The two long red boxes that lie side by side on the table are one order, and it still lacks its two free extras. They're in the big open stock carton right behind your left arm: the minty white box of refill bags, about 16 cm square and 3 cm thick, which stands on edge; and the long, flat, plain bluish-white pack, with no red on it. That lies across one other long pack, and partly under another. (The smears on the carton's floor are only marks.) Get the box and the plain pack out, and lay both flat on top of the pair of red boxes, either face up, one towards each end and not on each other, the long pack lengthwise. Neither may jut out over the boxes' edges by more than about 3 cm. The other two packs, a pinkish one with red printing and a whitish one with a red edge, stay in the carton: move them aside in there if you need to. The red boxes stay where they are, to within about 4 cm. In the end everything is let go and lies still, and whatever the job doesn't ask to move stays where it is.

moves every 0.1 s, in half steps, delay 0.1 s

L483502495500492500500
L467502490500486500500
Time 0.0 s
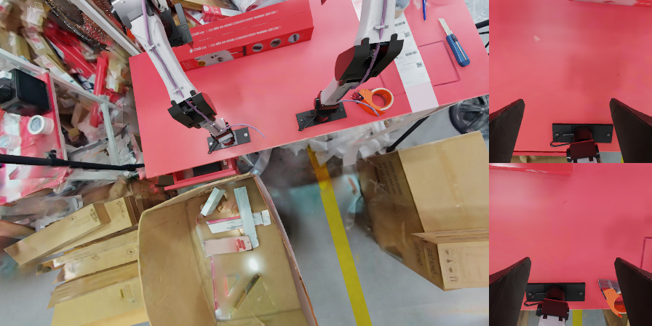C580 R551640395492587549598497522087 L419640365488587548597500523087

L433504478498470500500
L406506468498458500500
L379508447498444500500
L364506430500436500500
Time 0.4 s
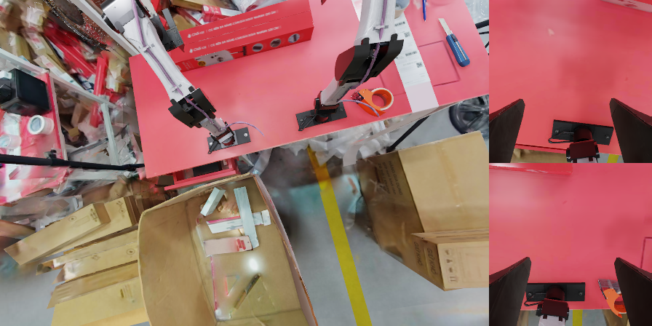C580 R551640395492587549598497522087 L408642361482588544592499540087

L361502412502432502500
L367502400502430502500
L379500386502432502500
L387498377503432505500
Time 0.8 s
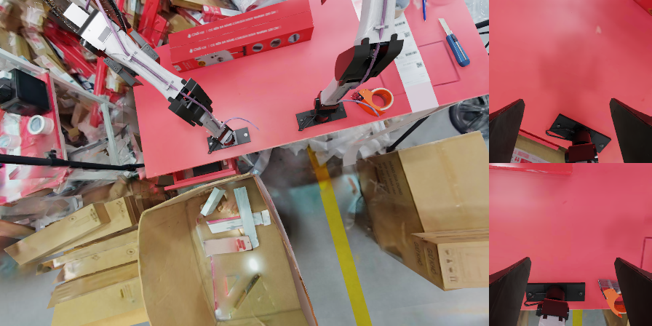C580 R551640395492587549598497522087 L386645345468589532569499572087

L399494365503432507500
L411494357501432506500
L426494350501434504500
L435492345501434506500
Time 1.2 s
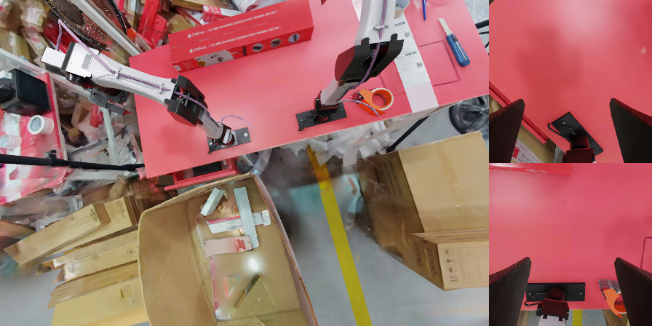C580 R551640395492587549598497522087 L370647321460590517536499593087

L452492340501436506500
L465492336499436506500
L484492333499438506500
L496492333499438506500
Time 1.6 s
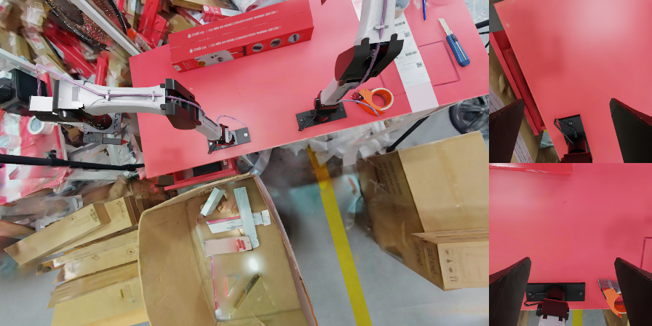C580 R551640395492587549598497522087 L364648293458591501499499600087

L512492332497438506500
L522492333497438506500
L538494336497438506500
L550494338497440506500
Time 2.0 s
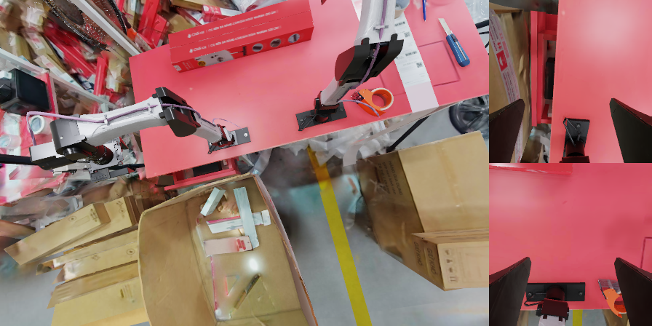C580 R551640395492587549598497522087 L368650264461591486464499593087

L567492345495440505500
L576492351495442505500
L591492359495442505500
L600494365495442503500
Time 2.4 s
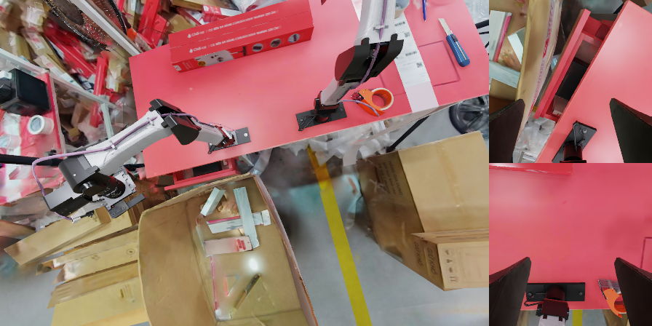C580 R551640395492587549598497522087 L381651239469591474434499575087

L612506377498444502500
L618520388500446500500
L611558409509454493500
L601596430518462487500
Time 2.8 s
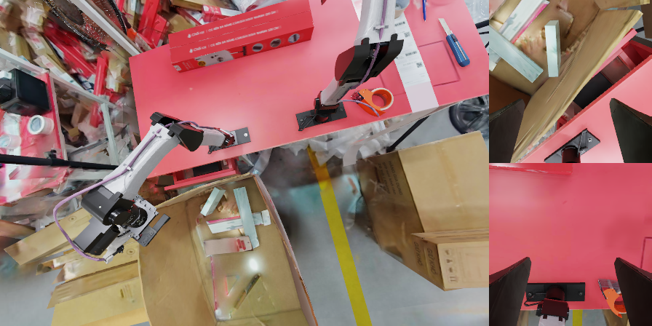C580 R551640395492587549598497522087 L401654219479592466414499550087

L567642463531478483500
L543662485536492482500
L517668505538504480500
L508668513538510480500
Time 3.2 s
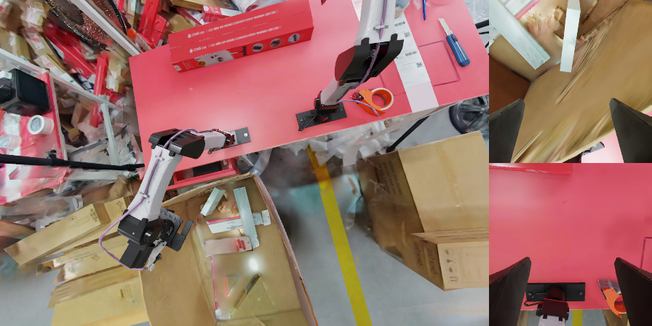C580 R551640395492587549598497522087 L411677213491598480408500539087

L504660515538512482500
L502654514535512484500
L498634512529512485500
L498618512527512486500
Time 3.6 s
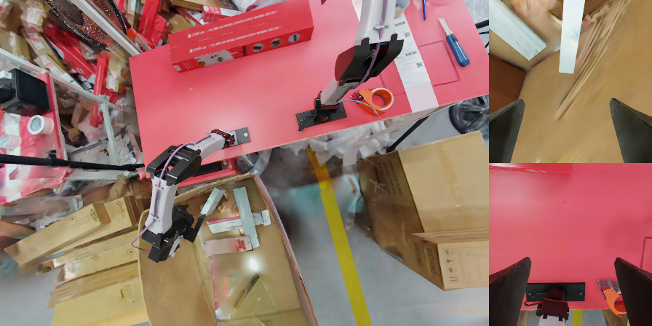C580 R551640395492587549598497522087 L413704215501600502409500542087

L496592510520512489500
L497578506515510492500
L496552499509508495500
L495536495505508497500
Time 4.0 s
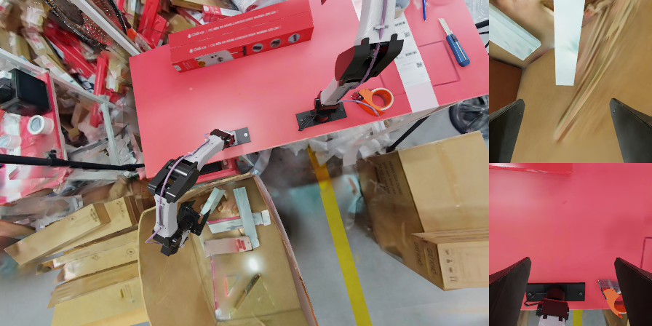C580 R551640395492587549598497522087 L413720218507598516411499546087

L493518491500506498500
L492508487
L492502485
L493500483496504501500
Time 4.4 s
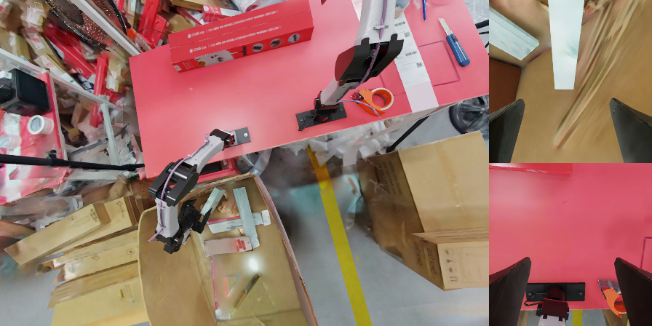C580 R551640395492587549598497522087 L413723220509598519412499547087

L493500483496504501500
L494502487
L495502491
L495502491
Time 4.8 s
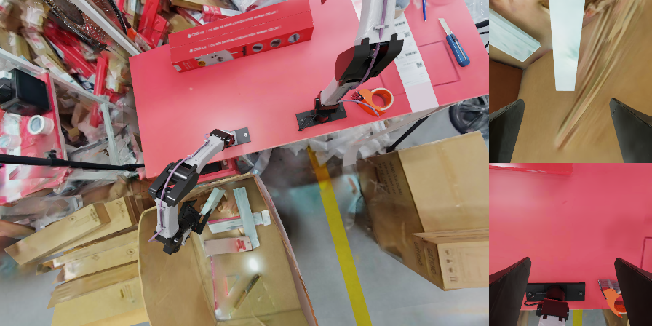C580 R551640395492587549598497522087 L413723219509598518412499547087

L495500491
L495500491
L495500491
L495500491
L495500491
L497502493
L497502495
L499502496
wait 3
L500514498
L500528498
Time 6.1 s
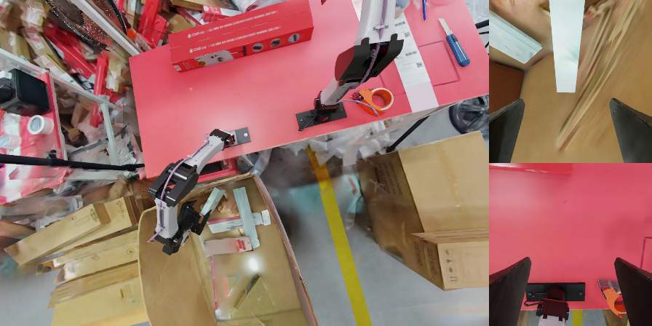C580 R551640395492587549598497522087 L412723218509598517412499548087

L503550505502502500500
L506568511
L512580522507504497500
L516584527509504495500
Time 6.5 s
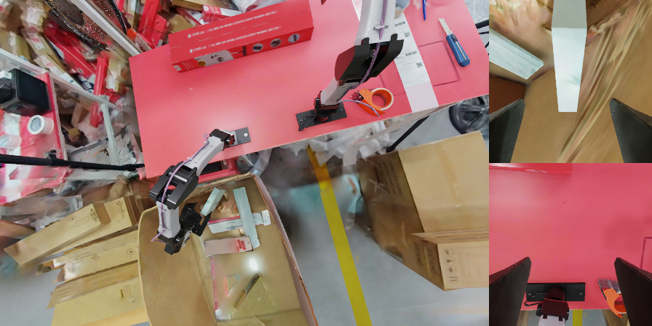C580 R551640395492587549598497522087 L411731214507599513413500549087

L516572527509504495500
L512562524509504497500
L512544524509504497500
L510534524507502497500
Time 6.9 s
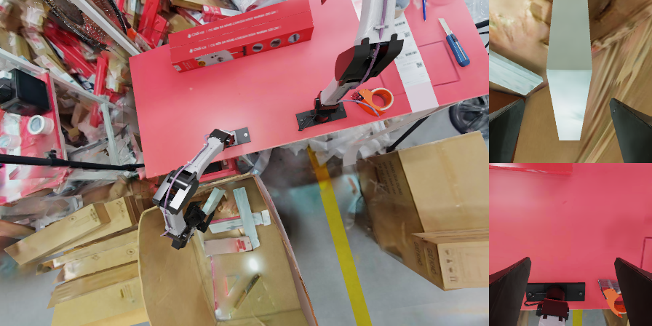C580 R551640395492587549598497522087 L412742215508599514414500551087

L510520522507502497460
L510512522507500497460
L509508522507500497460
L509508522507500497460
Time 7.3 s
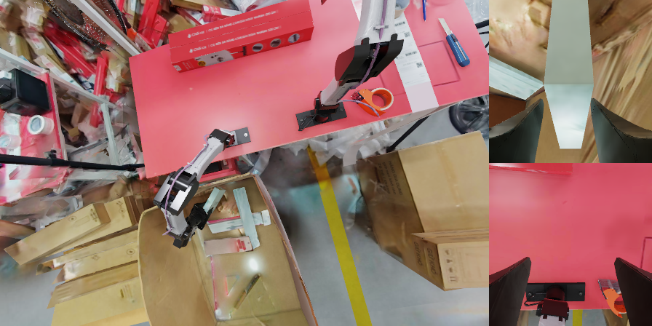C580 R551640395492587549598497522087 L412745215508599514414500552044

L509508522507500497460
L509508522507500497471
L509508522506500499471
L509508522506500499471
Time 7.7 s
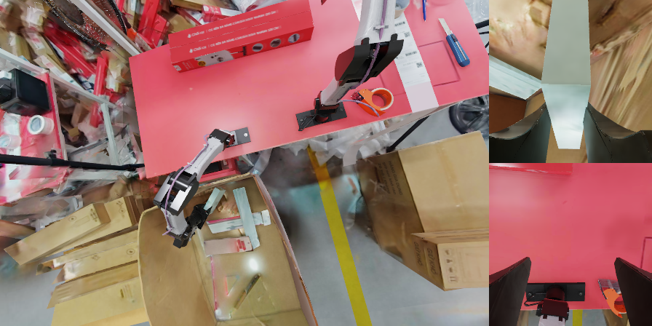C580 R551640395492587549598497522087 L412745215508599514414500552030

L509508522506500499490
L509508522506500499490
L509508522506500499490
L509508522507500497490
L509506520507500497490
L509506520507500497490
L509506520507500497490
L509506520507500497490
L509506520507500497490
L509506520506500499490
L509506522507500497490
L509506522507500497490
L509506520507500497490
L510490514507500497490
L513474506506500499490
L516438487502498500490
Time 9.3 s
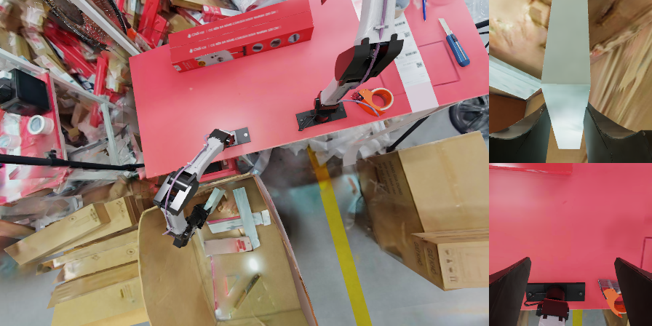C580 R551640395492587549598497522087 L412745216509599514415500552030

L514402466495496503490
L507354432476490512490
L502314415458486519490
L499284411447482526490
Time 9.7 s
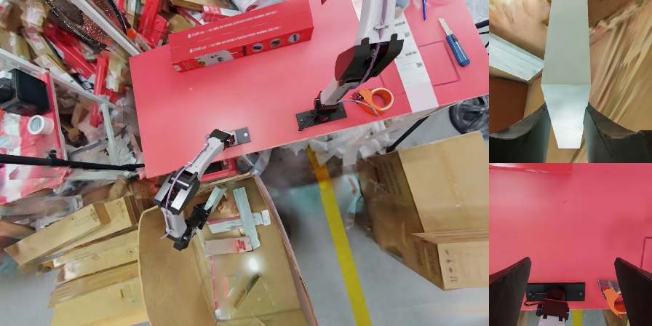C580 R551640395492587549598497522087 L415735216510598518414499551030

L496276416442478529490
L495280436442470533490
L493284456441464537490
L488290474440458543490
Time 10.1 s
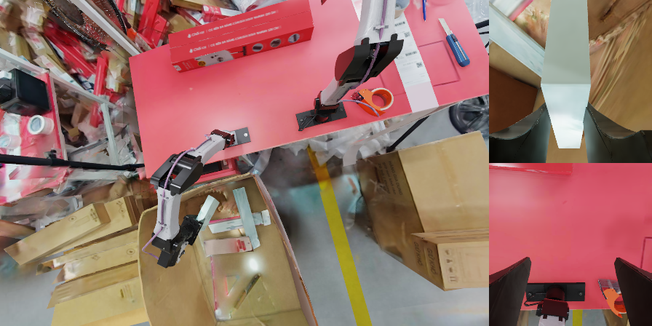C580 R551640395492587549598497522087 L416705205497600491410501543030

L486296489439456547490
L483310507443454549490
L481324517449452552490
L473340528455454559490
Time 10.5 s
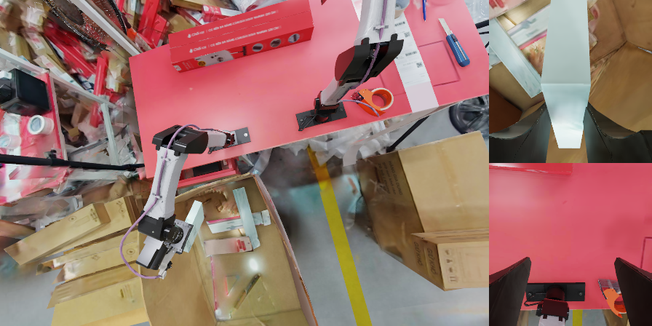C580 R551640395492587549598497522087 L413676202482588457403493525030

L463350538458456566490
L448370554467460574490
L438382565474466581490
L431400574482472584490
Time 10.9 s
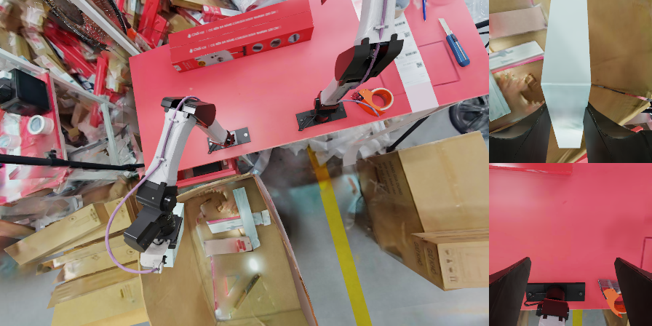C580 R551640395492587549598497522087 L408656206471567432406468509030

L434412576488476585490
L443422572495480578490
L453428565498484573490
L465434553498486560490
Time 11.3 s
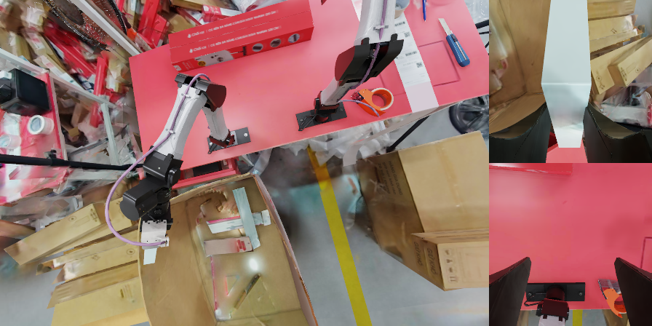C580 R551640395492587549598497522087 L398646216457548423423437504030

L474440548499488553490
L484446534497488540490
L494452525497490532490
L501458516496490524490
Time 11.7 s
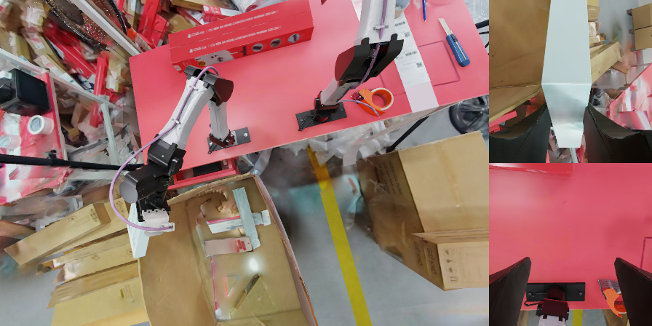C580 R551640395492587549598497522087 L392643222451539422437422500030

L504462513495494517490
L505462509494496513490
L505462509492496511490
L505462509492496511490
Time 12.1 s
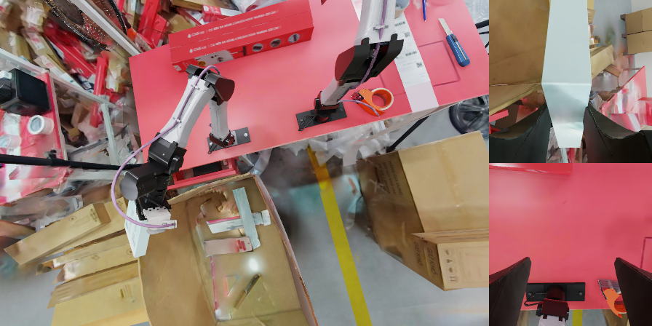C580 R551640395492587549598497522087 L392642222451538421441419497030

L505462509492498511490
L505462509492498511490
L505462509492498511490
L507462509492498511490
L505462509492498511490
L505462509492498509490
L505462509492498509490
L505462509490498509490
L492464523492502513490
L478466535495506515490
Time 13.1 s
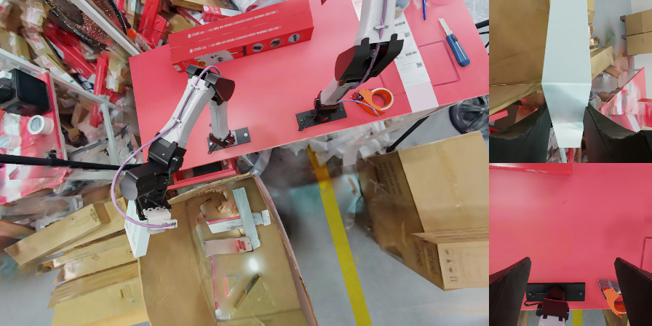C580 R551640395492587549598497522087 L392642222452538421441419497030

L453468563501516520490
L436468580502522525490
L420472612507528530490
L413474631513532533490
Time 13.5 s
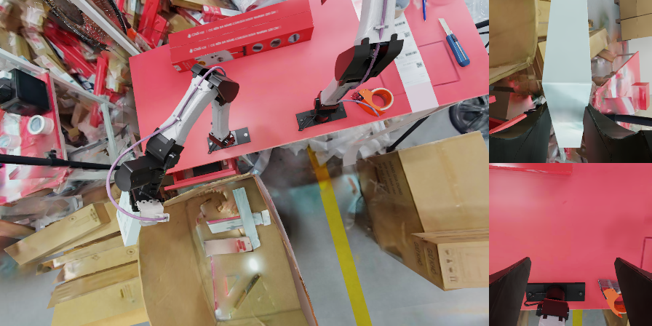C580 R551640395492587549598497522087 L382643232442538428445416501030

L418474648519534534490
L428474652523534534490
L445474657527534533490
L457476661530534529490
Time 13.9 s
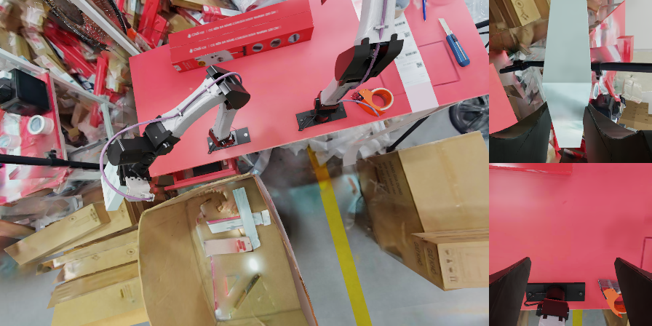C580 R551640395492587549598497522087 L366645258422537449454411504030

L472476666530534525490
L482476667531534523490
L490478665527534521490
L495480661525534518490
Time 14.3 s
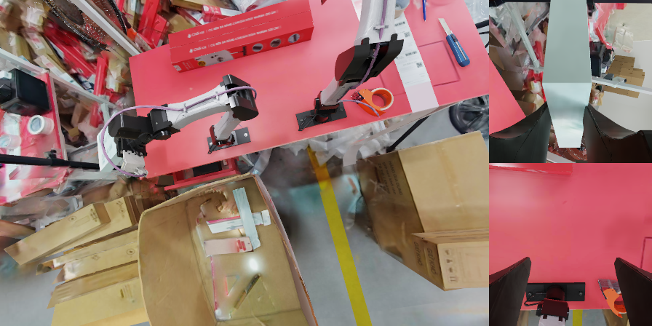C580 R551640395492587549598497522087 L359647288410538477461408502030

L501482660520536514490
L506484657514536511490
L518486655511536510490
L527494655509536508490
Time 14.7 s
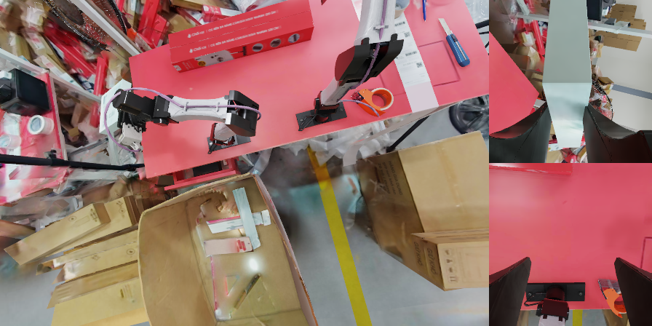C580 R551640395492587549598497522087 L359649319407535505465407506029

L541500651507536505490
L550498646508536503490
L566496639508534503490
L574494636510534504490
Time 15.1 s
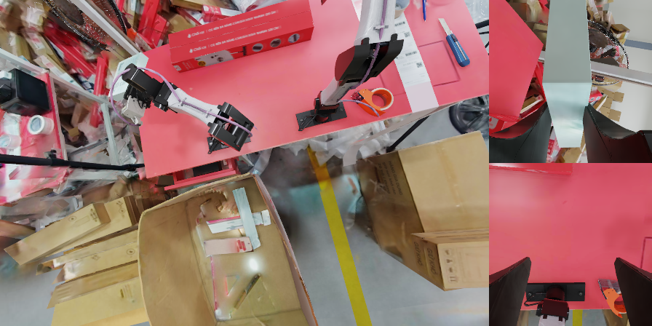C580 R551640395492587549598497522087 L367652348412536530467407515030

L591494625510534504490
L600496616510534504490
L612496606510534504490
L617496603510534502490
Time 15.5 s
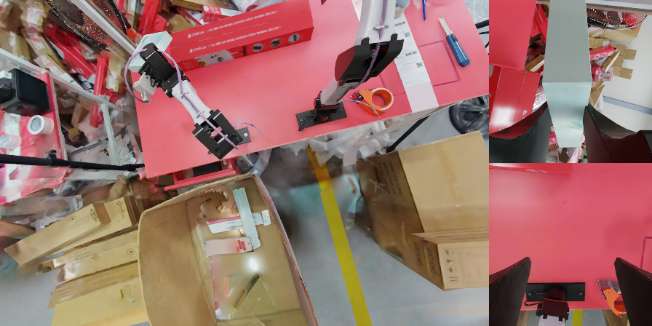C580 R551640395492587549598497522087 L385655373423535553473407523030

L622498596510534500490
L624498592510534500490
L627500586511534498490
L630502585509534497490
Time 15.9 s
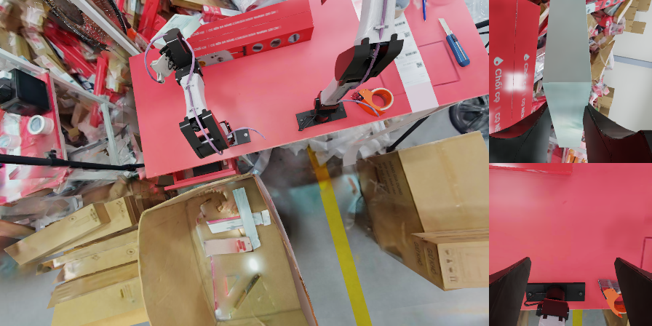C580 R551640395492587549598497522087 L408659391439535571480406529030

L635504580509534495490
L637500578511534496490
L642490575513534496490
L642486573513536494490
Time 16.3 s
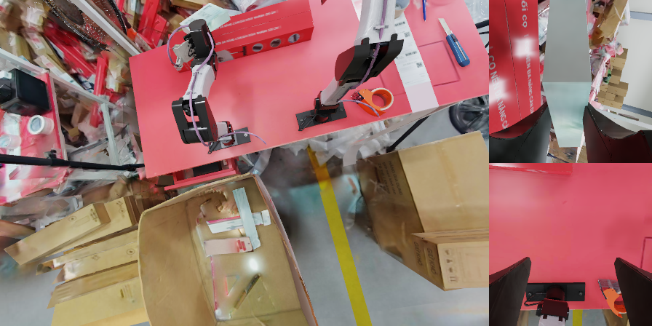C580 R551640395492587549598497522087 L434666405459537584487407535030

L649476566513536492490
L654466559518536491490
L667462546518538489490
L670464537516538489490
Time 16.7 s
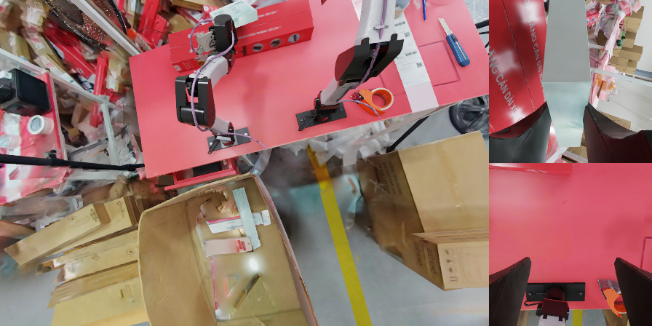C580 R551640395492587549598497522087 L460672414480538590495407537030

L664470526514534488490
L659470521514532486490
L632480524513524486490
L612490531512516488490
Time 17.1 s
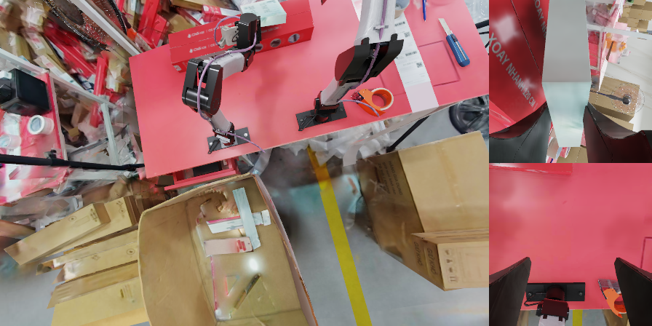C580 R551640395492587549598497522087 L488677416500537593502407537030

L581496536510508488490
L561506535508504491490
L538506527505500495490
L529506519
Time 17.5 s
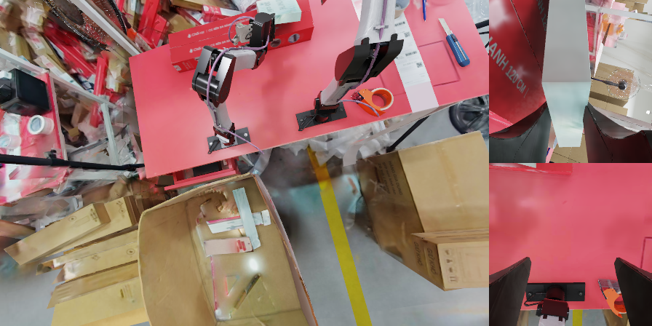C580 R551640395492587549598497522087 L501680421507533594499406533030

L518500511
L513498508
L509496506
L509496506
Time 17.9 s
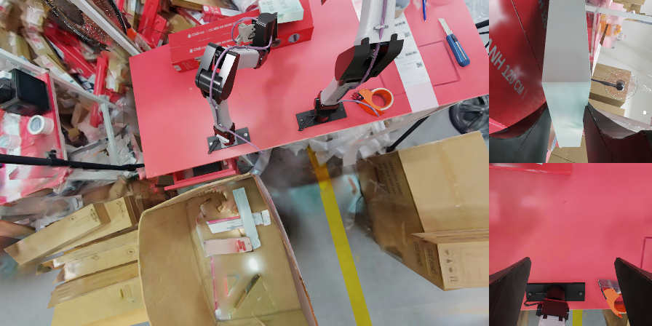C580 R551640395492587549598497522087 L503681422506532594498405533030

L509494506
L509494506
L509494506
L509494506
L509494506
L506494503
L504494503
L504496501
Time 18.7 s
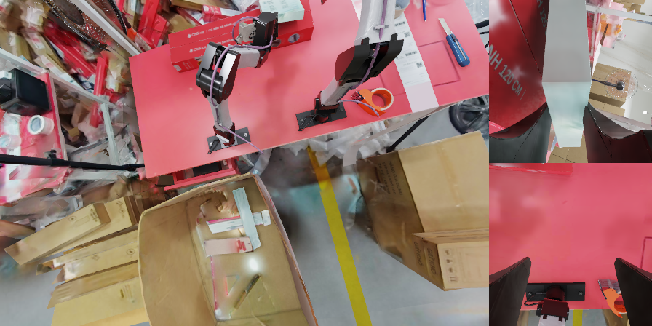C580 R551640395492587549598497522087 L504681423506532594498405533030

L504494501
L504496501
L504496501
L504494501
L504494501
L502496500
L504496501
L504494501
L502496500500502500540
L502496500500502500540
L504492503502502498540
L504484503505500497520
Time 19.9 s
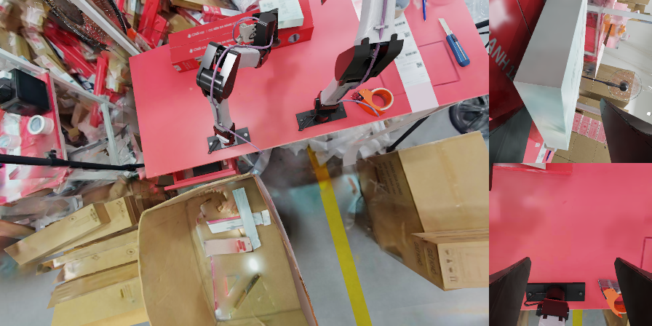C580 R551640395492587549598497522087 L504683423506534594500406534069

L502480502505500497516
L502480502505500497507
L499478504505500495500
L499478504505500495500
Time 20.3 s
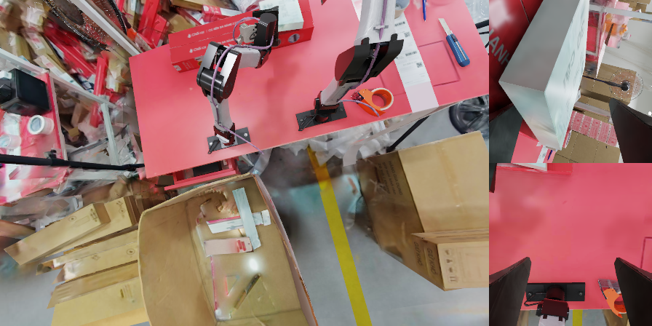C580 R551640395492587549598497522087 L504684422506534594500406535087

L499478504505500495500
L502474488505500497500
L504472474505500497500
L506466450505500497500
L500458429505498497500
L458442434503498507500
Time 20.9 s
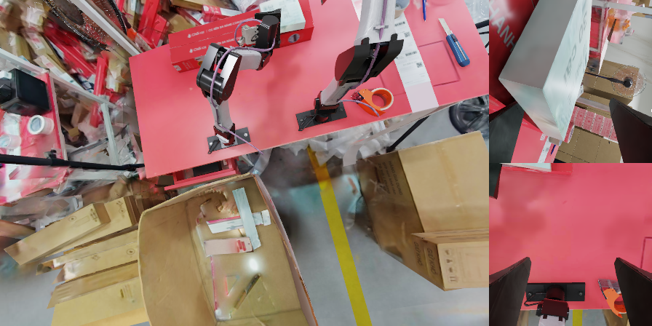C580 R551640395492587549598497522087 L507684418508535593502406535087

L420430448503498517500
L374426467500500535500
L347430478494504548500
L342434475489512555500
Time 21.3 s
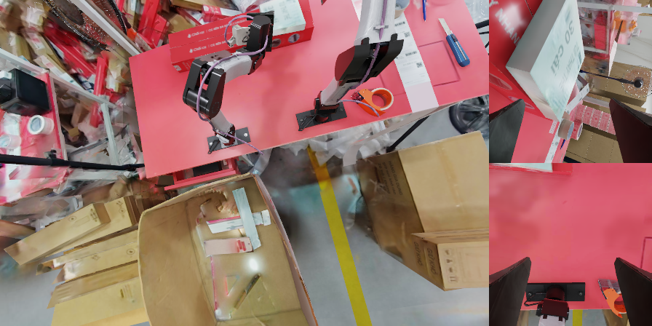C580 R551640395492587549598497522087 L494675410503540592513409539087

L352428473489518555500
L371410470491522551500
L384406468492524549500
L402414465493522543500
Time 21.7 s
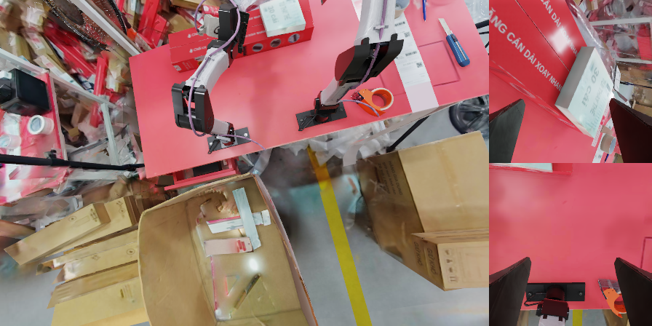C580 R551640395492587549598497522087 L467669405493553584539423551087

L415424465493522539500
L432436468494518534500
L442440472497516528500
L457448477501512520500
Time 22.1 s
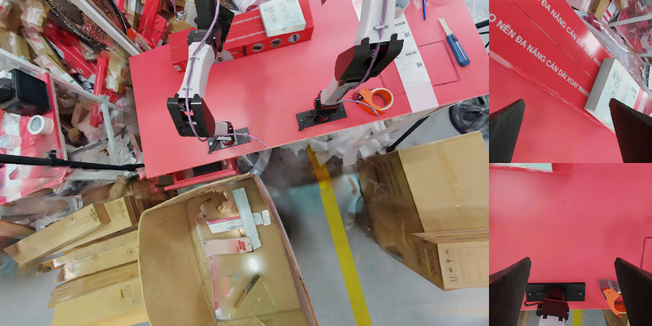C580 R551640395492587549598497522087 L454662400489559580555437555087

L468454483504508515500
L482460489507506509500
L487466492508502503500
L491468492508500501500
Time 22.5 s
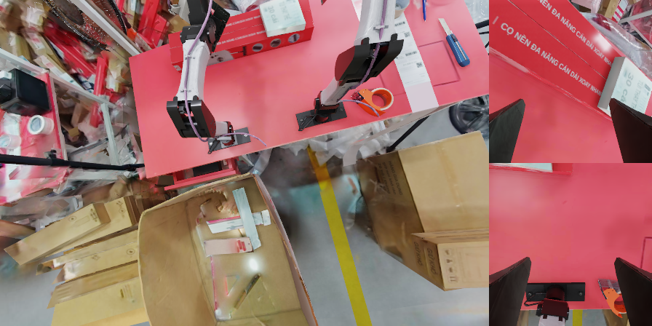C580 R551640395492587549598497522087 L449659397488562578564445554087

L491470494508500499500
L491468494510500500500
L491468494510498500500
L493468495510498500500
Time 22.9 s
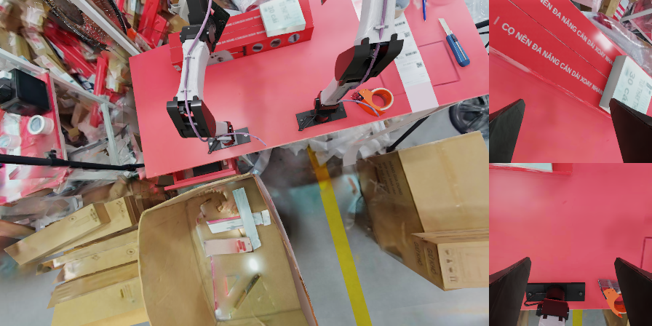C580 R551640395492587549598497522087 L449659397488562578564445554087

L491468494510498500500
L493468495508498499500
L493468495508498499500
L493468495510498500500
L493470495510498500500
L493472495508498499500
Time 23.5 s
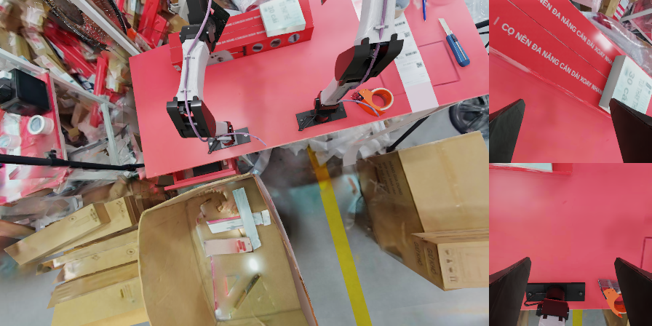C580 R551640395492587549598497522087 L449659397488562578564445554087

L493472495509498497500
L493472495509498497500
L493472495508498499500
L493472495508498499500
L493472495508498499500
L493472495508498499500
L493472495508498499500
L493472495508498499500
L471470491508496501500
L449470487505494505500
L407472474500490514500
L378474463495488519500
L350474440488486524500
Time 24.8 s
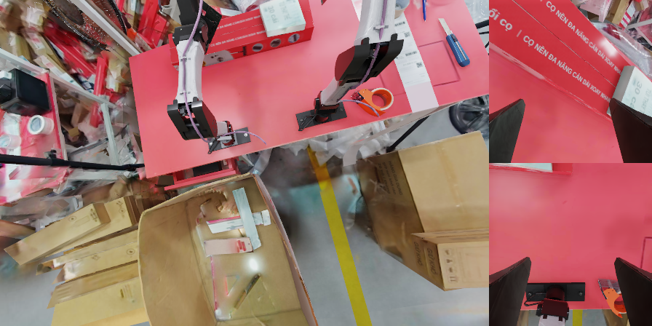C580 R551640395492587549598497522087 L438658395481563575563449559087

L336472426485486530500
L337472406481488531500
L346472391477488531500
L363474371473486526500
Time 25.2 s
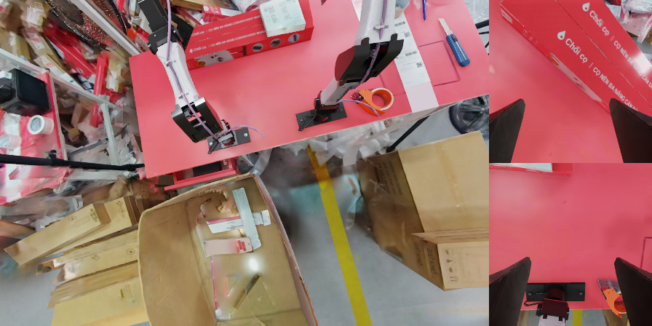C580 R551640395492587549598497522087 L410657381464570562558465573087

L376474359472484522500
L388476347473480518500
L395476340473474514500
L406478334476468510500
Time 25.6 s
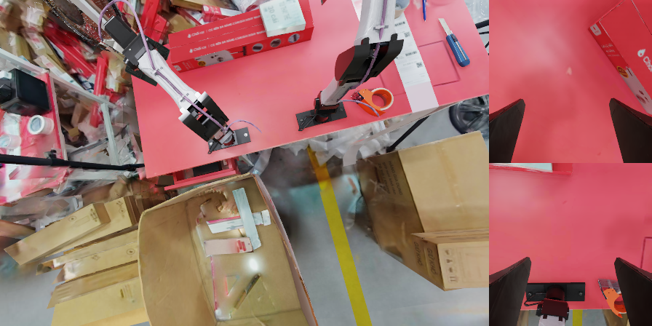C580 R551640395492587549598497522087 L388656356450576541547484587087

L411480331478462509500
L422486327481456505500
L429492322484450499500
L440498315487440496500
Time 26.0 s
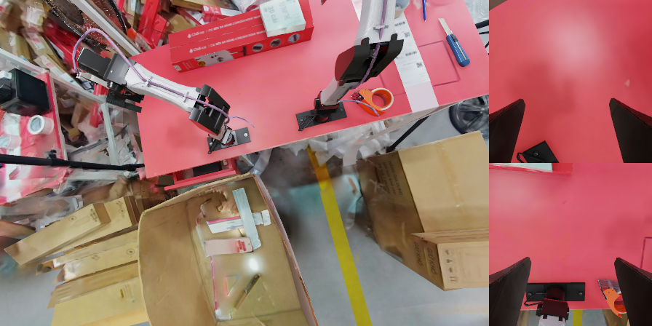C580 R551640395492587549598497522087 L373653326441579518523495597087

L448502313491436494500
L473500309495430495500
L494500304497428495500
L523498305499426496500
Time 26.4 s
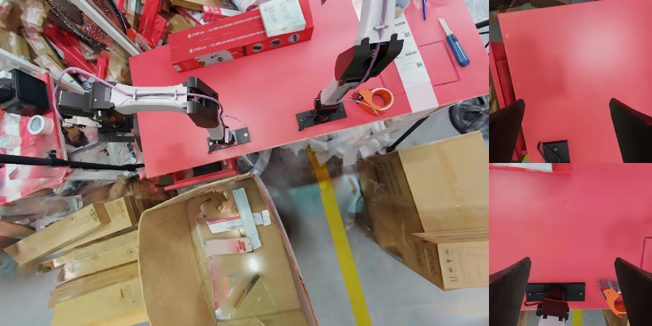C580 R551640395492587549598497522087 L365654294442581492485498599087

L540498308501424496500
L562500314501422496500
L577500320503422496500
L597502332505422497500
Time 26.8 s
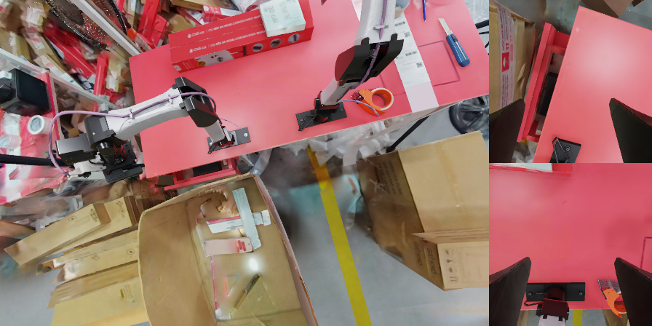C580 R551640395492587549598497522087 L372654261453583469445500583087

L610500340505422497500
L628500355505424497500
L639500363502424498500
L654500382502424498500
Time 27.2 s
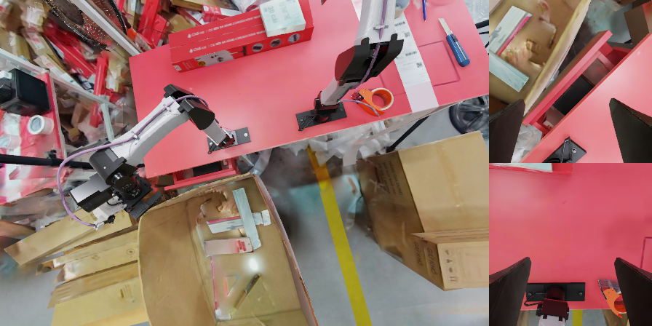C580 R551640395492587549598497522087 L392654234472585455415499553087

L664502396504424499500
L674514418504426499500
L680526433504426499500
L671564450506432499500
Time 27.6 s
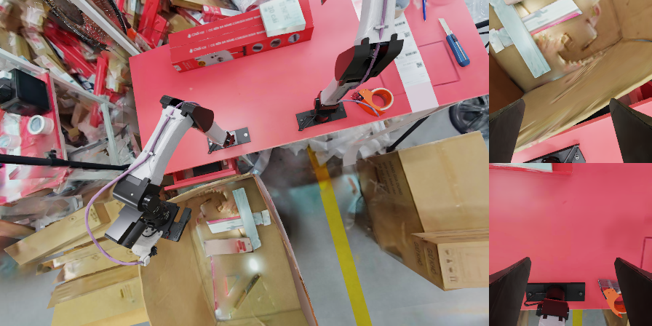C580 R551640395492587549598497522087 L420654217493586449401500513087

L663602461510438500500
L629654483516452501500
L601678493516462501500
L562700506518476501500
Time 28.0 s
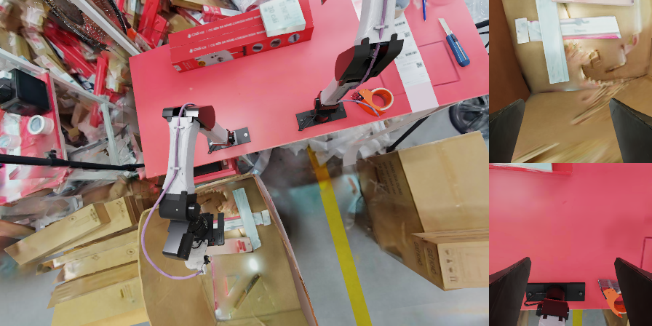C580 R551640395492587549598497522087 L446670208509586449402499482087

L541708511516484503500
L527712519516490503500
L523712522518490503500
L520710524518492503500
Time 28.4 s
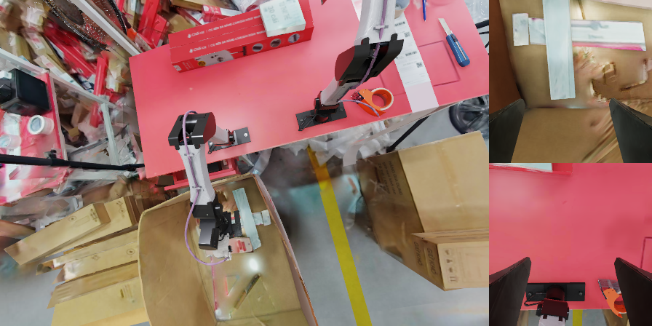C580 R551640395492587549598497522087 L452702205512587452403499474087

L520706526518492503500
L519686530518494503500
L517668531518494503500
L513636529513496504500
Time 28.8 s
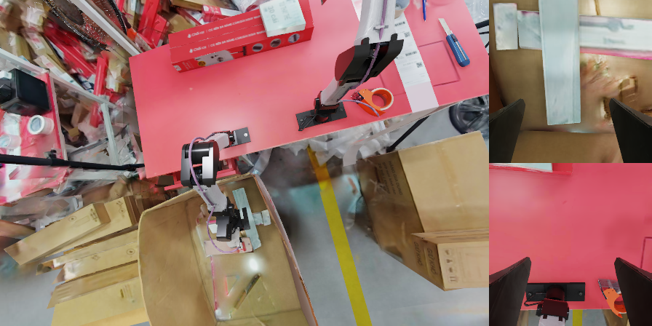C580 R551640395492587549598497522087 L455734203513589456404500471087

L509614528512496504500
L508580528510496504500
L506558525508498503500
L505532517
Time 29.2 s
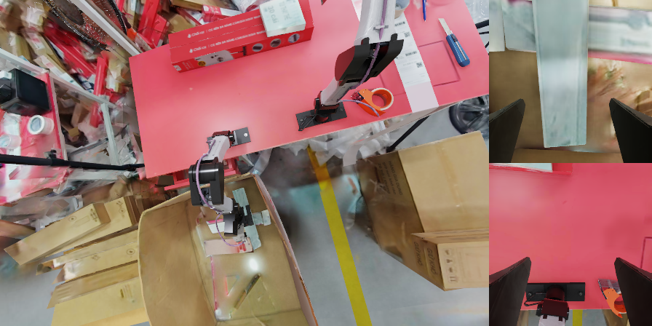C580 R551640395492587549598497522087 L456751205513591460404501470087

L506520515
L504512515
L504512515
L504512515
L504512515
L504512515
L504512515
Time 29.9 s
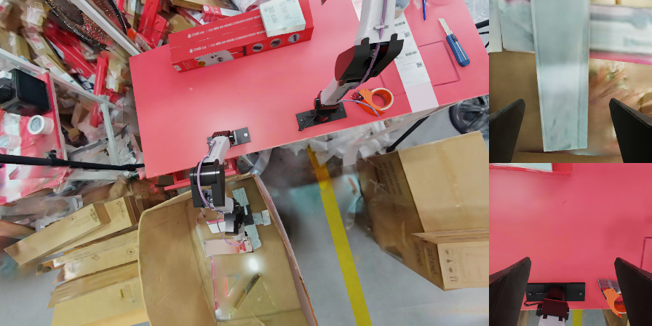C580 R551640395492587549598497522087 L457752205513591460404500471087

L503512517
L501510516
L500506512
L500504510
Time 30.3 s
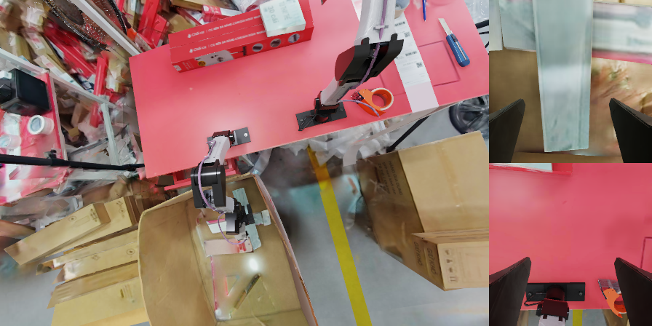C580 R551640395492587549598497522087 L457753206513591460405500470087

L500504510
L501504508
L500504510
L501504508
L501504508
L501504508
L499504508
L499504508
L499504508
L503522509
L505538509
L506562511
L505572509
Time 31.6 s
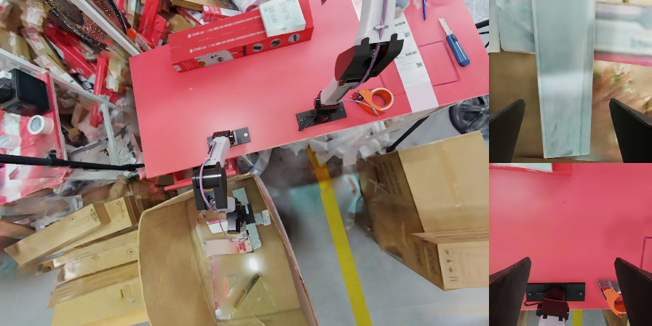C580 R551640395492587549598497522087 L458757206513591460405500470087

L503572505
L503564494
L503540480
L504524476
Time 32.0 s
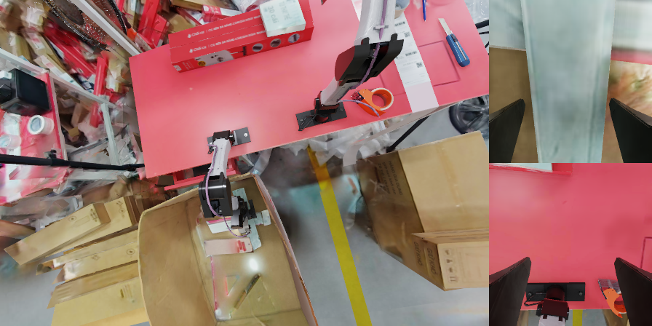C580 R551640395492587549598497522087 L458770210512592464405501470087

L502508476
L504500478
L501494480
L501494480
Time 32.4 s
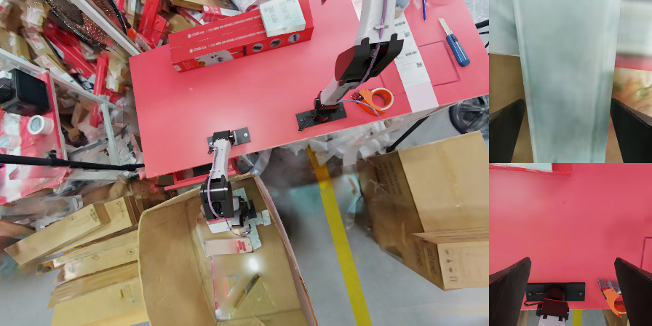C580 R551640395492587549598497522087 L458773210512592463405501470087

L501494480
L503494480
L503494480
L503494480
L501494480
L501494480
L501494484
L502496486
L502496486
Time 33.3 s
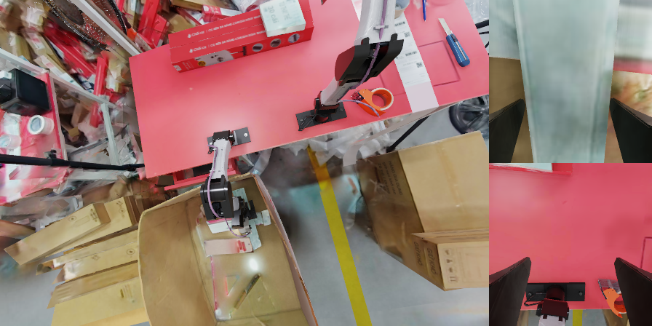C580 R551640395492587549598497522087 L458773209512592463405500470087

L502496486
L500496486
L500496486
L502496490
L501498494
L501498494
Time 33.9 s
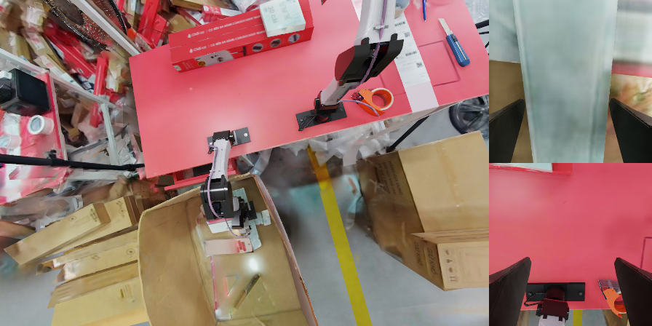C580 R551640395492587549598497522087 L458773208512592462405500470087

L501498494
L499498494
L499498494
L501498494
L501498494
L501498494
L499498494
L501498494
L501498496
L501498496500500500460
L501498496500500500460
L501498496500500500460
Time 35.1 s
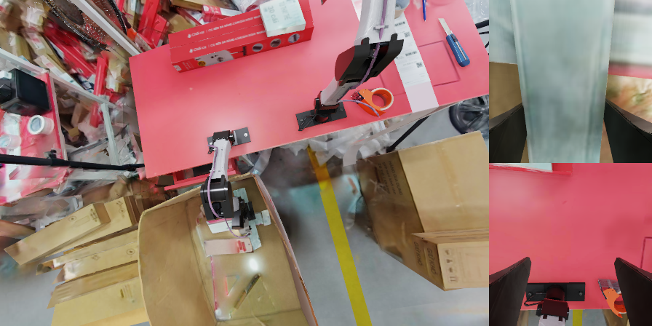C580 R551640395492587549598497522087 L458773208512592462405500470070

L501498496500500500460
L498498498500500500460
L500500498500500500460
hold
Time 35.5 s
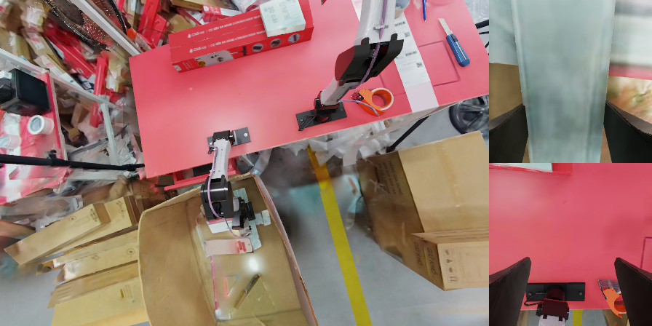C580 R551640395492587549598497522087 L458773207512592462405500470068

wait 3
L500482498502498500490
L500466498506498501490
L501444496515492507490
L504424488521488510490
L506412475518486511490
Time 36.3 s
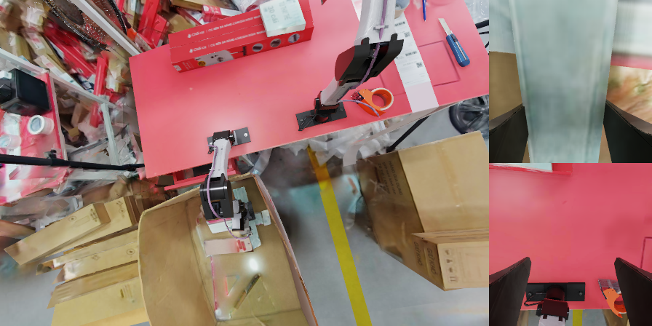C580 R551640395492587549598497522087 L458770210511596472405502469068

L508408465516482511490
L508406463514480511490
L509406459514480511490
L508402463511478510490
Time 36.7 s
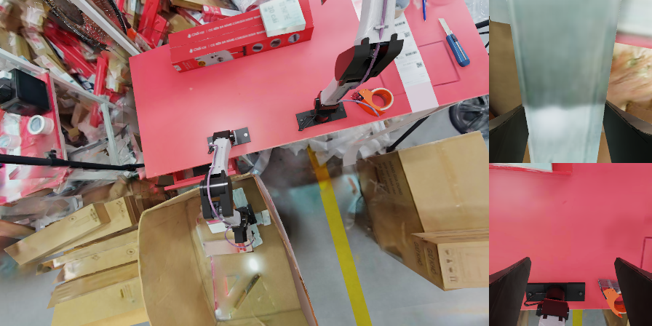C580 R551640395492587549598497522087 L459759211505600494407502464068

L506402466507478509490
L497396479497478506490
L492386488490478500490
L487354480480488497490
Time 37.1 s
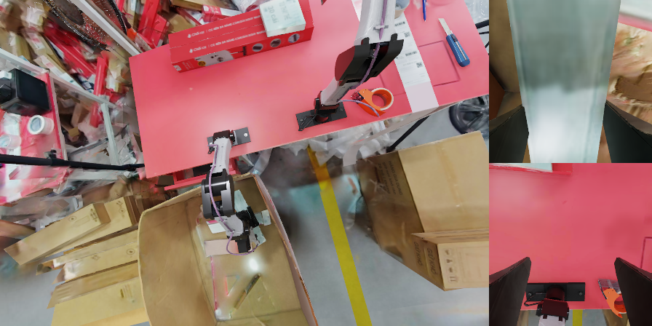C580 R551640395492587549598497522087 L459748211500600505411502455067

L485332479479496494490
L481320481477504492490
L480316476475510492490
L481310466467514488490
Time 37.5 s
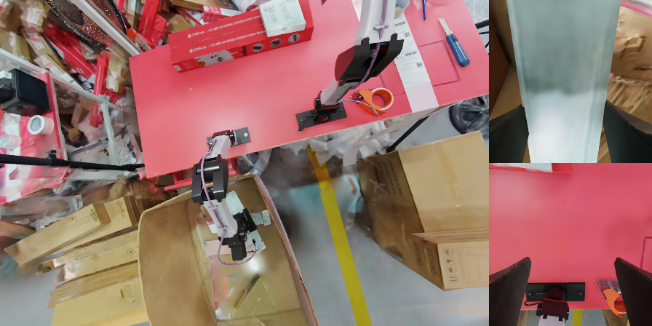C580 R551640395492587549598497522087 L458724210501600500412501453067

L486304463464518488490
L491300470464520486490
L492302474464522484490
L491304478464522484490
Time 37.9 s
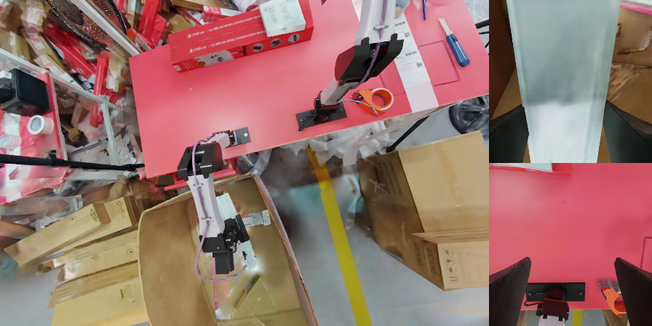C580 R551640395492587549598497522087 L455695207503599487408498461067

L489304482462522483490
L467320492462526485490
L442338504460530485490
L420374519465530488490
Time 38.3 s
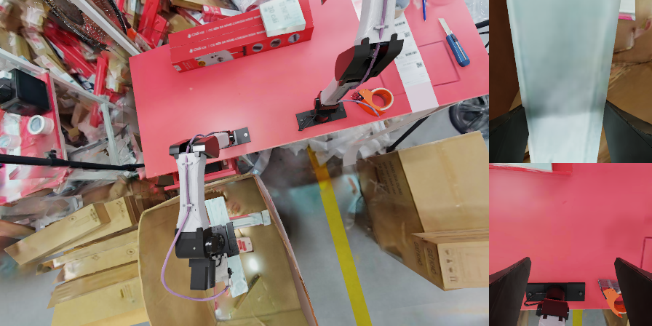C580 R551640395492587549598497522087 L452668204506596472404498472067

L410404527469528491490
L424428530475522492490
L438442528477518492490
L460458524483510495490
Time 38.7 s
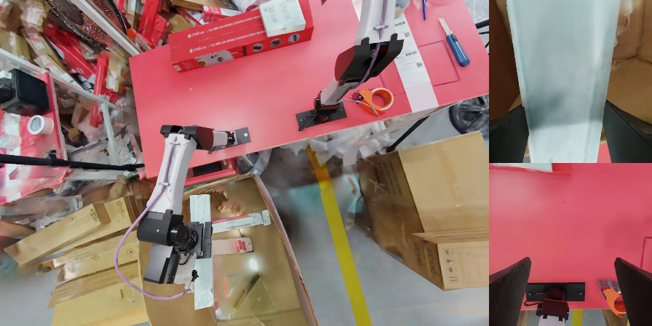C580 R551640395492587549598497522087 L437656206503591458401498490067

L474468520487504496490
L489478516490500496490
L498484514492498497490
L500484512492498497490
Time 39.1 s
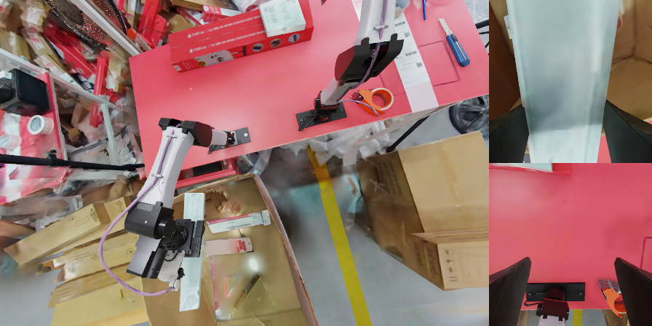C580 R551640395492587549598497522087 L433653207501589455400499495067

L500482512492498497490
L500482512492498499490
L500482512492498499490
L500482512492498499490
L500482514492498499490
L500482514492498499490
L500482514492498499490
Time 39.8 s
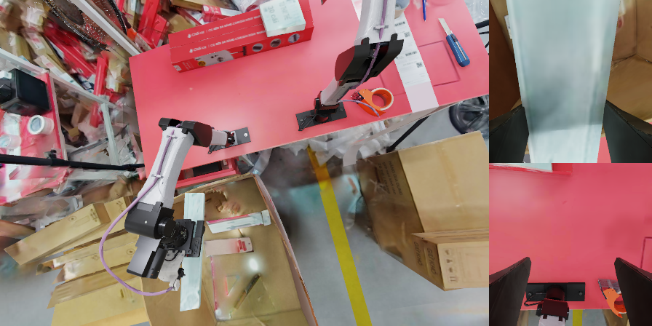C580 R551640395492587549598497522087 L433653207502589455400499495067

L500480512492498499490
L500480512492498499490
L500482510494498499490
L499488508
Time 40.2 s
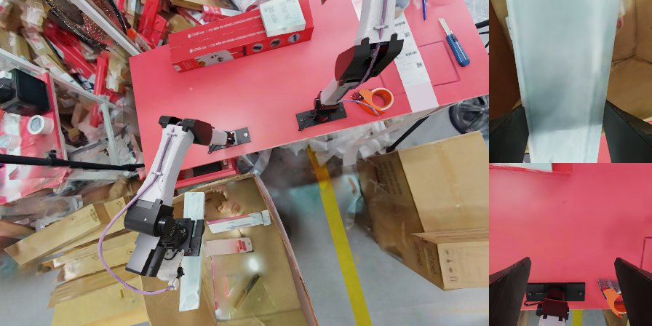C580 R551640395492587549598497522087 L433652208502589454400499495067

L499490508
L499490508
L499490508
L499490508
L499490508
L499490506
L501494504
hold
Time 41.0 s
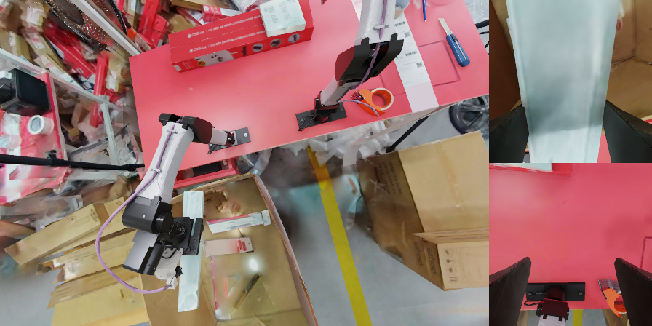C580 R551640395492587549598497522087 L433651209502588452400500494067

hold
hold
L483500505500502500490
L466500508500506500490
L432502521500514500490
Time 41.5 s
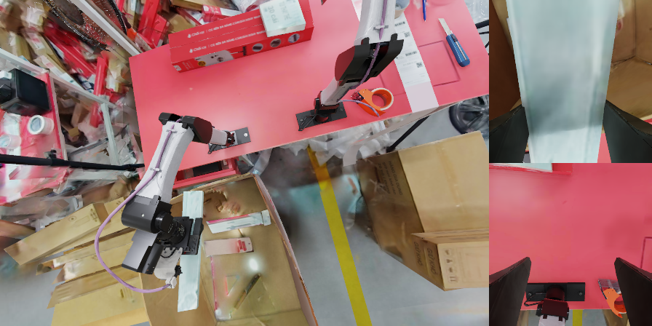C580 R551640395492587549598497522087 L431651209502588452400500495067

L410504531502518500490
L382504551502524500490
L369504565502526500490
L366506583504528501490
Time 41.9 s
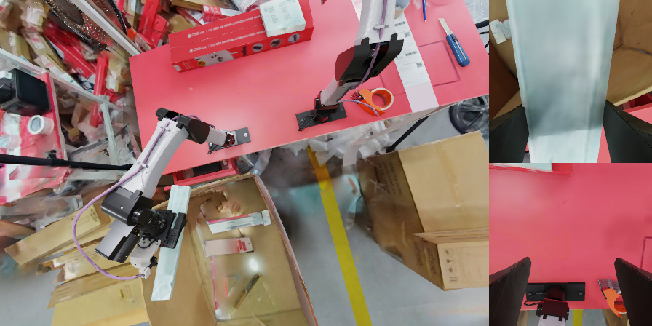C580 R551640395492587549598497522087 L414651215496588453400500509067

L371506592504526501490
L383508604504526499490
L388508613502526498490
L402508623502526498490
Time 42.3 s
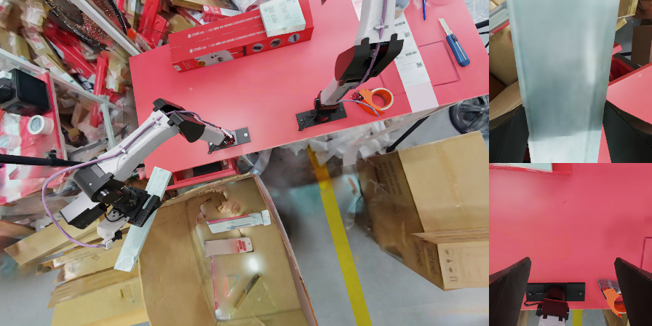C580 R551640395492587549598497522087 L389652232486589456405500530067

L409506629502524498490
L426506638503524496490
L434506641503526496490
L447508645500526498490
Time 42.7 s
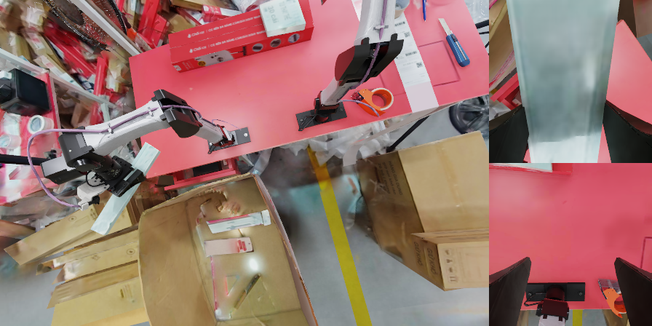C580 R551640395492587549598497522087 L373653257478590462413500550067

L457510649500524498490
L466514651500522498490
L470514651500520498490
L480518653501518496490
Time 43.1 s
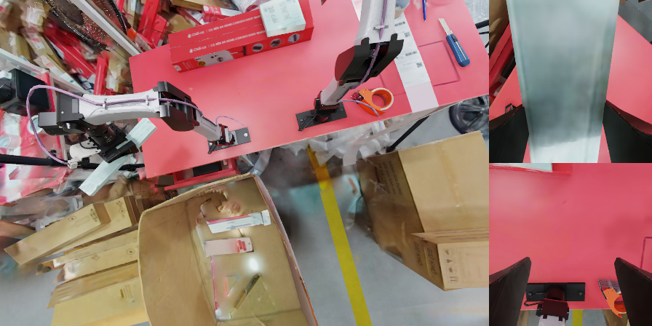C580 R551640395492587549598497522087 L364654285471590468425500567067

L484522654501518496490
L490526653499516496490
L498526654498516498490
L515522653498514500490
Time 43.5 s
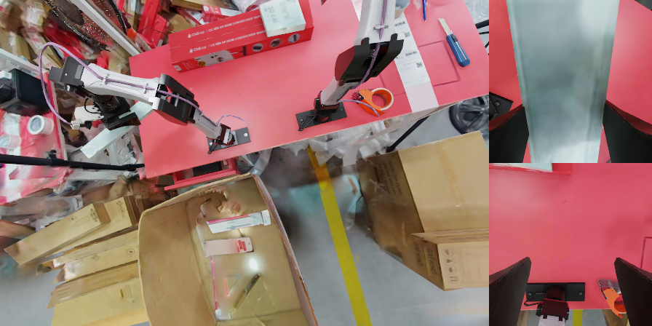C580 R551640395492587549598497522087 L365657313468591474438500578067

L525520652500514500490
L542520647500514500490
L553524645500514500490
L564528641500514500490
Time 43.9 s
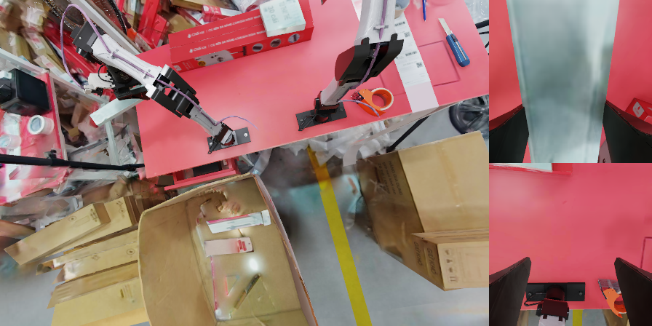C580 R551640395492587549598497522087 L371660337465592480449500586067

L568532637500514500490
L573536634500514500490
L577540633502514500490
L583544632504512503490
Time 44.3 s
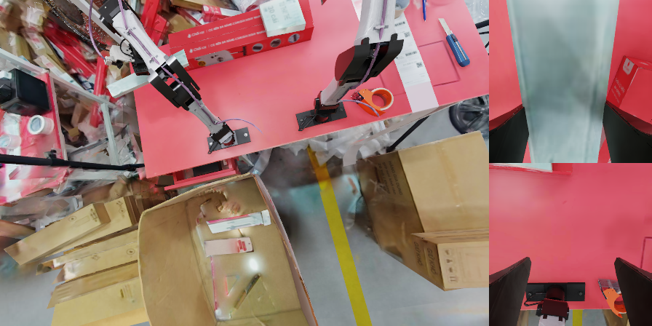C580 R551640395492587549598497522087 L388664364463592487464499593067

L585548632506512503490
L592550627508512501490
L597554620508512501490
L608552607508510499490
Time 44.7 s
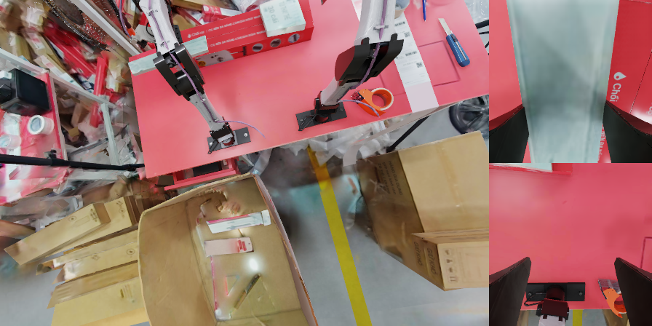C580 R551640395492587549598497522087 L406671385462592496476495597067

L613552598506510499490
L603554586507508497490
L590558580507506497490
L557564570
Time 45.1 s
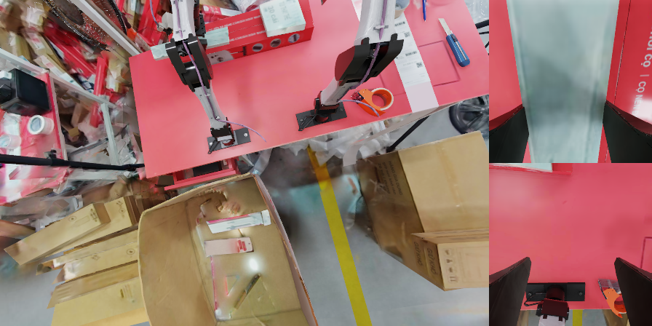C580 R551640395492587549598497522087 L425679400462592504486490598067

L531568566
L512566559
L503564553
L501550541
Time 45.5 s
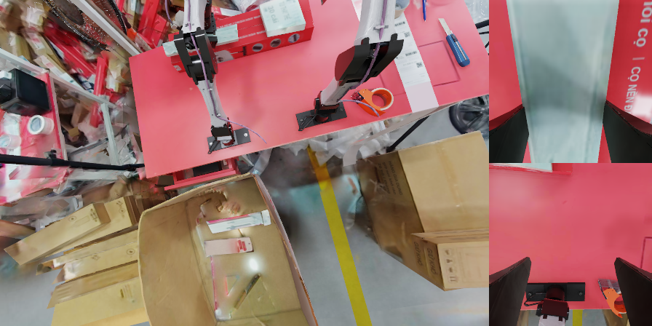C580 R551640395492587549598497522087 L431687410463593506486489598067

L503540533
L502528523
L501522518
L502518512
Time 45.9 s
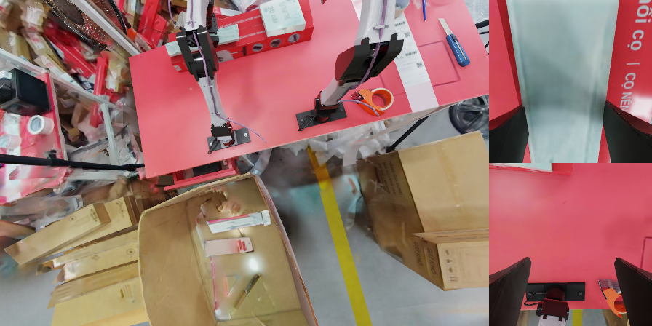C580 R551640395492587549598497522087 L431691413463593505485488598067

L502518512
L502520511
L500520510
L500520510
L500520510
L500520510
L500520510
L500520510
L500520510
L501518504
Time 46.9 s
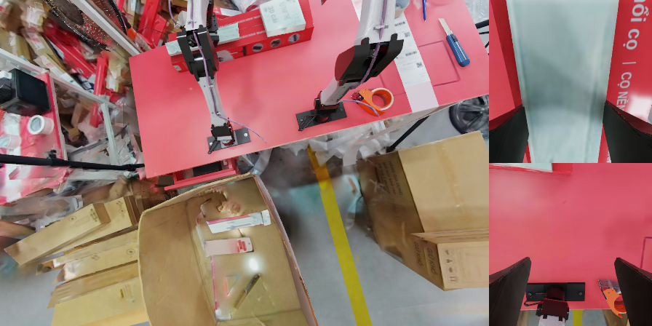C580 R551640395492587549598497522087 L432692414463593506485488598067

L501512504
L501510504
L499510504
L501510504
L501512504
L499512504
L499510504
L501510504
L501510504
L501512504
L501512504496502499521
L501512504496502499521
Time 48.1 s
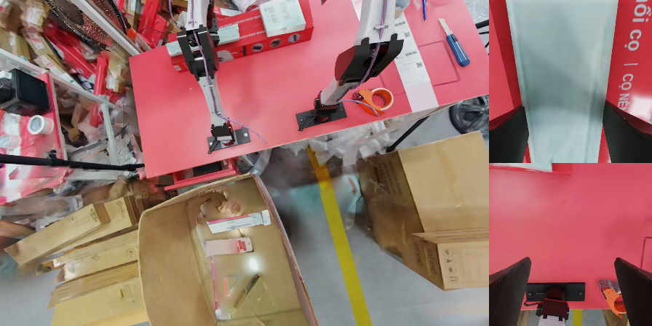C580 R551640395492587549598497522087 L432692415463593505485488598068

L499512504496502499518
L500516500
L500516500
L500516500
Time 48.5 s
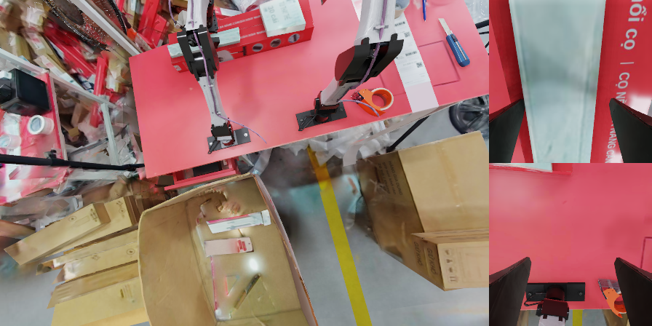C580 R551640395492587549598497522087 L432692415463593506485487598087

L500516500
L504504499
L509490497
L516476501
L520470503
L523466496500500500500
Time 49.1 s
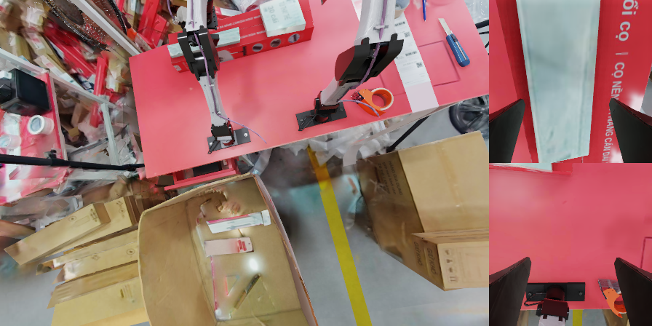C580 R551640395492587549598497522087 L433686415463593506486488598087

L522462488506498501500
L529450462516498503500
L531424436528498505500
L531406426535498506500
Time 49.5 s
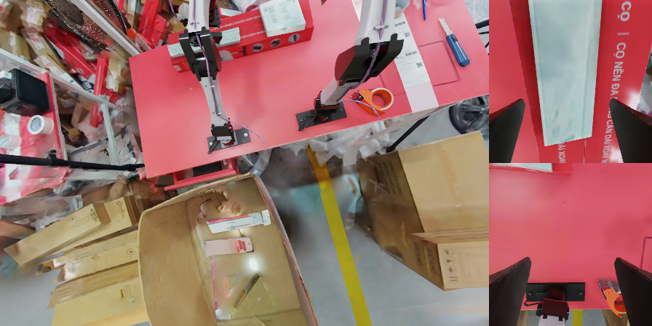C580 R551640395492587549598497522087 L438681412463592510487484598087

L526410427535498508500
L517440438525496506500
L513464449515496507500
L506482465509496506500
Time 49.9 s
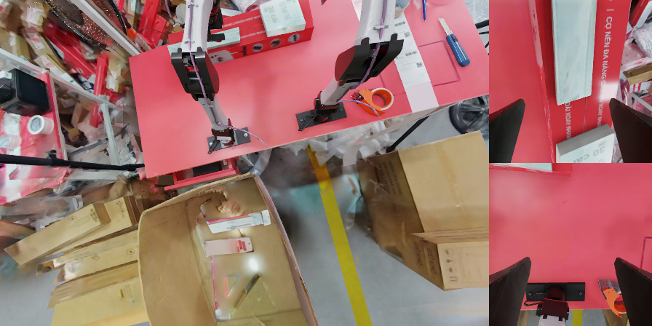C580 R551640395492587549598497522087 L444665402461587530488463592087

L502490474505496505500
L497496483
L496502489
L495506491
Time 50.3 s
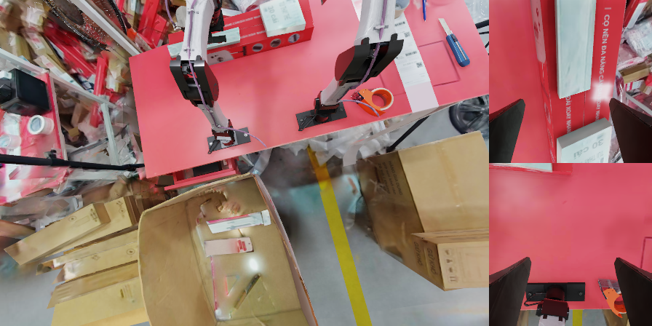C580 R551640395492587549598497522087 L445663399459585533487459590087

L495506491
L495506491
L498506489
L498506489
L497506491
L495506491
L495506491
L495506491
L495506491
L495504491
L495502491
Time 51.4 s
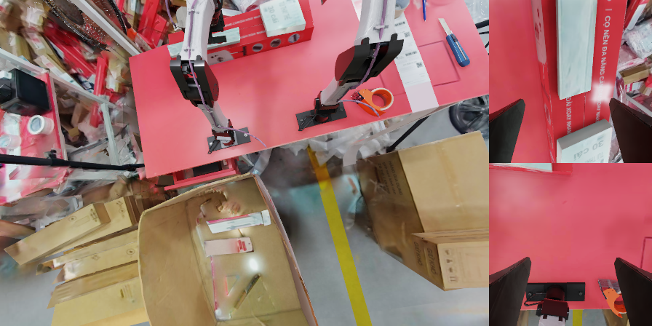C580 R551640395492587549598497522087 L445663399459585532487459590087

L497500493
L497500493
L499500496
L499502496
L499500496
L499502494
L499502496
L499500496
L499500496
L499500496
L499500496
L499500496
L499500496
L499500496
L499500496
L499500496
L499502496
L499502496
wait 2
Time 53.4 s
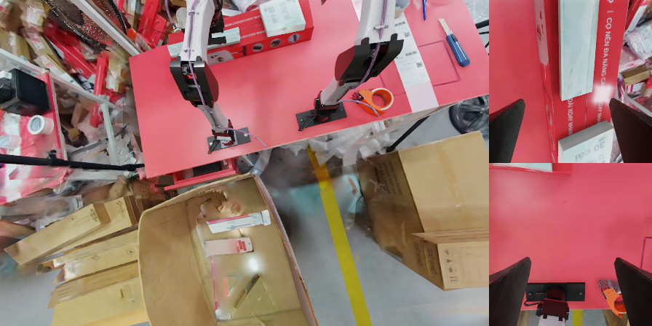C580 R551640395492587549598497522087 L444663398458585532487459590087

done
